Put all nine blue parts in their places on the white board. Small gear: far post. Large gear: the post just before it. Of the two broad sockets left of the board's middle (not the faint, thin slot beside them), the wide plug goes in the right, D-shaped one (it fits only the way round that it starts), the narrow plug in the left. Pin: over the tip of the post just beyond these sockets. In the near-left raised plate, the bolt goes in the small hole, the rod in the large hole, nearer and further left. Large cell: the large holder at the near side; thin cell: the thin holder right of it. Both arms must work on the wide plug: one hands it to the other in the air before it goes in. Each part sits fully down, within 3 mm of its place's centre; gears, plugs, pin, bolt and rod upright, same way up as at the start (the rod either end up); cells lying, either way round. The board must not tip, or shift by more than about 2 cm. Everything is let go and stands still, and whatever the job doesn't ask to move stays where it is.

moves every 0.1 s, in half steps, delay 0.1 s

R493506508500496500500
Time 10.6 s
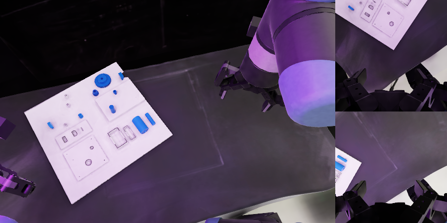C564 R543618312501600498593499464085 L425618270500600498593499463085

R473524531500484500500
R443554562500466500500
R404586585500448500500
R369618591500434500500
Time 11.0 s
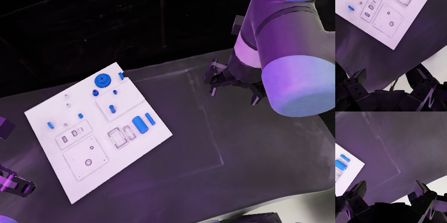C564 R535625322501600499598499481085 L425618270500600498593499463085

R335644578499426502500
R316666553499422502500
R307678521499424502500
R314678490500428500500
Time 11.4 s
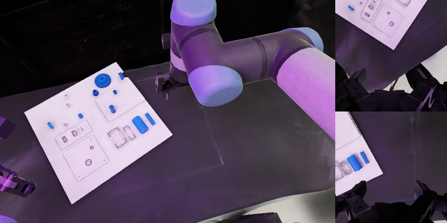C564 R503653334500600500596500528085 L425618270500600498593499463085

R339662466500438500500
R377632457498450499500
R425588464498468499500
R469542480498486499500
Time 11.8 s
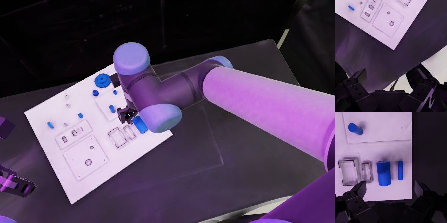C564 R478677328500600500582500558085 L425618270500600498593499463085

R492514491
R502506494
R502506494
R502504494
R502504494
R501504496
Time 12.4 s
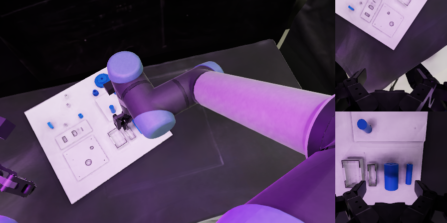C564 R477678328500600500581500559085 L425618270500600498593499463085

hold
hold
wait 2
R499516502
R501546504
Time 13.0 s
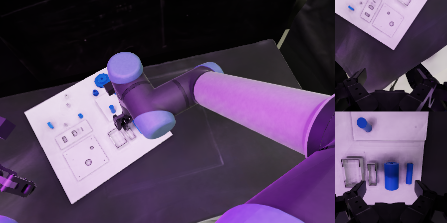C564 R477679327500600500581500559085 L425618270500600498593499463085

R503558505500502500500
R503538503
R501512503
hold
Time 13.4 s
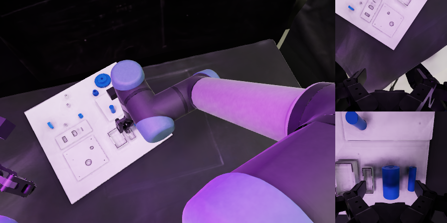C564 R478686328500600500581500558085 L425618270500600498593499463085

hold
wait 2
R499498502500500500460
R499498502500500500460
R499498502500500500460
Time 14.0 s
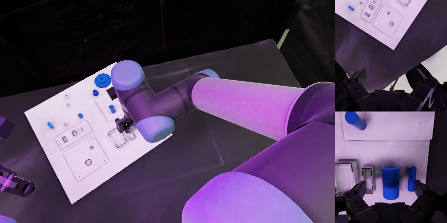C564 R478686328500600500581500558070 L425618270500600498593499463085

R500498500500500500460
R500498500500500500460
R500498500500500500460
R500498500500500500466
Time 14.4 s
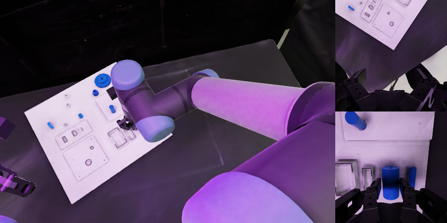C564 R478686328500600500581500558030 L425618270500600498593499463085

R500498500500500500470
R500498500500500500470
R500498500500500500470
R500496500
R500494500
R499482502
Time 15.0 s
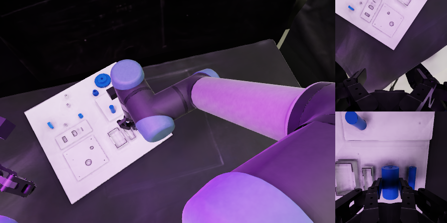C564 R478686328500600500581500558030 L425618270500600498593499463085

R499472502
R499470502
R500482500
R499494502
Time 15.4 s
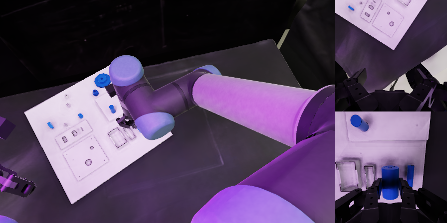C564 R478682328500600500581500558030 L425618270500600498593499463085

hold
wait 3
R460494479
R391484432
R363482409500502500490
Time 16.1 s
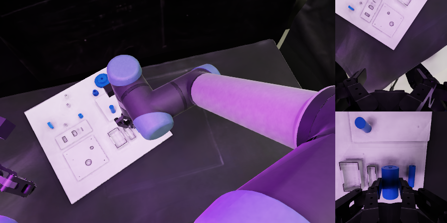C564 R471680324500600500581500558030 L425618270500600498593499463085

R409490436
R474500477
R501504498
R501504498
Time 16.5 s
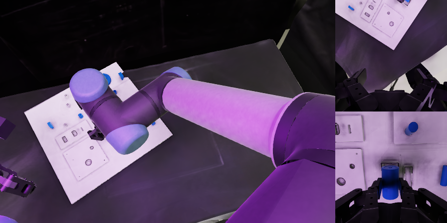C564 R459679316500600500582500557030 L425618270500600498593499463085

hold
R501504498
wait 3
R501506498
R501510496
R501510496
R501508498
R500506500
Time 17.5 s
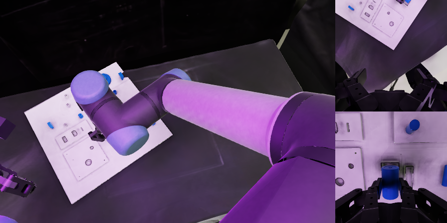C564 R459680316500600500582500557030 L425618270500600498593499463085

R500506500
R501506498
R501506498
R500508500
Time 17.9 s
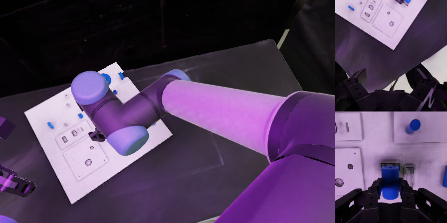C564 R459681316500600500582500557030 L425618270500600498593499463085

R500508500
R500508500
R500508500
R500508500
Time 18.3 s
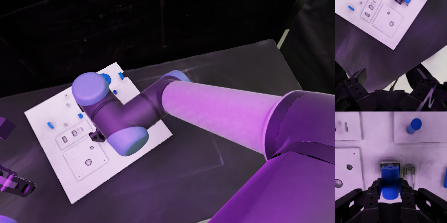C564 R459682316500600500582500557030 L425618270500600498593499463085

R500506500
R503506499
R503506499
R501506498
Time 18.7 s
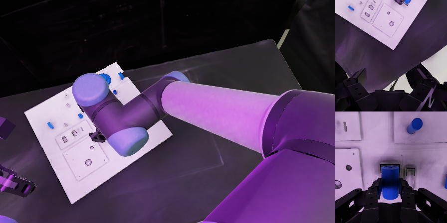C564 R459683316500600500582500557030 L425618270500600498593499463085

R500506500
R500506500
R502506501
R502506501
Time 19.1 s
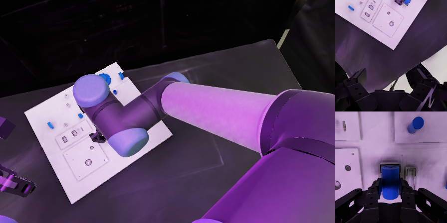C564 R459684316500600500582500557030 L425618270500600498593499463085

R502506501
R500506500
R500506500
R502506501
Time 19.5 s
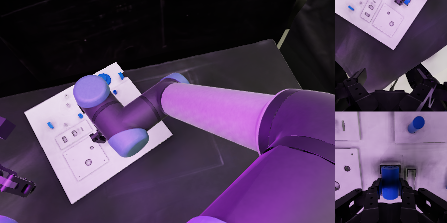C564 R459685316500600500582500557030 L425618270500600498593499463085

R502506501
R502504501
hold
hold
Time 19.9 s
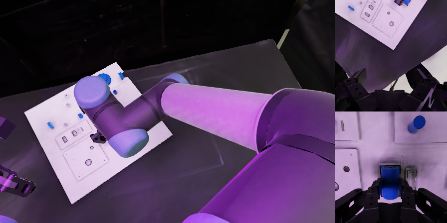C564 R459685316500600500582500557030 L425618270500600498593499463085

hold
R500500500500500500514
R500500500500500500511
R500500500500500500511
R500500500500500500506
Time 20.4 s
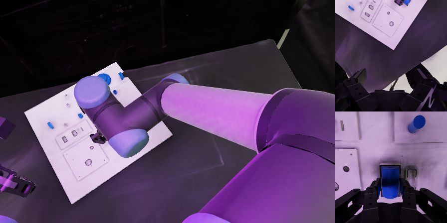C564 R459685316500600500582500557042 L425618270500600498593499463085

R500488500
R500476500
R499472502
R499472504502500501484
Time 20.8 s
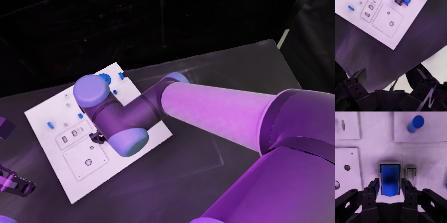C564 R459683316500600499582500557040 L425618270500600498593499463085

R499470504502500501484
R497474503502500501484
R497484501
R497492501
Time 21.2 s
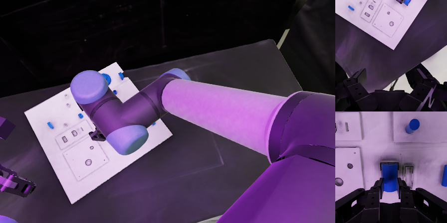C564 R460680316501600500582500557024 L425618270500600498593499463085

R497492501
R497492503
R497492501
R497494501
R498496499
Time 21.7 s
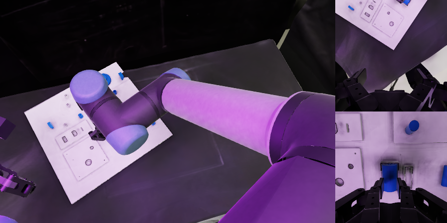C564 R459680316500600500582500557024 L425618270500600498593499463085

hold
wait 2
R531506527
R604520581500502500500
R673534622500504500500
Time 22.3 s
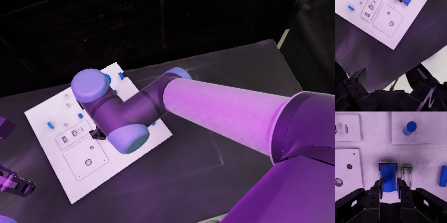C564 R465680321500600500582500557024 L425618270500600498593499463085

R666532605
R593518552
R527504515
hold
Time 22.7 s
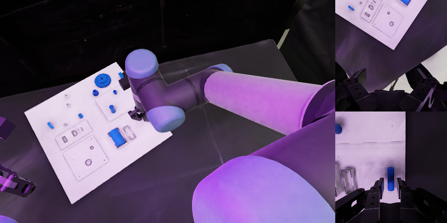C564 R486684335500600500583500556024 L425618270500600498593499463085

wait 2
R500508500
R499522502
R499530502
R500522500
R501512498
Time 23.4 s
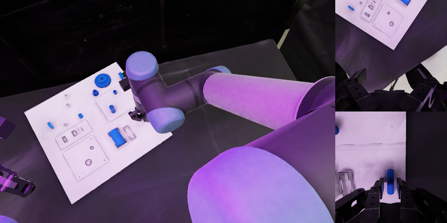C564 R486687335500600501583500556024 L425618270500600498593499463085

R503506499
R503506499
R501506498
R501506498
R501504498
hold
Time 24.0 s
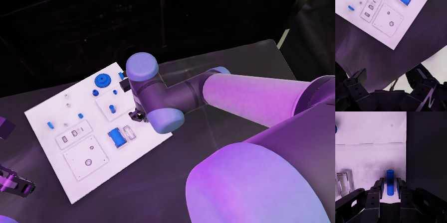C564 R486688335500600500583500556024 L425618270500600498593499463085

hold
R500502500500502500476
R500502500500502500476
R500500500500500500476
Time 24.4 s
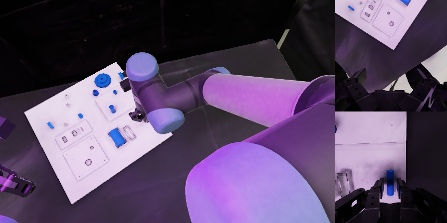C564 R486688335500600500583500555013 L425618270500600498593499463085

R501496498498500499488
R501494498500500500487
R500492500500500500487
R499480502
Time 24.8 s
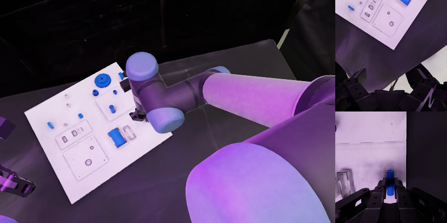C564 R486688335500600500583500556013 L425618270500600498593499463085

R499470502
R499466502
R499478504
R499488504
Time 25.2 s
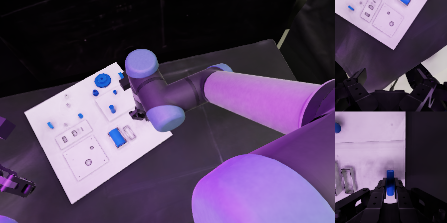C564 R486684334500600499583500556013 L425618270500600498593499463085

R499492504
R499492504
R499492504
R499492504
R499494504
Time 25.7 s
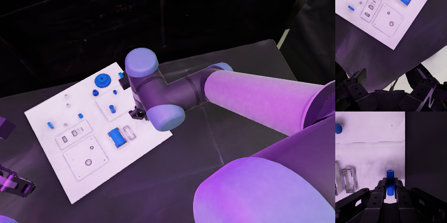C564 R486684335500600500583500556013 L425618270500600498593499463085

hold
hold
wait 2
R464500476
R396502423500496500490
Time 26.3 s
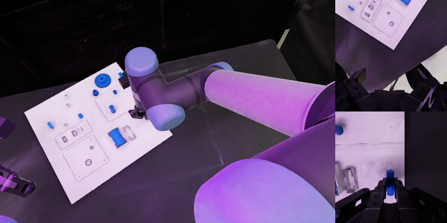C564 R485683334500600500583500556013 L425618270500600498593499463085

R371504398
R414504427
R474504475
R499506497
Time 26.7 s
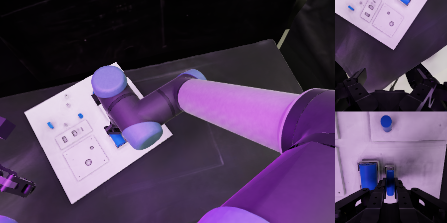C564 R469683322500600500582500557013 L425618270500600498593499463085

R499504497
R501506498
R501504498
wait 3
R501504498
R500506500
R498506499
R498506499
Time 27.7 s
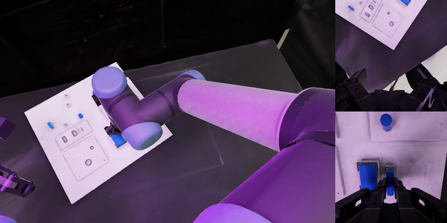C564 R469684322500600500582500557013 L425618270500600498593499463085

R500504500
R500504500
R500504500
R500504500
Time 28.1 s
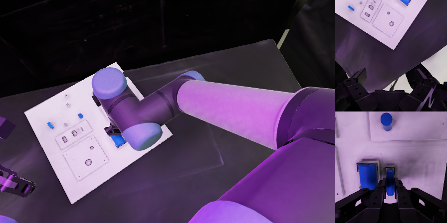C564 R468685321500600500582500557013 L425618270500600498593499463085

R500504500
R500504500
R500504500
R500504500
R500504500
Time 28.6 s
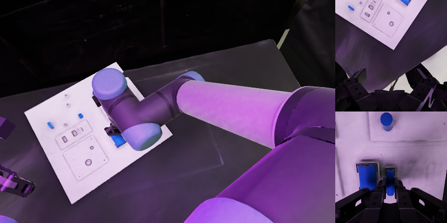C564 R468685322500600500582500557013 L425618270500600498593499463085

R500504500
R500504500
R500504500
hold
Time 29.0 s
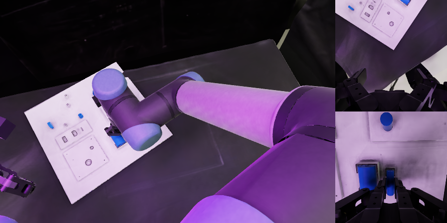C564 R468686322500600500582500557013 L425618270500600498593499463085

R500504500
hold
hold
hold
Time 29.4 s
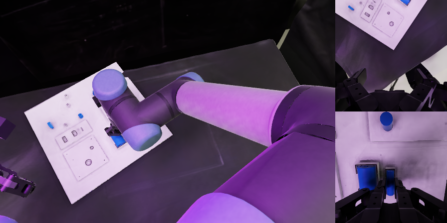C564 R468686322500600500582500557013 L425618270500600498593499463085

hold
hold
R500500500500498500514
R500500500500498500510
R500500500500500500510
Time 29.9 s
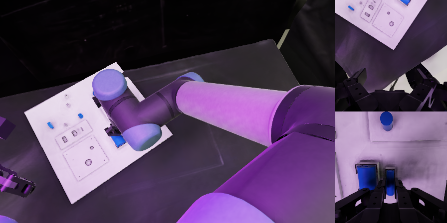C564 R468686322500600500582500558020 L425618270500600498593499463085

hold
R500494500
R500488500
R500484500
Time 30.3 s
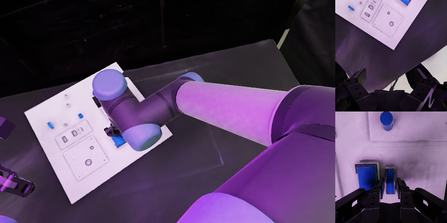C564 R468686321500600500582500557023 L425618270500600498593499463085

R499482502
R499486504
R497488503
R496490505
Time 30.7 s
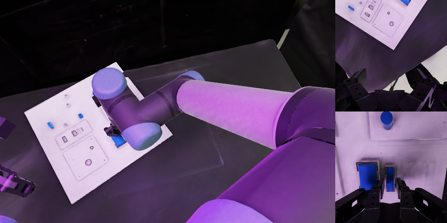C564 R469685321501600499582500557023 L425618270500600498593499463085

R496492505
R498492506
R499492504
R499494502
R499496502
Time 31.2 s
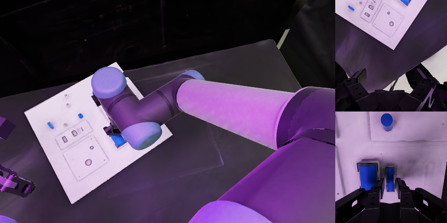C564 R468684322500600500582500557023 L425618270500600498593499463085

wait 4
R489494513
R467482544
R441466582
R426458602
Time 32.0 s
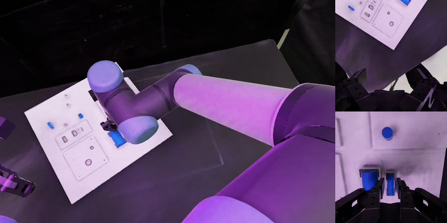C564 R463680329500600500582500557023 L425618270500600498593499463085

R428460595
R450474566
R476492530
R494506506
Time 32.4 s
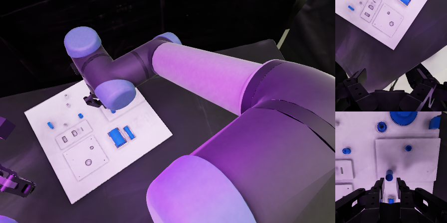C564 R453673343500600501582500557023 L425618270500600498593499463085

R501510498
R501510498
R501508498
R501508498
R501506498
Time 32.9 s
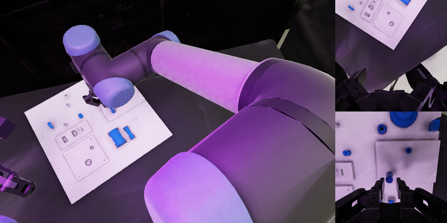C564 R453674342500600500582500557023 L425618270500600498593499463085

R501504498
hold
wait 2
R498516499
R496544499
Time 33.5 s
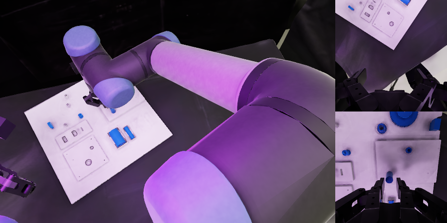C564 R453675342500600500582500557023 L425618270500600498593499463085

R497556497
R499538497
R501512498
hold
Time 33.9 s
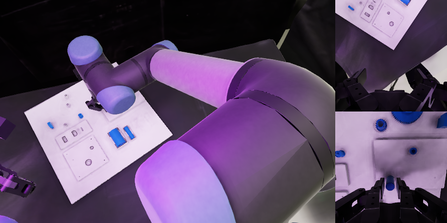C564 R453682342500600500582500557023 L425618270500600498593499463085

hold
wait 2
R500498500500498500477
R500498500500498500477
R500498500500500500478
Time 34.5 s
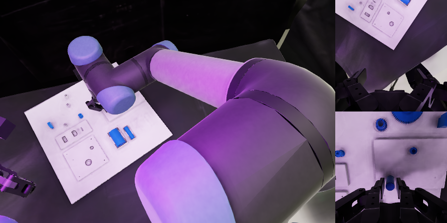C564 R453682342500600500581500558014 L425618270500600498593499463085

R500498500500500500486
R497498501500500500486
R497498501500500500486
R497494503
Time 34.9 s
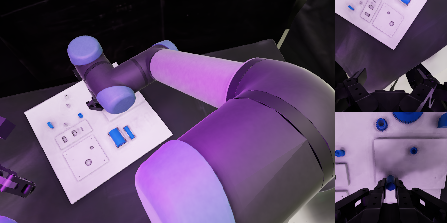C564 R453682342500600500582500558015 L425618270500600498593499463085

R497492503
R497490503
R497488503
R497486503
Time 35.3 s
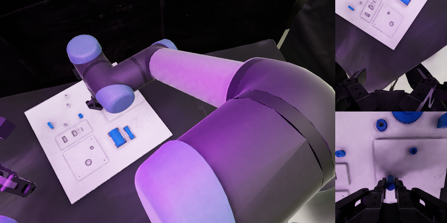C564 R453681342501600499582500557015 L425618270500600498593499463085

R497484503
R497482503
R497482503
R497480503
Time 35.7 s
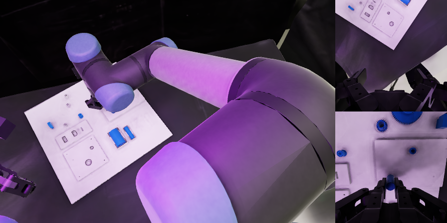C564 R453680342501600499582500557015 L425618270500600498593499463085

R497478503
R499482504
R499488504
R497492503
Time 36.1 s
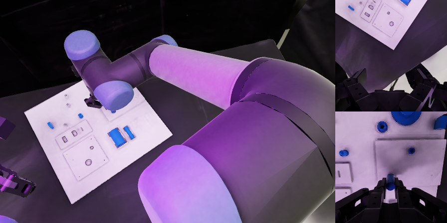C564 R453678342501600499582500557015 L425618270500600498593499463085

R497492503
R499492504
R499494502
hold
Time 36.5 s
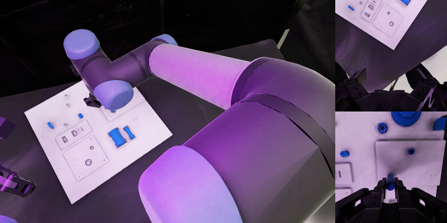C564 R453677342500600500582500557015 L425618270500600498593499463085

hold
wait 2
R471500445
R421502318
R393506200
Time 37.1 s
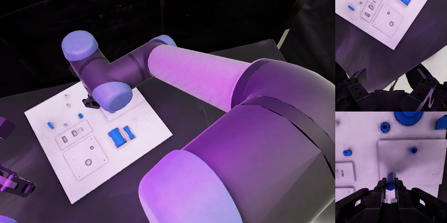C564 R447677332500600500582500557015 L425618270500600498593499463085

R429504274
R465504344
R491502443
R494504452
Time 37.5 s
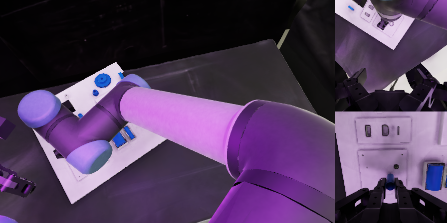C564 R437677296500600500582500557015 L425618270500600498593499463085

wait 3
R501504498
R501506498
R501508498
R503510499
R503508499
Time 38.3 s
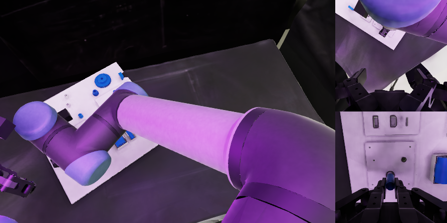C564 R437678296500600500582500557015 L425618270500600498593499463085

R503510499
R502510501
R502512501
R503512499
R503512499
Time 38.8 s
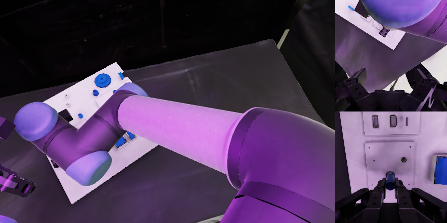C564 R437678296500600500582500557015 L425618270500600498593499463085

R503512499
R500512500
R500512500
R502510501
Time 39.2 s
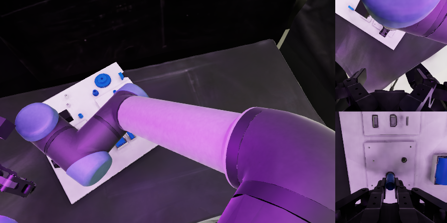C564 R437679296500600500582500557015 L425618270500600498593499463085

R503510499
R503510499
R500508500
R500508500
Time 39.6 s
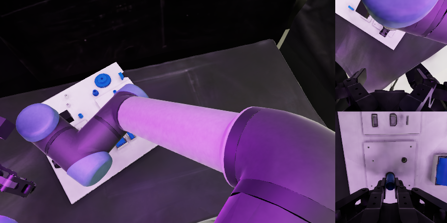C564 R437680296500600500582500557015 L425618270500600498593499463085

R500508500
R500506500
R500506500
R500506500
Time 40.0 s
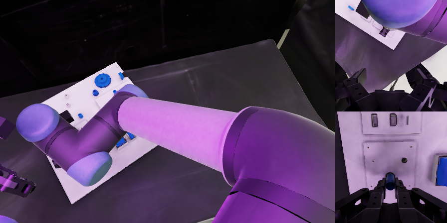C564 R437680296500600500582500557015 L425618270500600498593499463085

hold
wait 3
R500502500
R499504502
R499504502
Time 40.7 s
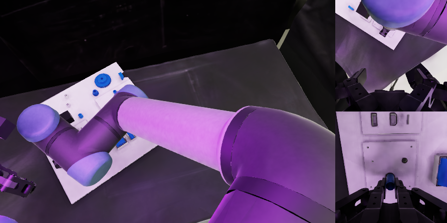C564 R437681297500600500582500557015 L425618270500600498593499463085

hold
R500500500500498500514
R500498500500498500510
R500498500500500500510
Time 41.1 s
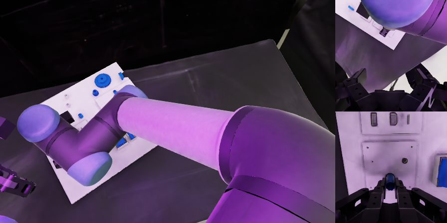C564 R437681297500600500581500558021 L425618270500600498593499463085

hold
R500486500
R500474500
R497468501
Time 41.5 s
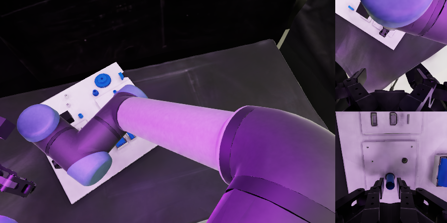C564 R437680296501600500582500558024 L425618270500600498593499463085

R497472501
R497476501
R500482500
R500488500
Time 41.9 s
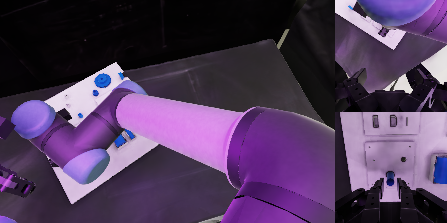C564 R437677297501600500582500558024 L425618270500600498593499463085

R500492500
R500494500
R500494500
R500494500
R500496500
hold
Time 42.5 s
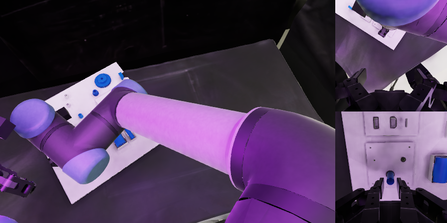C564 R437676297500600500582500558024 L425618270500600498593499463085

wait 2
R501502536
R511508631
R535518748
R534516697
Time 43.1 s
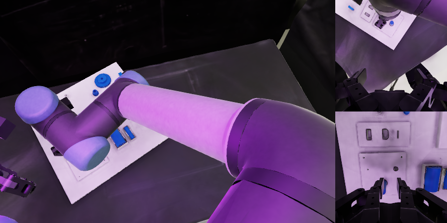C564 R439676317500600500582500558024 L425618270500600498593499463085

R561522718
R579526716
R570524690
R550520606
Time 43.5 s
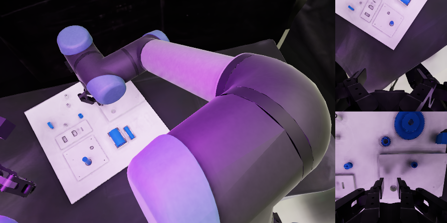C564 R451680356500600500582500558024 L425618270500600498593499463085

R520512536
R514510528
R500508500
R500506500
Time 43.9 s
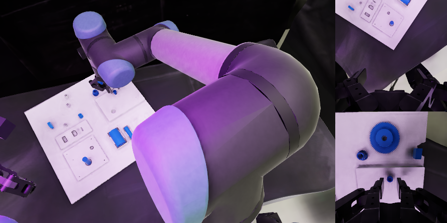C564 R454680360500600500582500558024 L425618270500600498593499463085

R500506500
R500504500
R499504502
hold
hold
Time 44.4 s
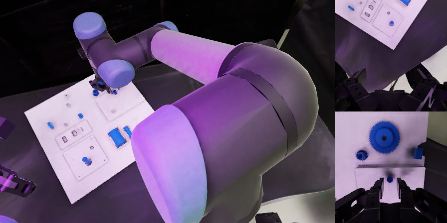C564 R453681360500600500582500558024 L425618270500600498593499463085

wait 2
R500510500
R497528501
R497536503
R497526501
R499510497
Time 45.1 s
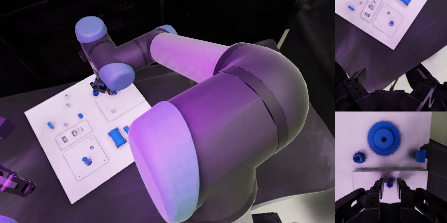C564 R453686361500600500582500558024 L425618270500600498593499463085

hold
hold
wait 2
R500500500500498500476
R500498500500498500476
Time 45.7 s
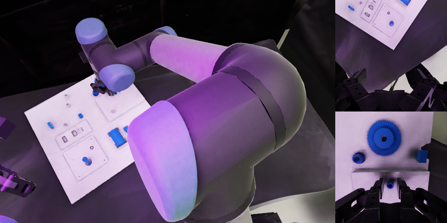C564 R453686361500600500582500558024 L425618270500600498593499463085

R500498500500500500476
R500498500500500500489
R500498500500500500489
R499498502500500500489
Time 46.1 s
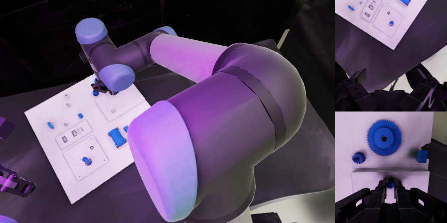C564 R453686361500600500581500558012 L425618270500600498593499463085

R499494502
R497492503
R497490503
R497486503
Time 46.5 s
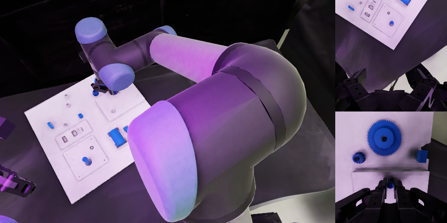C564 R453685361501600499582500558012 L425618270500600498593499463085

R499486504
R499484504
R499482504
R497480503
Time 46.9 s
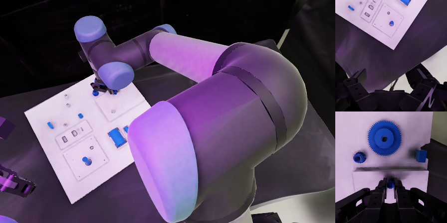C564 R453684361501600499582500558012 L425618270500600498593499463085

R499476504
R499474504
R499478504
R497484503
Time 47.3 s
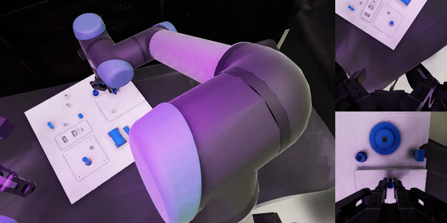C564 R453682361501600499582500558012 L425618270500600498593499463085

R499490504
R499490504
R499492504
R499496502
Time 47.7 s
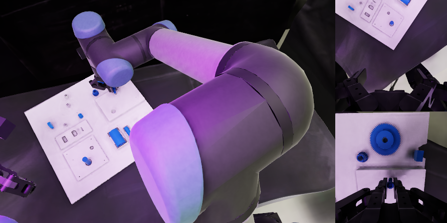C564 R453681361500600500582500558012 L425618270500600498593499463085

hold
hold
hold
R472502437
R421504293
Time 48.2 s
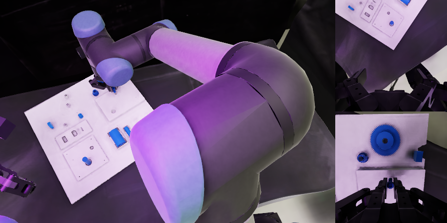C564 R452681359500600500582500558012 L425618270500600498593499463085

R427504307
R431506246
R461506291
R471506319
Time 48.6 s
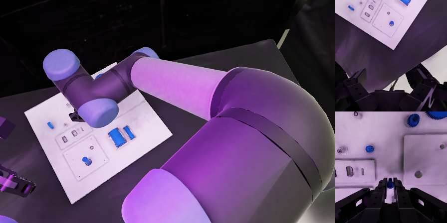C564 R439682315500600500582500558012 L425618270500600498593499463085

R495502450
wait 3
R500504500
R501506498
R501508498
R501508498
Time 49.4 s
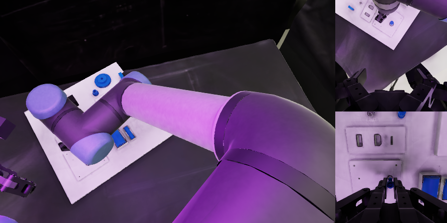C564 R438682309500600500582500558012 L425618270500600498593499463085

R500510500
R501510498
R501512498
R501510498
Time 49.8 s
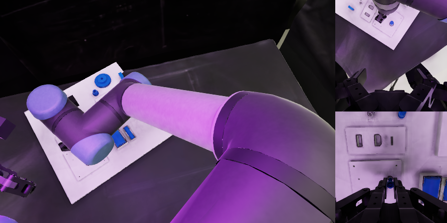C564 R438682309500600500582500558012 L425618270500600498593499463085

R501510498
R503510499
R501510498
R500508500
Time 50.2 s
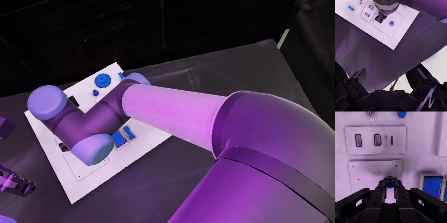C564 R438683309500600500582500558012 L425618270500600498593499463085

R500506500
R500504500
R499504502
R499504502
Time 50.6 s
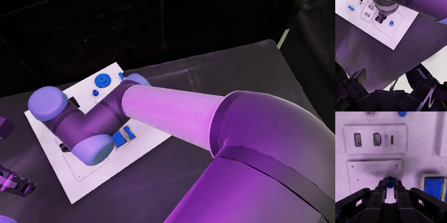C564 R438684309500600500582500558012 L425618270500600498593499463085

R499504502
hold
hold
hold
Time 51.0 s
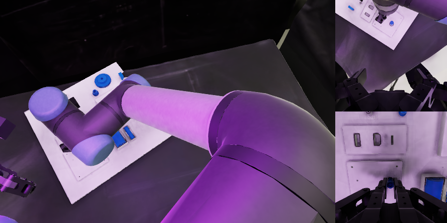C564 R438685309500600500582500558012 L425618270500600498593499463085

hold
R499504502
R499506502
R499506502
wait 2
R499498502500500500514
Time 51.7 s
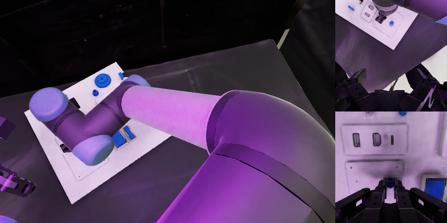C564 R438685309500600500582500558012 L425618270500600498593499463085

R499498502500500500509
R500498500500500500509
hold
R500490500
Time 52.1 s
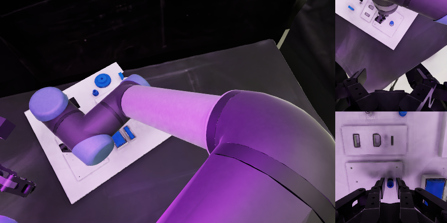C564 R438685309500600500582500558020 L425618270500600498593499463085

R500480500
R500476500
R500480500
R500486500
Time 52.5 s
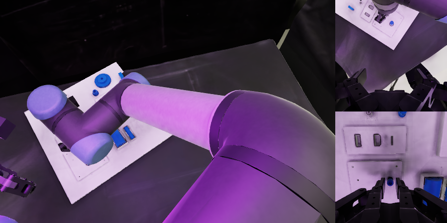C564 R438683309501600500582500558020 L425618270500600498593499463085

R500490500
R500492500
R500492500
R500492500
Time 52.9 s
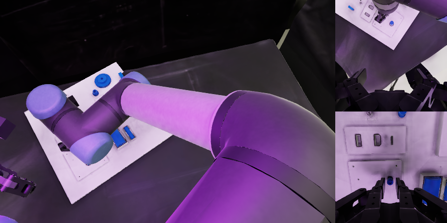C564 R438682309501600500582500558020 L425618270500600498593499463085

R500496500
hold
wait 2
R490498505
R466496523500498500500
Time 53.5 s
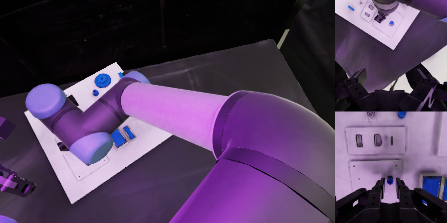C564 R437682309500600500582500558020 L425618270500600498593499463085

R430496543500496500500
R400498557500494500500
R382502563500492500500
R378506562500492500500
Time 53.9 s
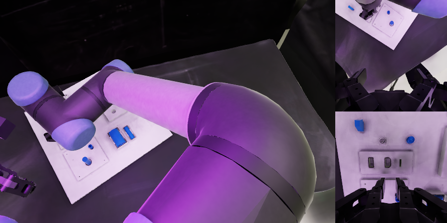C564 R422680319500600500580500560020 L425618270500600498593499463085

R381510557498492499500
R396512545498492499500
R416514532499494497500
R447514517
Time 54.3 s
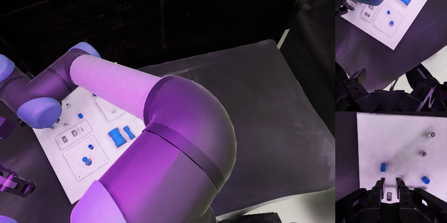C564 R403680329499600500577500564020 L425618270500600498593499463085

R475512505
R494512498
R499512496
R499512496
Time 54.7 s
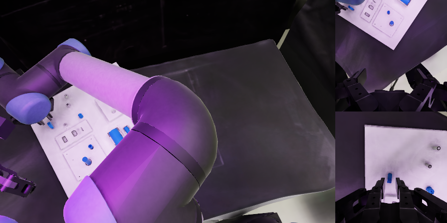C564 R400680330500600500577500564020 L425618270500600498593499463085

R499508496
R501504498
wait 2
R501514498500506500500
R501534498500518500500
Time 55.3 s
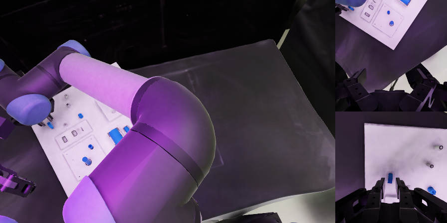C564 R400682329500600500577500564020 L425618270500600498593499463085

R501544498500524500500
R501528498500516500500
R501510498
hold
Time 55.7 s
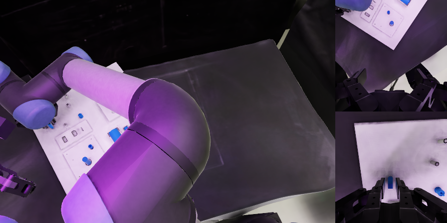C564 R400687329500600500583500555020 L425618270500600498593499463085

hold
hold
R500500500500500500480
R500498500500500500480
R500498500500500500480
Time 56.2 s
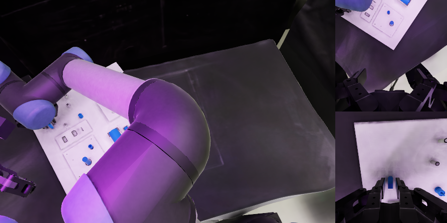C564 R400687329500600500583500555008 L425618270500600498593499463085

R500498500500500500492
R500496500500500500491
R500494500500500500491
R500482500
R500470500
R497466501
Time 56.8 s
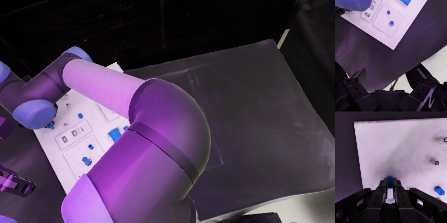C564 R400686329501600500583499555009 L425618270500600498593499463085

R497474501
R497484503
R497488501
R497488501
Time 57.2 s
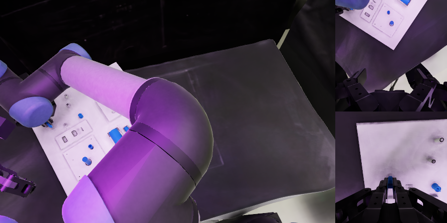C564 R400684329501600500583499555009 L425618270500600498593499463085

R497490501
R497490503
R499492504
R499494502
hold
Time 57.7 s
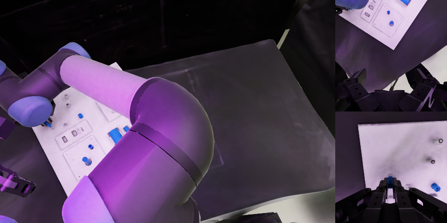C564 R400683329501600500583500555009 L425618270500600498593499463085

hold
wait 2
R508500494
R529500475500498500491
R555502450
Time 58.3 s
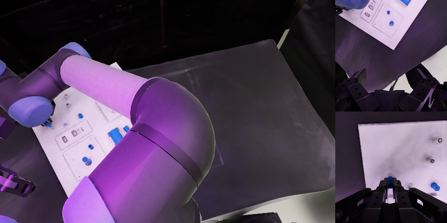C564 R401683327501600500583500556009 L425618270500600498593499463085

R573502435499494502491
R574504433
R554502450
R527502475
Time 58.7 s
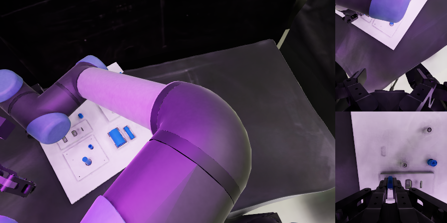C564 R414683316500600500582500558009 L425618270500600498593499463085

R506500494
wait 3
R500504500
R500506500
R500506500
R500508500
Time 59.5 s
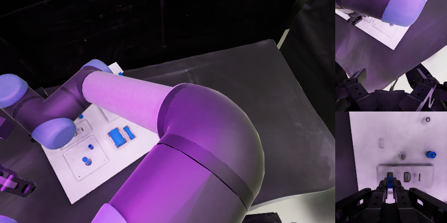C564 R414683316499600500582501558009 L425618270500600498593499463085

R500510500
R500512500
R500512500
R500512500
R501512498
R501512498
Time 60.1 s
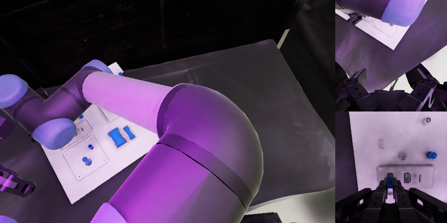C564 R414684316499600500582501558009 L425618270500600498593499463085

R500510500
R500508500
R500506500
hold
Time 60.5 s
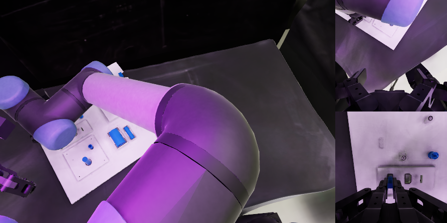C564 R414685316500600500582500558009 L425618270500600498593499463085

R500504500
R500506500
R500506500
R500506500
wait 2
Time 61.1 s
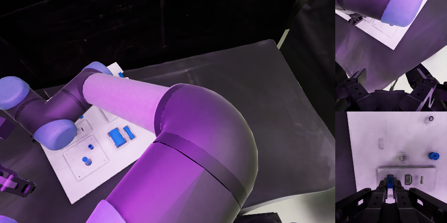C564 R414686316500600500582500558009 L425618270500600498593499463085

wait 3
R500504500
R500504500
R500506500
hold
hold
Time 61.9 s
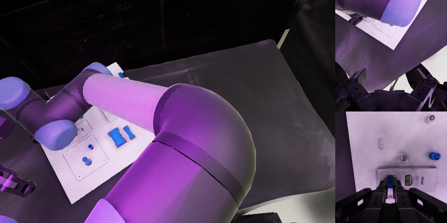C564 R414687316500600500582500558009 L425618270500600498593499463085

R500500500500498500514
R500500500500498500509
R500498500500500500509
hold
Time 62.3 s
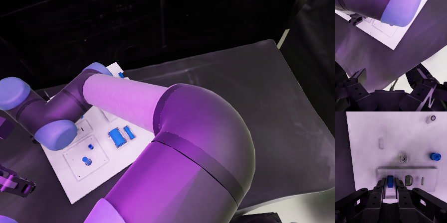C564 R414687316500600500581500558019 L425618270500600498593499463085

R500486500
R500474500
R500474500
R497478501502500501505
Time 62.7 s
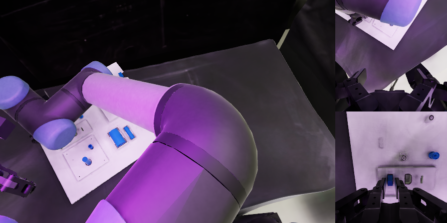C564 R414685316500600499582500558018 L425618270500600498593499463085

R497480503502500501505
R497482503502500501505
R497484501
R497488501
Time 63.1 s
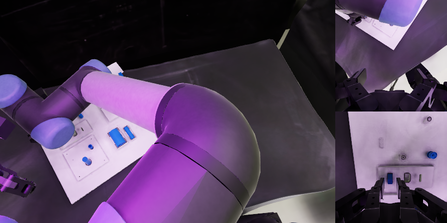C564 R414684316501600500581500558023 L425618270500600498593499463085

R497488501
R497488501
R497488501
R497492501
R499496502
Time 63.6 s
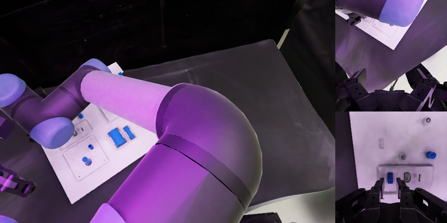C564 R414683316500600500582500558023 L425618270500600498593499463085

hold
hold
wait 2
R517498547
R554494634
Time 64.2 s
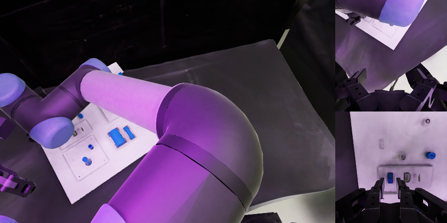C564 R414682317500600500581500558023 L425618270500600498593499463085

R572494670
R552500613
R519506533
R503508499
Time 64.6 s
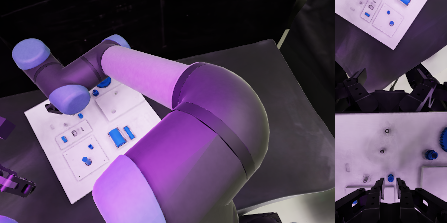C564 R423680339500600501582500558023 L425618270500600498593499463085

R503510499
R503508499
R503508499
R503508499
R500506500
R500504500
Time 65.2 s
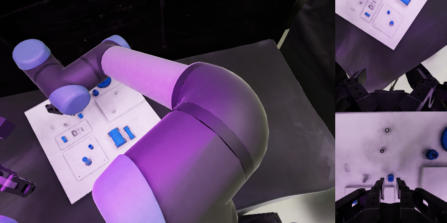C564 R423681339500600500582500558023 L425618270500600498593499463085

hold
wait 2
R500516500
R503544499
R503556499
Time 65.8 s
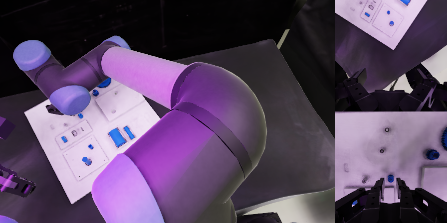C564 R423684339500600500582500558023 L425618270500600498593499463085

R503538499
R500514500
R501502498
hold
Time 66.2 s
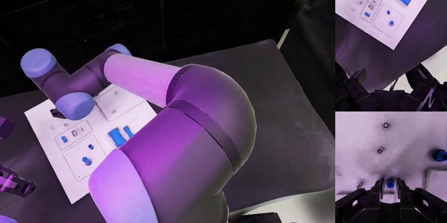C564 R424689338500600500582500558023 L425618270500600498593499463085

hold
hold
hold
R500498500500500500478
R500498500500500500478
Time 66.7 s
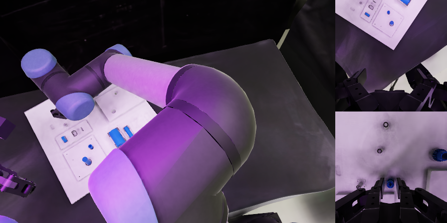C564 R424689338500600500582500558022 L425618270500600498593499463085

R500498500500500500478
R500498500500500500489
R500496500500500500488
R500492500500500500488
R500482500
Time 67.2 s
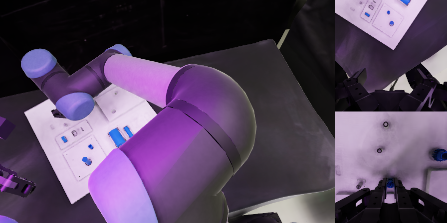C564 R424689338500600500582500558012 L425618270500600498593499463085

R499470502
R497466501
R497476503
R497488503
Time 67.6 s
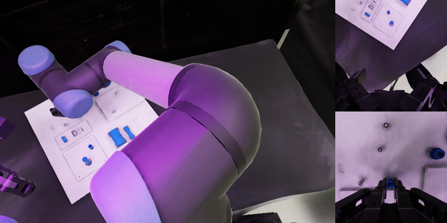C564 R424685338501600500582500558012 L425618270500600498593499463085

R497492503
R497492501
R499492502
R499494502
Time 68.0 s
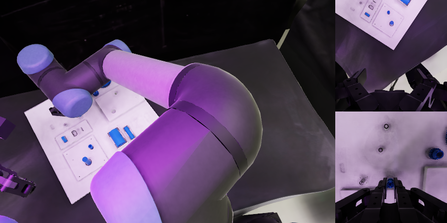C564 R424684338500600500582500558012 L425618270500600498593499463085

hold
hold
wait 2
R477496480
R436490444
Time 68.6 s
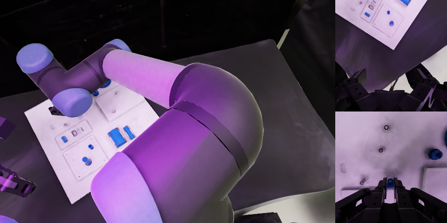C564 R423684338500600500582500558012 L425618270500600498593499463085

R420488427
R447496450
R485504483
R501510498
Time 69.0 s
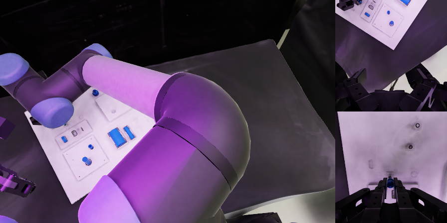C564 R413681329500600500581500558012 L425618270500600498593499463085

R501510498
R501510498
R503508499
R501506498
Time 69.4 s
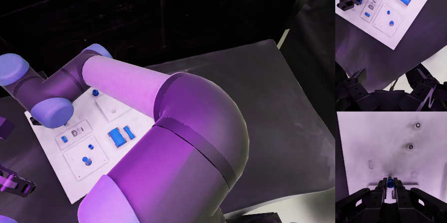C564 R413682329500600500582500558012 L425618270500600498593499463085

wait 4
R500502500
R500504500
R500506500
R500508500
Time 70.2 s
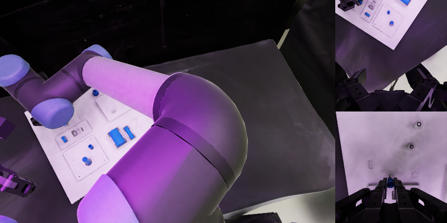C564 R413683329500600500582500558012 L425618270500600498593499463085

R500506500
R500506500
R500506500
R500506500
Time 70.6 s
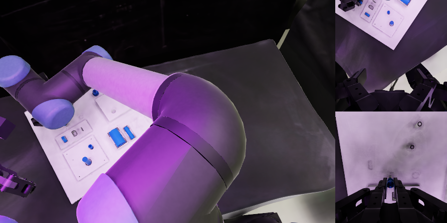C564 R413684329500600500582500558012 L425618270500600498593499463085

R500506500
R500504500
R500504500
R500504500
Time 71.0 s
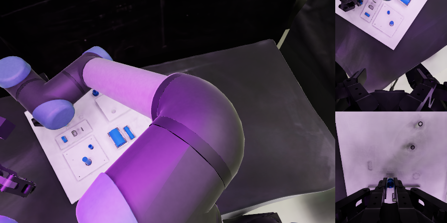C564 R413684329500600500582500558012 L425618270500600498593499463085

R500504500
R500504500
R500504500
R500504500
R500506500
R500506500
R500506500
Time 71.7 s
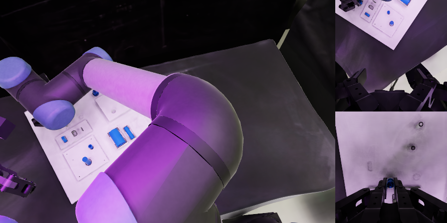C564 R413685329500600500582500558012 L425618270500600498593499463085

R500504500
hold
hold
hold
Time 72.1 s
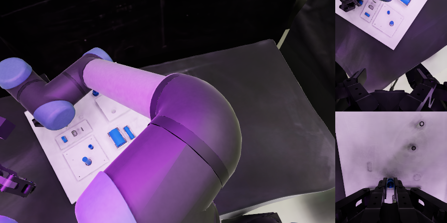C564 R413686329500600500582500558012 L425618270500600498593499463085

hold
R500500500500500500514
R500500500500500500509
R500500500500500500509
hold
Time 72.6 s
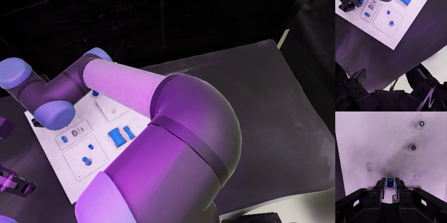C564 R413686329500600500582500558022 L425618270500600498593499463085

R500486500
R499474502
R497464501
R497468503501500503522
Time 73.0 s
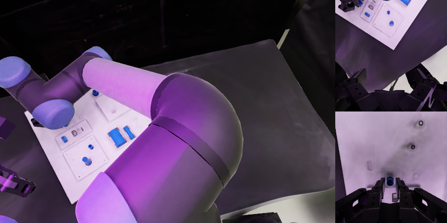C564 R413684329501600499582500558021 L425618270500600498593499463085

R497472503501500503522
R497480503501500503521
R497484503502500501509
R497486503
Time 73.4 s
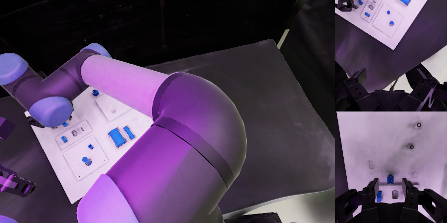C564 R413682329501600499582500558042 L425618270500600498593499463085

R497486503
R497488501
R497488501
R499492502
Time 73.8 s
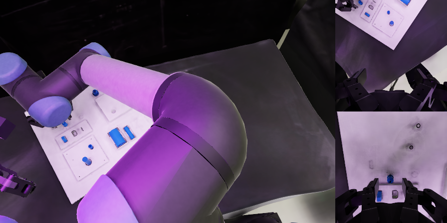C564 R413681329501600500582499558042 L425618270500600498593499463085

R499494502
hold
hold
hold
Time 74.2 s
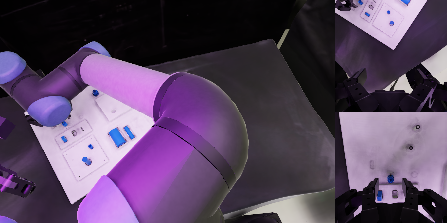C564 R412680329500600500582500558042 L425618270500600498593499463085

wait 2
R525504560
R592512693
R666522804
R635520725
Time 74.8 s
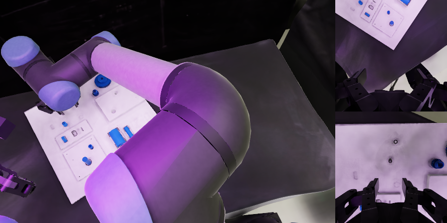C564 R426681357500600501582500558042 L425618270500600498593499463085

R605518646
R545514552
R533512542
R502512501
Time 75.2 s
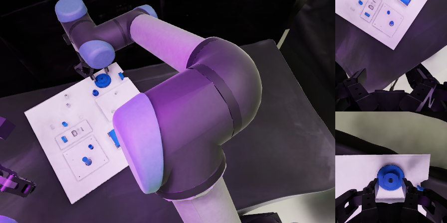C564 R439682376500600501582500558042 L425618270500600498593499463085

R500510500
R501512498
R501510498
R501508498
R500506500
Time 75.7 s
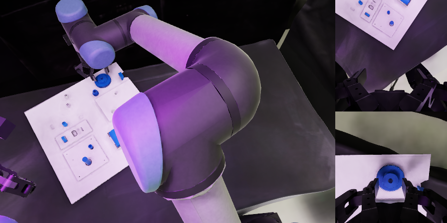C564 R439683376500600500582500558042 L425618270500600498593499463085

hold
hold
hold
hold
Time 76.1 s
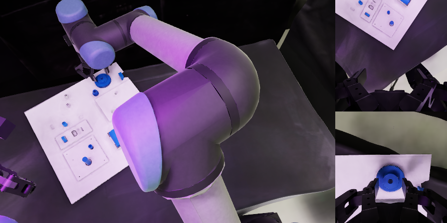C564 R439683376500600500582500558042 L425618270500600498593499463085

R500508500
R500524500
R500530500
R501522498
R501508498
hold
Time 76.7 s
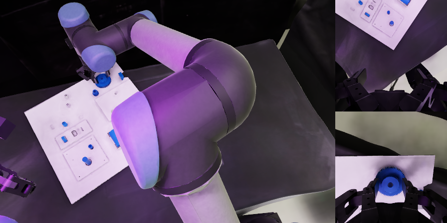C564 R439687376500600500582500558042 L425618270500600498593499463085

hold
hold
R500502500500500500460
R500500500500500500460
R500500500500500500460
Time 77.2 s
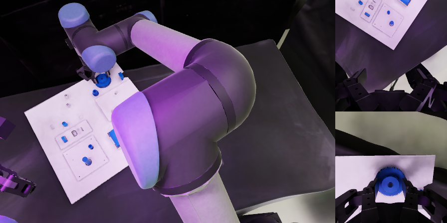C564 R439687376500600500582500558031 L425618270500600498593499463085

R501496498500500500470
R500494500500500500469
R500490500500500500469
R500478500
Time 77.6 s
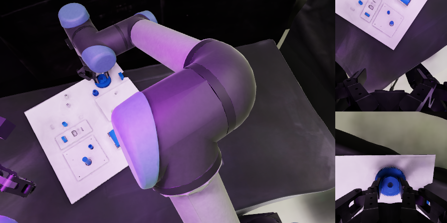C564 R439687376500600500582500558031 L425618270500600498593499463085

R500468500
R499458502
R499454504
R497464503
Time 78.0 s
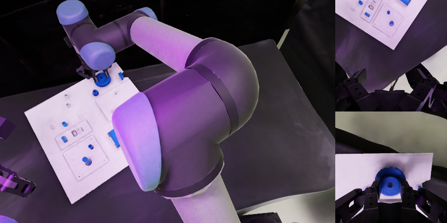C564 R440683375501600499582500558031 L425618270500600498593499463085

R497476503
R499484504
R499484504
R499486504
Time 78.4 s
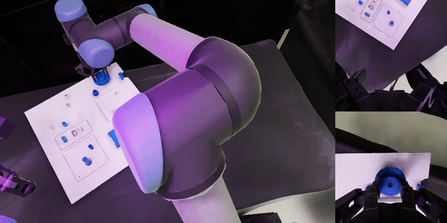C564 R439681375501600500582500558031 L425618270500600498593499463085

R499490504
R499494502
R499496502
hold
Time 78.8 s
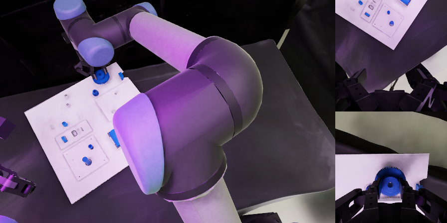C564 R439680376500600500582500558031 L425618270500600498593499463085

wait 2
R464502468
R386504395
R322506325
R336510327
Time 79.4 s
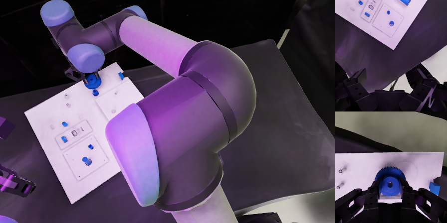C564 R423679361500600501582500558031 L425618270500600498593499463085

R414510402
R476510469
R499510496
R501512496
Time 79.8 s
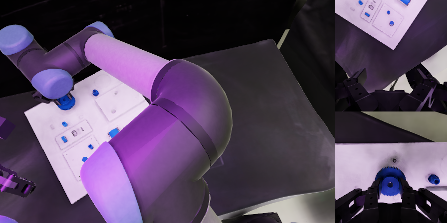C564 R412679348500600501581500558031 L425618270500600498593499463085

R501512496
R501508498
R499506497
R501504498
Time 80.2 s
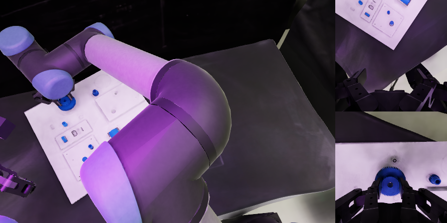C564 R412680348500600500582500558031 L425618270500600498593499463085

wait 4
R499500502
R497502501
R497504501
R498506499
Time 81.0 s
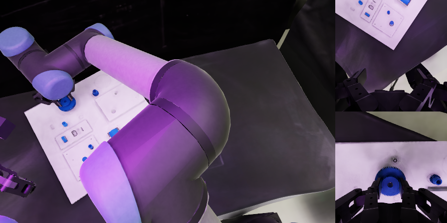C564 R412681348500600500582500558031 L425618270500600498593499463085

R500506500
R500506500
R500506500
R500508500
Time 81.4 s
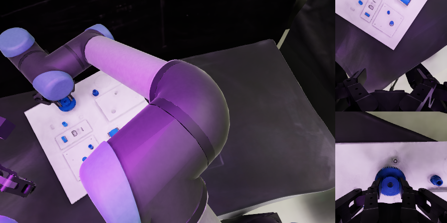C564 R412682348500600500582500558031 L425618270500600498593499463085

R500506500
R500506500
R500506500
R500506500
R500506500
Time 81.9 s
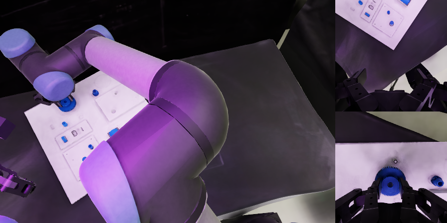C564 R412682348500600500582500558031 L425618270500600498593499463085

R500506500
R500506500
hold
R500504500
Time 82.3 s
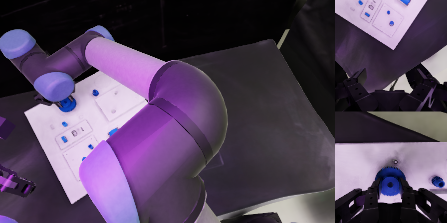C564 R412683348500600500582500558031 L425618270500600498593499463085

R500504500
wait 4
R500506500
R500510500
R500512500
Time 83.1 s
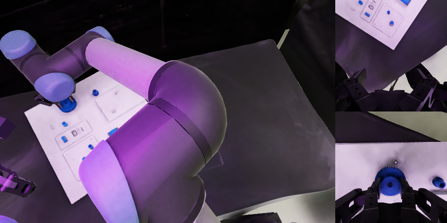C564 R412684348500600500582500558031 L425618270500600498593499463085

R500512500
R500508500
R500508500
R500508500
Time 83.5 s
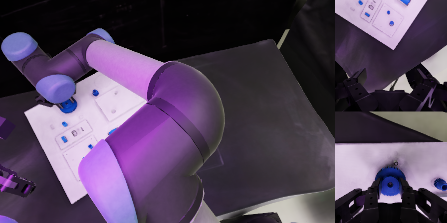C564 R411686348500600500582500558031 L425618270500600498593499463085

R500510500
R500506500
hold
R500500500500500500514
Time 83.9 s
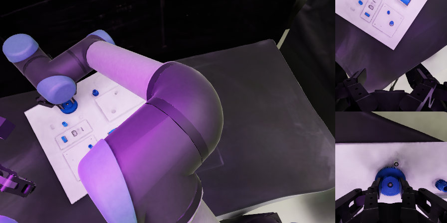C564 R411687348500600500582500558031 L425618270500600498593499463085

R500500500500500500510
R500500500500500500510
R500498500500500500505
R500490500
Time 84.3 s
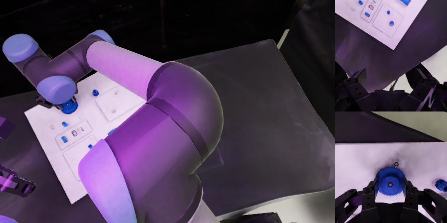C564 R411687348500600500582500558041 L425618270500600498593499463085

R500482500
R500478500
R499476502
R499480502
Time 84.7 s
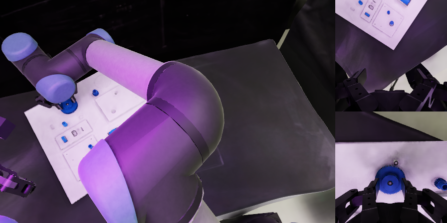C564 R412686348501600500582499558040 L425618270500600498593499463085

R497482501
R497486501
R499486504
R499486504
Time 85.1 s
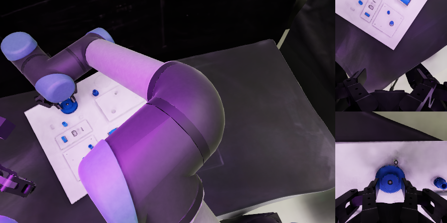C564 R412685348501600500582500558040 L425618270500600498593499463085

R499490502
R500494500
R500496500
hold
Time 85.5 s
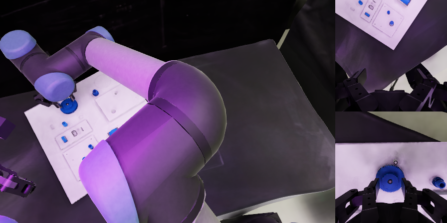C564 R412684348500600500582500558040 L425618270500600498593499463085

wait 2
R545498531
R632496581
R670496600
R614498563
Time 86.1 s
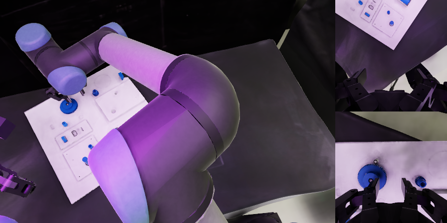C564 R430683359500600500582500558040 L425618270500600498593499463085

R536500520
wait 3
R500510500
R500524500
R502532501
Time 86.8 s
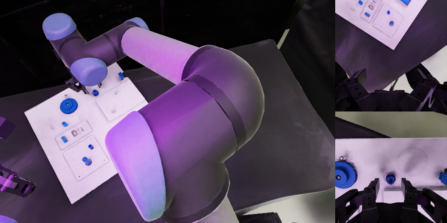C564 R434684362500600501582500558040 L425618270500600498593499463085

R503526499
R503516499
R503510499
R503510499
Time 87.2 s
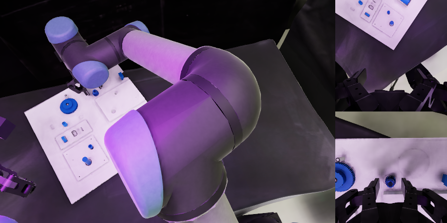C564 R434686362500600501582500558040 L425618270500600498593499463085

R501506498
R501504498
hold
hold
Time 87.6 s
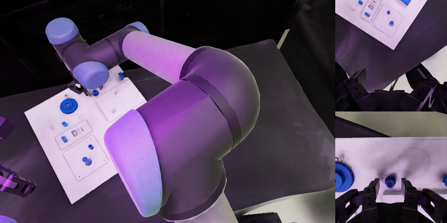C564 R434687362500600500582500558040 L425618270500600498593499463085

hold
R500502500500500500460
R500500500500500500460
R500500500500500500460
R500500500500500500475
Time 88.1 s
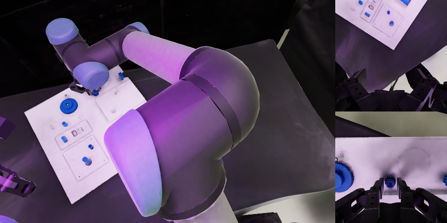C564 R434687362500600500582500558013 L425618270500600498593499463085

R500498500500500500487
R500498500500500500487
R500496500500500500487
R500494500
R500482500
R500470500
R497466501
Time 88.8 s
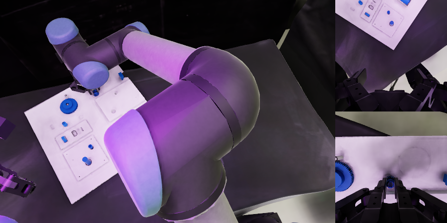C564 R434686361501600500582500558014 L425618270500600498593499463085

R497474503
R497484503
R497486503
R497486503
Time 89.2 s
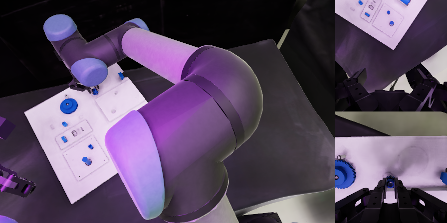C564 R434684361501600500582500558014 L425618270500600498593499463085

R497486503
R497488503
R499490502
R499494502
R500496500
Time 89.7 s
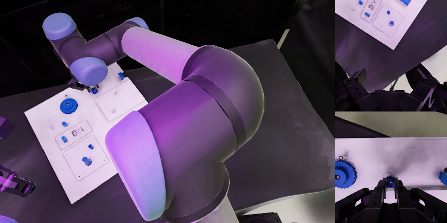C564 R434682362500600500582500558014 L425618270500600498593499463085

hold
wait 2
R485498500
R447494496
R401492490
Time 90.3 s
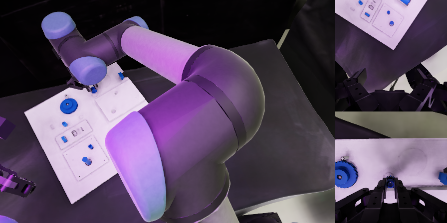C564 R431681362500600501582500558014 L425618270500600498593499463085

R373494479
R377498472
R412502472
R459508485
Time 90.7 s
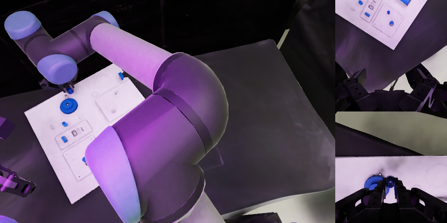C564 R410678358500600501582500558014 L425618270500600498593499463085

R490512493
R501512498
R501512498
R501512498
R501512498
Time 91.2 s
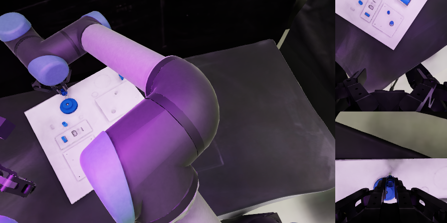C564 R409679357500600501582500558014 L425618270500600498593499463085

R501508498
R500504500
hold
hold
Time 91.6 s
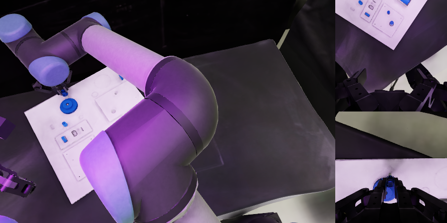C564 R409680357500600500582500558014 L425618270500600498593499463085

hold
R500504500
R498506499
R498506499
R498506499
R499504502
R499504502
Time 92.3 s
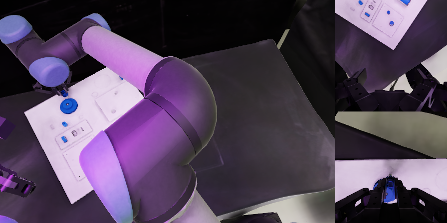C564 R409681357500600500582500558014 L425618270500600498593499463085

R499504502
R499504502
R499504502
R499504502
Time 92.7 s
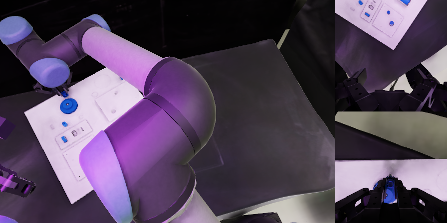C564 R408681357500600500582500558014 L425618270500600498593499463085

R500504500
R499502502
R499502502
hold
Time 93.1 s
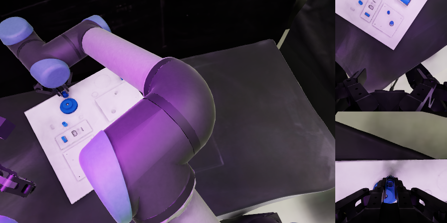C564 R408682358500600500582500558014 L425618270500600498593499463085

R500502500
R500504500
R500504500
R500504500
R500504500
R500504500
hold
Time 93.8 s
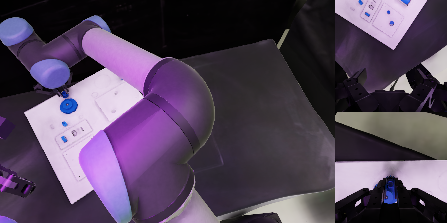C564 R408683358500600500582500558014 L425618270500600498593499463085

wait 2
R499504502
R499508502
R499510502500494500490
R500508500500490500490
R500508500500486500490
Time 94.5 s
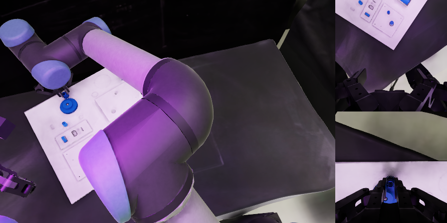C564 R408684358500600500580500560014 L425618270500600498593499463085

R500508500500488500490
R500510500500486500490
R500510500500488500490
R500506500500492500490
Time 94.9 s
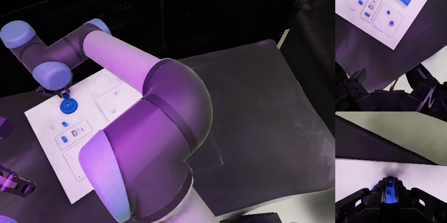C564 R408686358500600500575500567014 L425618270500600498593499463085

hold
R500500500500498500514
R500500500500498500510
R500500500500500500510
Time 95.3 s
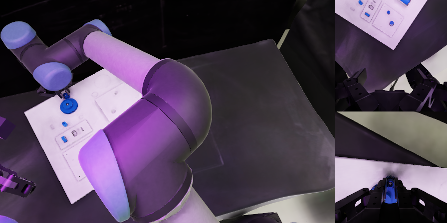C564 R408686358500600500574500568020 L425618270500600498593499463085

hold
R500494500
R500488500
R500476500
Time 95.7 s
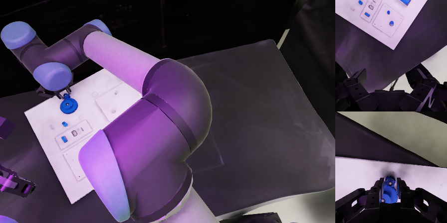C564 R408686358501600500574500567024 L425618270500600498593499463085

R500464500
R499462502
R497472501
R497480503
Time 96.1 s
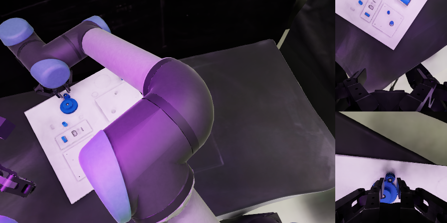C564 R408683357501600500574500567024 L425618270500600498593499463085

R497484503
R497484503
R499484502
R499486502
R499490502
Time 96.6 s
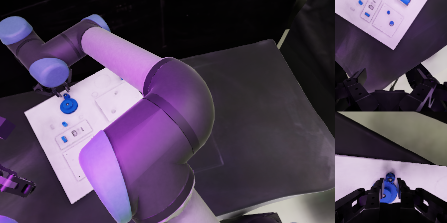C564 R408681358500600500574500567024 L425618270500600498593499463085

R499494502
hold
hold
hold
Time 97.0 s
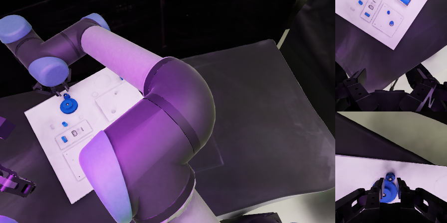C564 R408681358500600500574500567024 L425618270500600498593499463085

hold
R510500507495500496500
R521502513490502493500
R528504519486502491500
R528508517486504491500
R528510519486502491500
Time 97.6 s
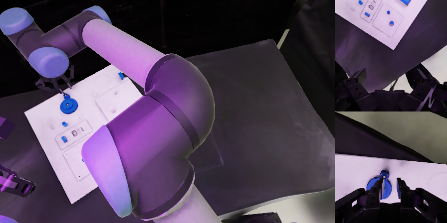C564 R412679361504600494575501567024 L425618270500600498593499463085

R517512512492502493500
R519514512492502493500
R522516511490502491500
R528516517487504489500
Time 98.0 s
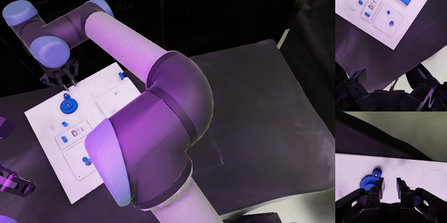C564 R416679363509599488576501565024 L425618270500600498593499463085

R528516517487502489500
R528514517487504489500
R518514510490502493500
R520514510490502493500
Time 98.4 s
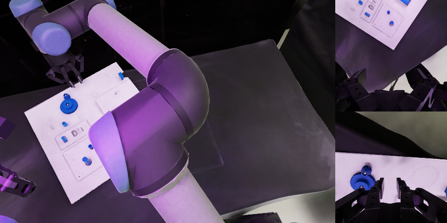C564 R420679366514597481577501564024 L425618270500600498593499463085

R521516513488502492500
R530516518487504489500
R528516517487504489500
R530516518487502489500
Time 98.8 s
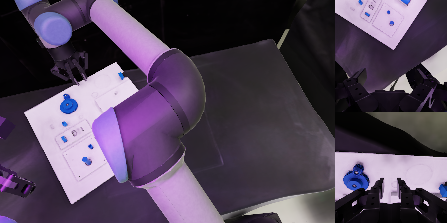C564 R425680369519595474578502562024 L425618270500600498593499463085

R517516512490502493500
R519516512490502493500
R522514511490502493500
R528514517486502491500
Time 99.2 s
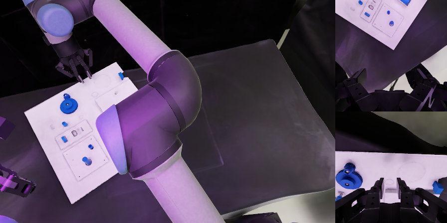C564 R428680372523592468579502561024 L425618270500600498593499463085

R528516517487504489500
R528516519487504489500
R519516512492502493500
R522516509493502496500
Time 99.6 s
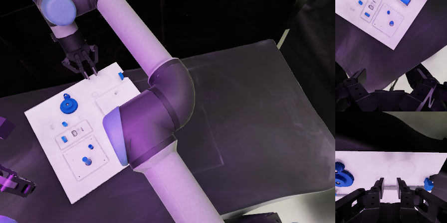C564 R433680375526588462580502560024 L425618270500600498593499463085

R513516504
R510514503
R501514498
R501514498
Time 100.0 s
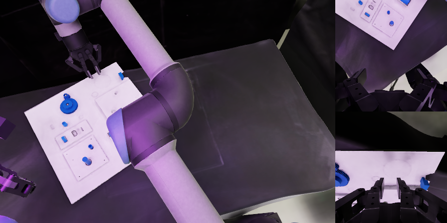C564 R435680375527588460581502559024 L425618270500600498593499463085

R501514498
R501514498
R501510498
R500506500
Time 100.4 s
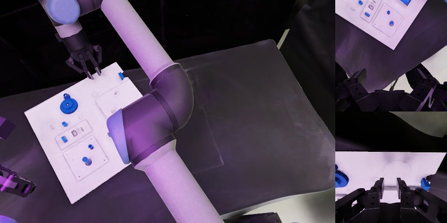C564 R435682375527588460581502559024 L425618270500600498593499463085

hold
hold
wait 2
R511500504
R522500509498502499500
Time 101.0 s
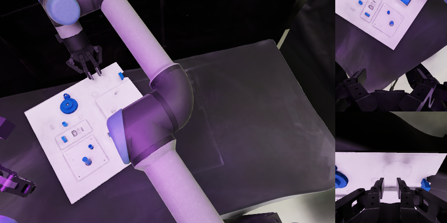C564 R435682375527587460581502559024 L425618270500600498593499463085

R532498512
R532494512501504498500
R531488510
R527488513501504498500
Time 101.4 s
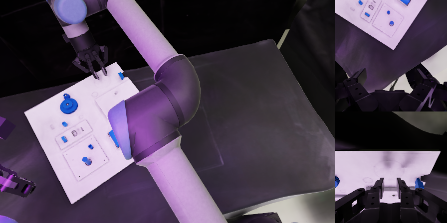C564 R440683377528586458582501557024 L425618270500600498593499463085

R528488511
R527486513500504500500
R524486512
R522486511500502500500
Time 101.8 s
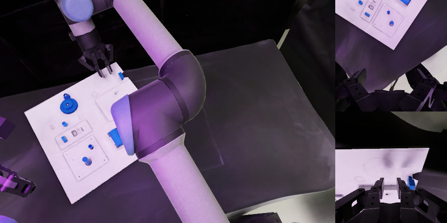C564 R445684379528586457583501556024 L425618270500600498593499463085

R520486509
R517488507501502498500
R515488507
R512488508
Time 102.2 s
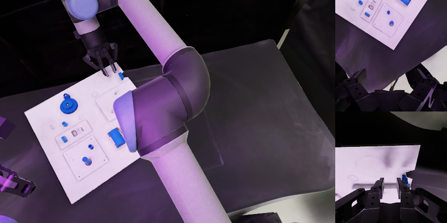C564 R448683380528585456583501555024 L425618270500600498593499463085

R515492507
R513490506500502500500
R513488506
R511486506
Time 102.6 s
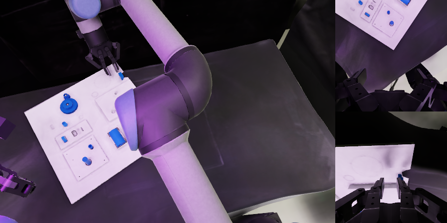C564 R450683381528585456584501555024 L425618270500600498593499463085

R509490505
R509488505
R509488505
R507488504500502500500
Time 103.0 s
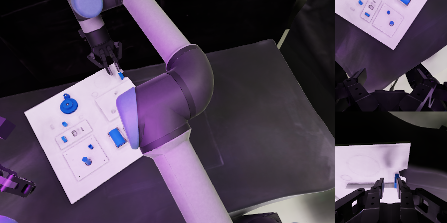C564 R452683381528585455584501554024 L425618270500600498593499463085

R507488504
R507488504
R508492502
R505490504
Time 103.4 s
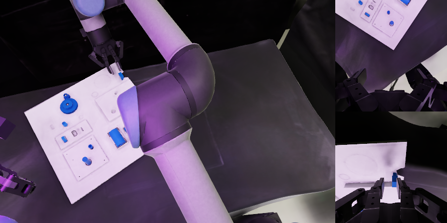C564 R453683382528585455584501554024 L425618270500600498593499463085

R505490504
R505488504
R508490502
R507488504
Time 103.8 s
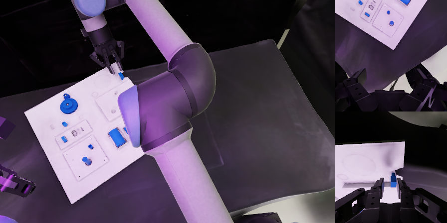C564 R454683382528585455584501554024 L425618270500600498593499463085

R507488504501502498500
R505488504
R505490504
R503494503
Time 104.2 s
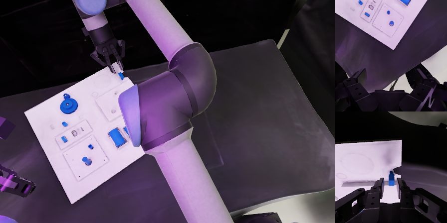C564 R455683382528584454585500553024 L425618270500600498593499463085

R501492503
R502494501
R502496501
R500496500
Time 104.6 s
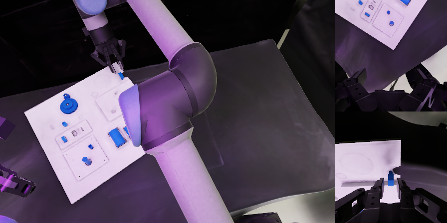C564 R455682382528584454585500553024 L425618270500600498593499463085

R499494502
hold
hold
hold
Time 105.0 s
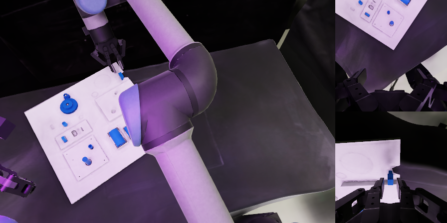C564 R455682382528584455585500553024 L425618270500600498593499463085

hold
R500512500
R500534500
R501544498
R501530498
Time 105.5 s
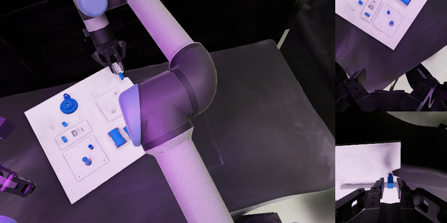C564 R455686383528585455585500553024 L425618270500600498593499463085

R501514498
hold
hold
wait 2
R500502500500500500476 L500500500500500500460
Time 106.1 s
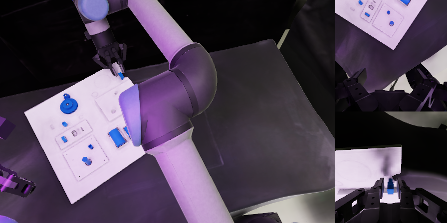C564 R455687382528585455585500553024 L425618270500600498593499463085

R500502500500500500476 L500500500500500500460
R500502500500500500477 L500500500500500500460
R500502500500500500490 L500500500500500500460
R500498500500500500489 L500500500500500500473
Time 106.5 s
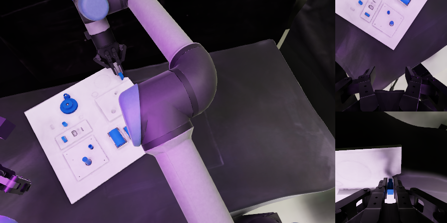C564 R455687382528585455585500553011 L425618270500600498593499463040

R500496500500500500489 L500500500500500500485
R500494500
R500492500
R500490500
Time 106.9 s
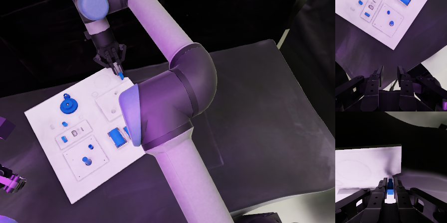C564 R455687382528585455585500553011 L425618270500600498593499463026

R500490500
R499488502
R499488502
R499486502
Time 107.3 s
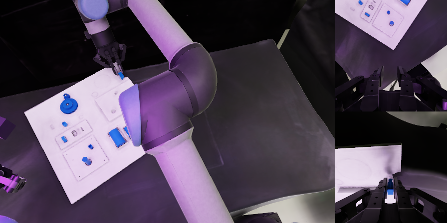C564 R455686382528584455585500553011 L425618270500600498593499463026

R500488500
R499486502
R499486502
R499486502
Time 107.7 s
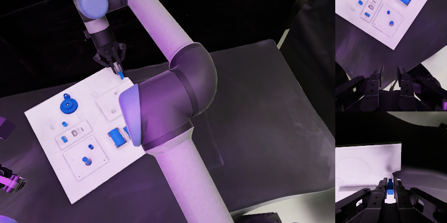C564 R455685382528584455585500553011 L425618270500600498593499463026

R500490500
R500488500
R499486502
R499490502
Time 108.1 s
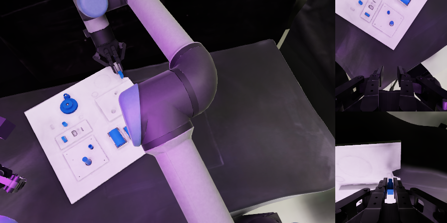C564 R455684382528584455585500553011 L425618270500600498593499463026

R499492502
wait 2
R494498498502502501490
R478496489504508501490
R455494475506518502490
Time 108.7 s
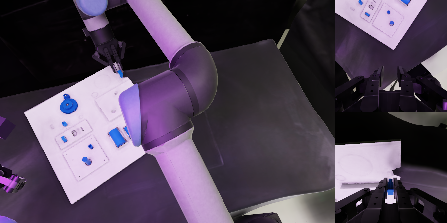C564 R454683382527585455586500552011 L425618270500600498593499463026

R433492460508530502490
R414488448510538501490
R398484437508544502490
R389478427508548502490
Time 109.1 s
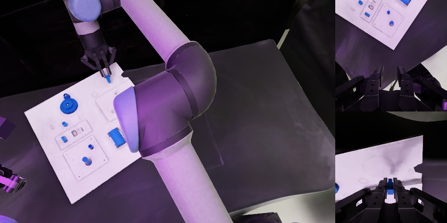C564 R440682374517588455595498532011 L425618270500600498593499463026

R383474417503552503490
R383470411501554503490
R386468410499552504490
R396466411497550503490
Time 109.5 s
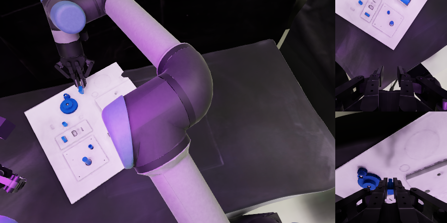C564 R420678359500588453600500499011 L425618270500600498593499463026

R406464414493546502490
R419466418491540501490
R432470430491532501490
R450476445493524502490
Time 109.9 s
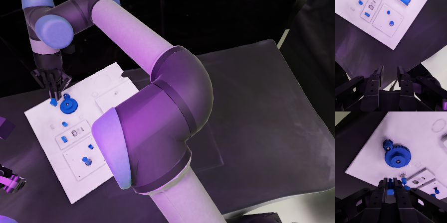C564 R404672344486586451596500473011 L425618270500600498593499463026

R469482465495516503490
R487490481497506501490
R495496494
R497498497
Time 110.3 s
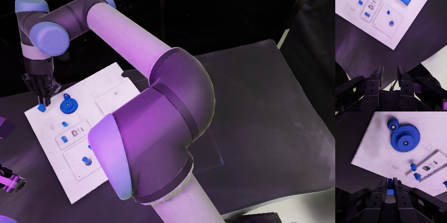C564 R401670340482585450594500467011 L425618270500600498593499463026

R497502497
R499502497
R499502497
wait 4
L500502508
L497510530503500499500
L492522565508498496500
L486536596511498493500
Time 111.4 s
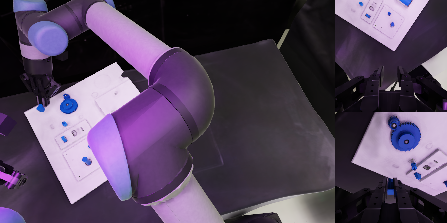C564 R400670340482585450594500467011 L425620275501600499593499464026

L479552621513496492500
L467566637515498492500
L454580645517496493500
L442592643519498491500
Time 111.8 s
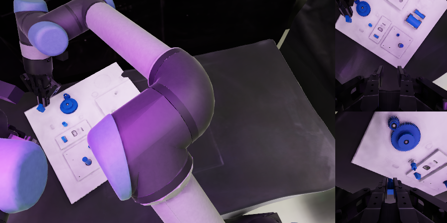C564 R400670340482585450594500467011 L419631298506599509594498465026

L435602635521496492500
L429606620521498494500
L428604603518498497500
L430600583516498497500
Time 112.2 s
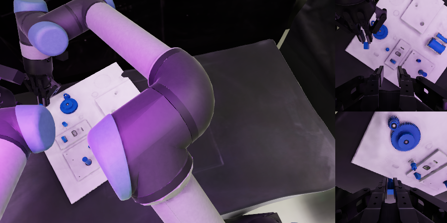C564 R400670340482585450594500467011 L407650321510597521594498466026

L438588564515498498500
L451568543513498500500
L467542525506500500500
L484520510
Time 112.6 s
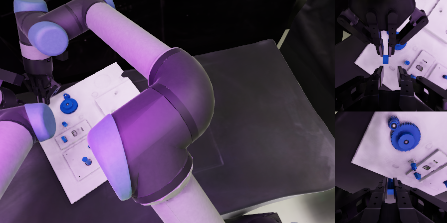C564 R400670340482585450594500467011 L398663330510595529595500467026

L495506503
hold
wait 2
L500514506
L500536513
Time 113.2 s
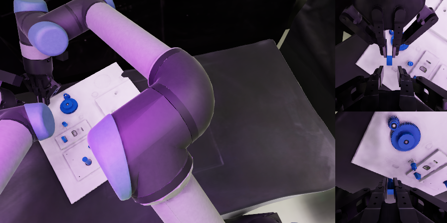C564 R400670340482585450594500467011 L397664331510595529594500467026

L502544515500498500500
L501530509
L501510503
hold
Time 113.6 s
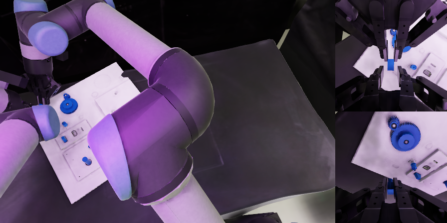C564 R400670340482585450594500467011 L397669332510595529595500468026

hold
hold
L500502500500500500474
L500502500500500500474
L500500500500500500477
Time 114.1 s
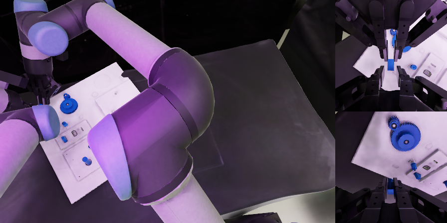C564 R400670340482585450594500467011 L397669333510595529595500468010

L500500500500500500490
L500500500500500500489
L500500500500500500489
R500500500500500500534
R500500500500500500534
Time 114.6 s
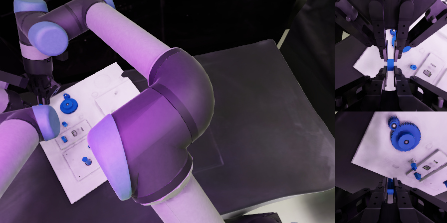C564 R400670340482585450594500467011 L397669332510595529595500468011

R500500500500500500534
R500500500500500500524
R501498503500500500511
R501494503
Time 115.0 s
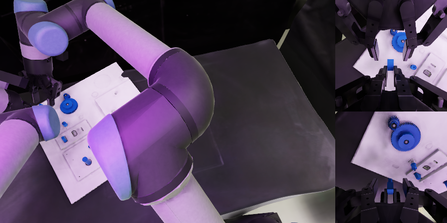C564 R400670340482585450594500467045 L397669332510595529595500468011

R501494504
R501494504
R503494505
R503496505
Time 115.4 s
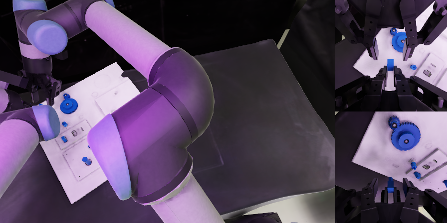C564 R400669340483585450594500467045 L397669332510595529595500468011

R505496506
R502494507
R504494508
R502492507
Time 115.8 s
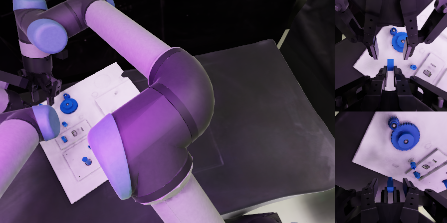C564 R400668341483585450594500467045 L397669332510595529595500468011

R505494506
R504494508
R504494508
R503494505
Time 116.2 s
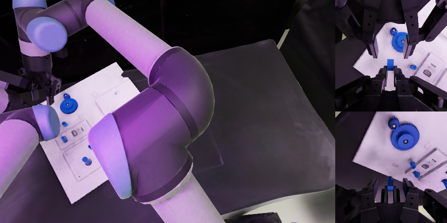C564 R401667341483585450594500467045 L397669332510595529595500468011

R503496503
R503498503
R503498505
R503498505
R501498503
hold
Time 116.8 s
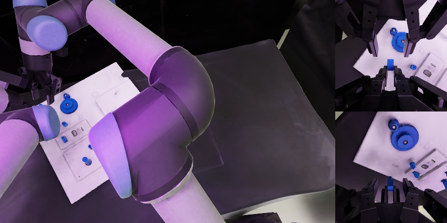C564 R401667342483585450594500467045 L397669332510595529595500468011

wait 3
R520494517
R574484557504502499500
R656472610508502500500
R742460645513502500500
R678470600508500500500
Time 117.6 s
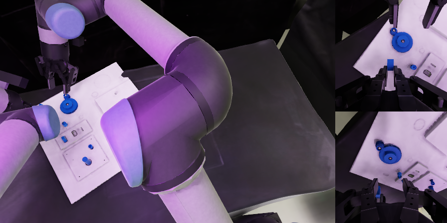C564 R424664358482587453594501466045 L397669332510595529595500468011

R718466594509502499500
R777464585509500499500
R748468572509502499500
R758470539507500498500
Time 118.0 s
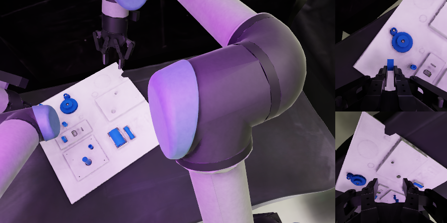C564 R471658374483589458594502466045 L397669332510595529595500468011

R784470510506500495500
R752474504
R728478475
R721484450501498498500
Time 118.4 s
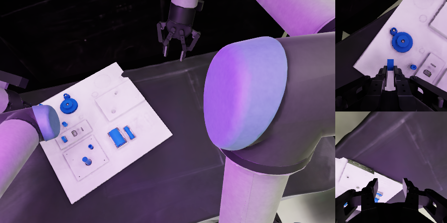C564 R510654374485590460594501466045 L397669332510595529595500468011

R768484421
R696490423
R618496445
R550498476
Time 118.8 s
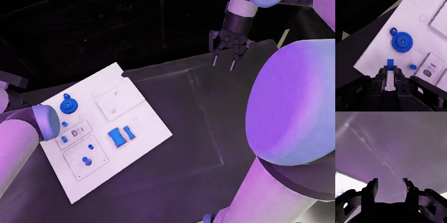C564 R550652361486591460594500466045 L397669332510595529595500468011

R510500495
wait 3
L503500499
L509504497498494499490
L519506493498486499490
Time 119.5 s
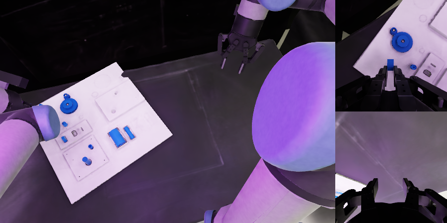C564 R551651361486591460594500467045 L398670332510595529595500469011

L528508492496476501490
L535508488496470501490
L540510485494466500490
L543512482496462501490
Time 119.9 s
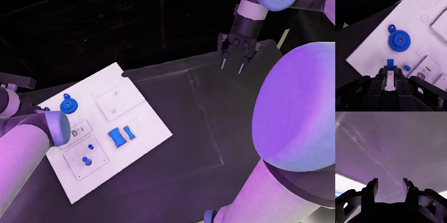C564 R551651360486591460594500467045 L403672330505596526599499486011

L546512481496458501490
L548512480497454503490
L547510477499452502490
L546508475501452503490
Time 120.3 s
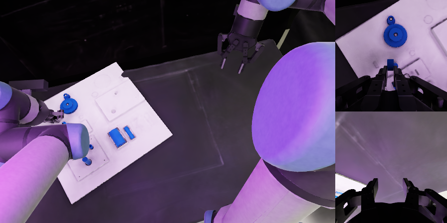C564 R551651360486591460594500467045 L412676326497597524599500514011

L542508473503454503490
L539506477505456504490
L534506477508458502490
L529502480508462502490
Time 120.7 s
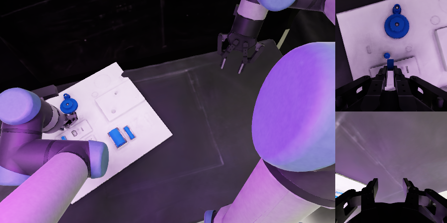C564 R551651360486591460594500467045 L418678321488596524591501541011

L527502481508468502490
L521500486506474502490
L516498488506480500490
L508496494504488499490
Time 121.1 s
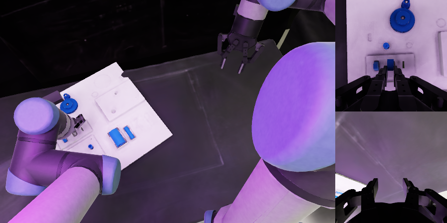C564 R551651361486591460594500467045 L422679318483595524582501557011

L505496497502494501490
L502496501
L502496501
L501496503
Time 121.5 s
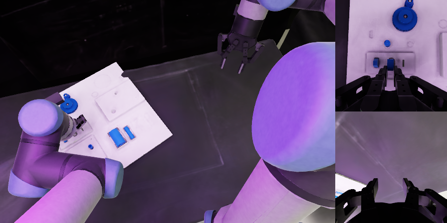C564 R551651361486591460594500467045 L423679318482595524581501559011

L501494503
L502496501
hold
hold
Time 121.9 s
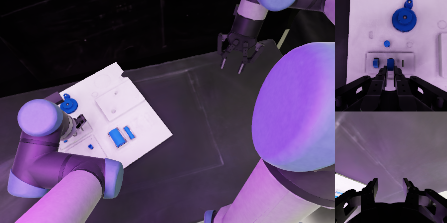C564 R551651361486591460594500467045 L423678318482595524581500559011

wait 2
L500502500
L500506500
L500508500
L498512499
L498512499
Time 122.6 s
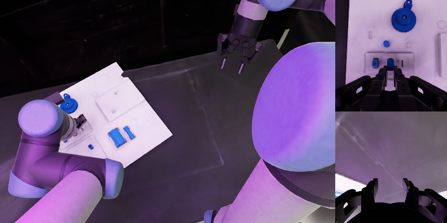C564 R551651361486591460594500467045 L423679318482595525581500559011

L499514497
L499514497
L499514497
L499514497
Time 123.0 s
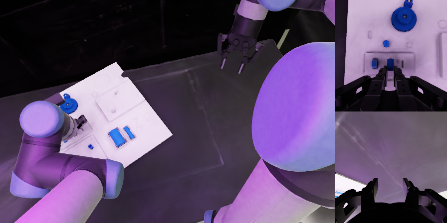C564 R551651360486591460594500467045 L423680318482595525581500559011

L499514497
L499514497
L499514497
L497512497
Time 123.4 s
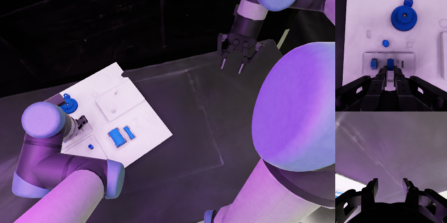C564 R551651360486591460594500467045 L423682318482595525581500559011

L497512497
L497510497
L499510496
L499510496
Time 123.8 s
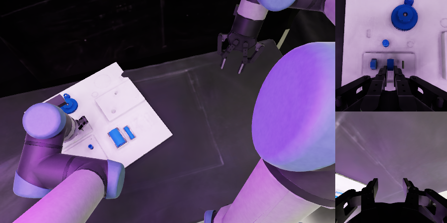C564 R551651360486591460594500467045 L423682318482595525581500559011

L499510497
L499510497
L499510497
L499510497
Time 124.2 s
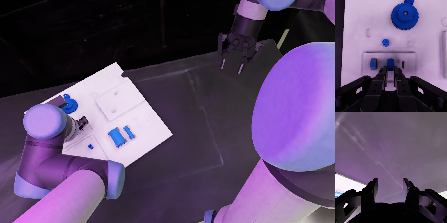C564 R551651360486591460594500467045 L423683318482595525581500559011

L498510499
L498510499
L499508497
L499508497
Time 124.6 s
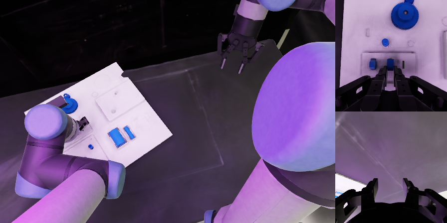C564 R551651360486591460594500467045 L423684318482595525581500559011

L498508499
L498508499
L498508499
L498506499
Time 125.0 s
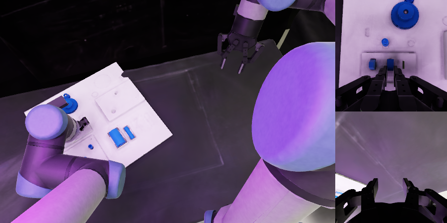C564 R551651360486591460594500467045 L423685318482595525581500559011

L498508499
L498506499
L498506499
L499506497
L498506499
hold
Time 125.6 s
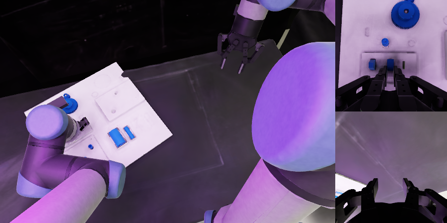C564 R551651360486591460594500467045 L423685318482595525581500559011

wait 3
L500502500
L500504500
L500506500
L500506500
hold
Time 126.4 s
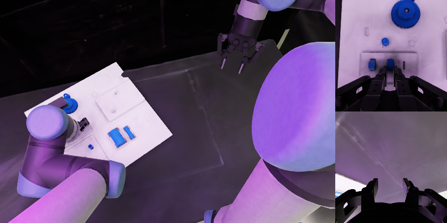C564 R551652360486591460594500467045 L423686319482595524581500559011

hold
L500500500502500501514
L500500500502500501509
L500498500500500500509
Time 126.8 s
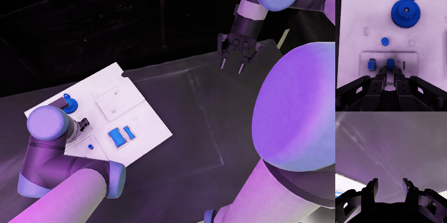C564 R551652360486591460594500467045 L423686319482595525581500559020

hold
L500486500
L500474500
L500476500
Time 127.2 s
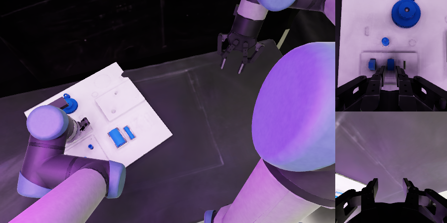C564 R551652360486591460594500467045 L423685318482595524581500559020

L499476502502500501540
L501476503502500501540
L501478503500500500540
L501488503501500498540
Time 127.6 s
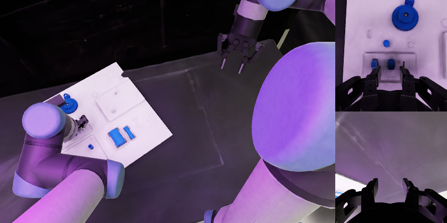C564 R551652360486591460594500467045 L423681318481595525581501559045

L501494503501500498539
L501496503502500501527
L502496501500500500516
hold
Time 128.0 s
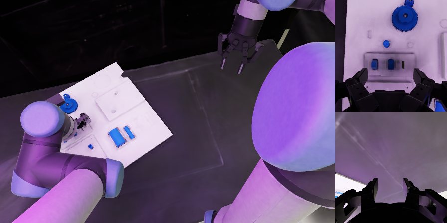C564 R551652360486591460594500467045 L423681318481595525581500559084

hold
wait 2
L499494497
L497484491496504499500
L495466477492506498500
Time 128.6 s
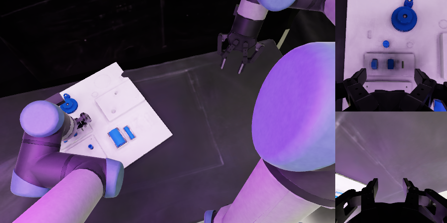C564 R551652360486591460594500467045 L423680318482595524581500559085

L493450462489508496500
L491434449487508494500
L491424436485512493500
L491416424483512493500
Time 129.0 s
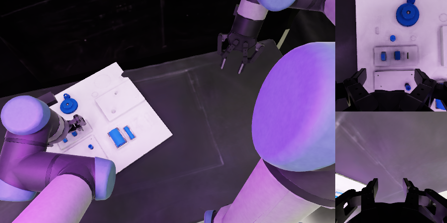C564 R551652360486591460594500467045 L421669309486598517584502554085

L492414412484514491500
L493412403482512490500
L494416398485512489500
L496422398485510489500
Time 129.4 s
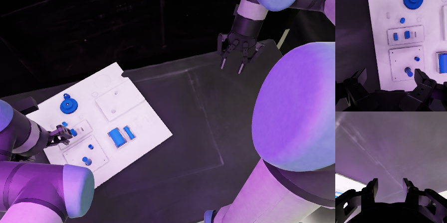C564 R551652360486591460594500467045 L420654292493599507589503546085

L499432403488510490500
L501444416490508491500
L502458434494506494500
L501474458495504494500
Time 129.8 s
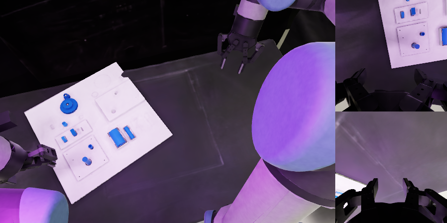C564 R551652360486591460594500467045 L420643277499600501591500541085

L500488481
L499498496
hold
hold
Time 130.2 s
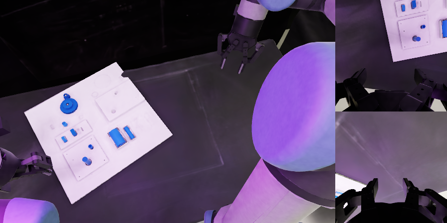C564 R551652360486591460594500467045 L420642274500600500591500540085

hold
hold
hold
hold
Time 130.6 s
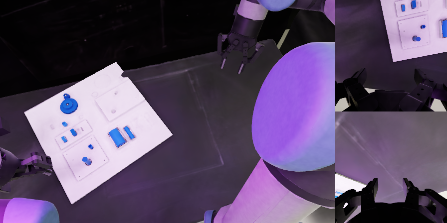C564 R551652360486591460594500467045 L420642274500600500591500540085

hold
hold
hold
hold
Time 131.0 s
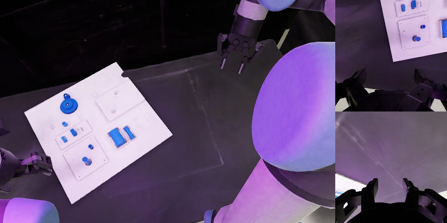C564 R551652360486591460594500467045 L420642274500600500591500540085

hold
hold
hold
hold
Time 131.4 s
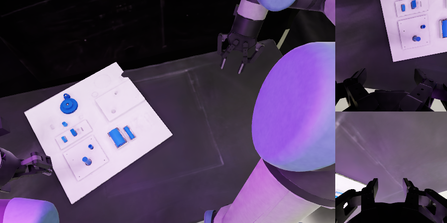C564 R551652360486591460594500467045 L420642274500600500591500540085

done
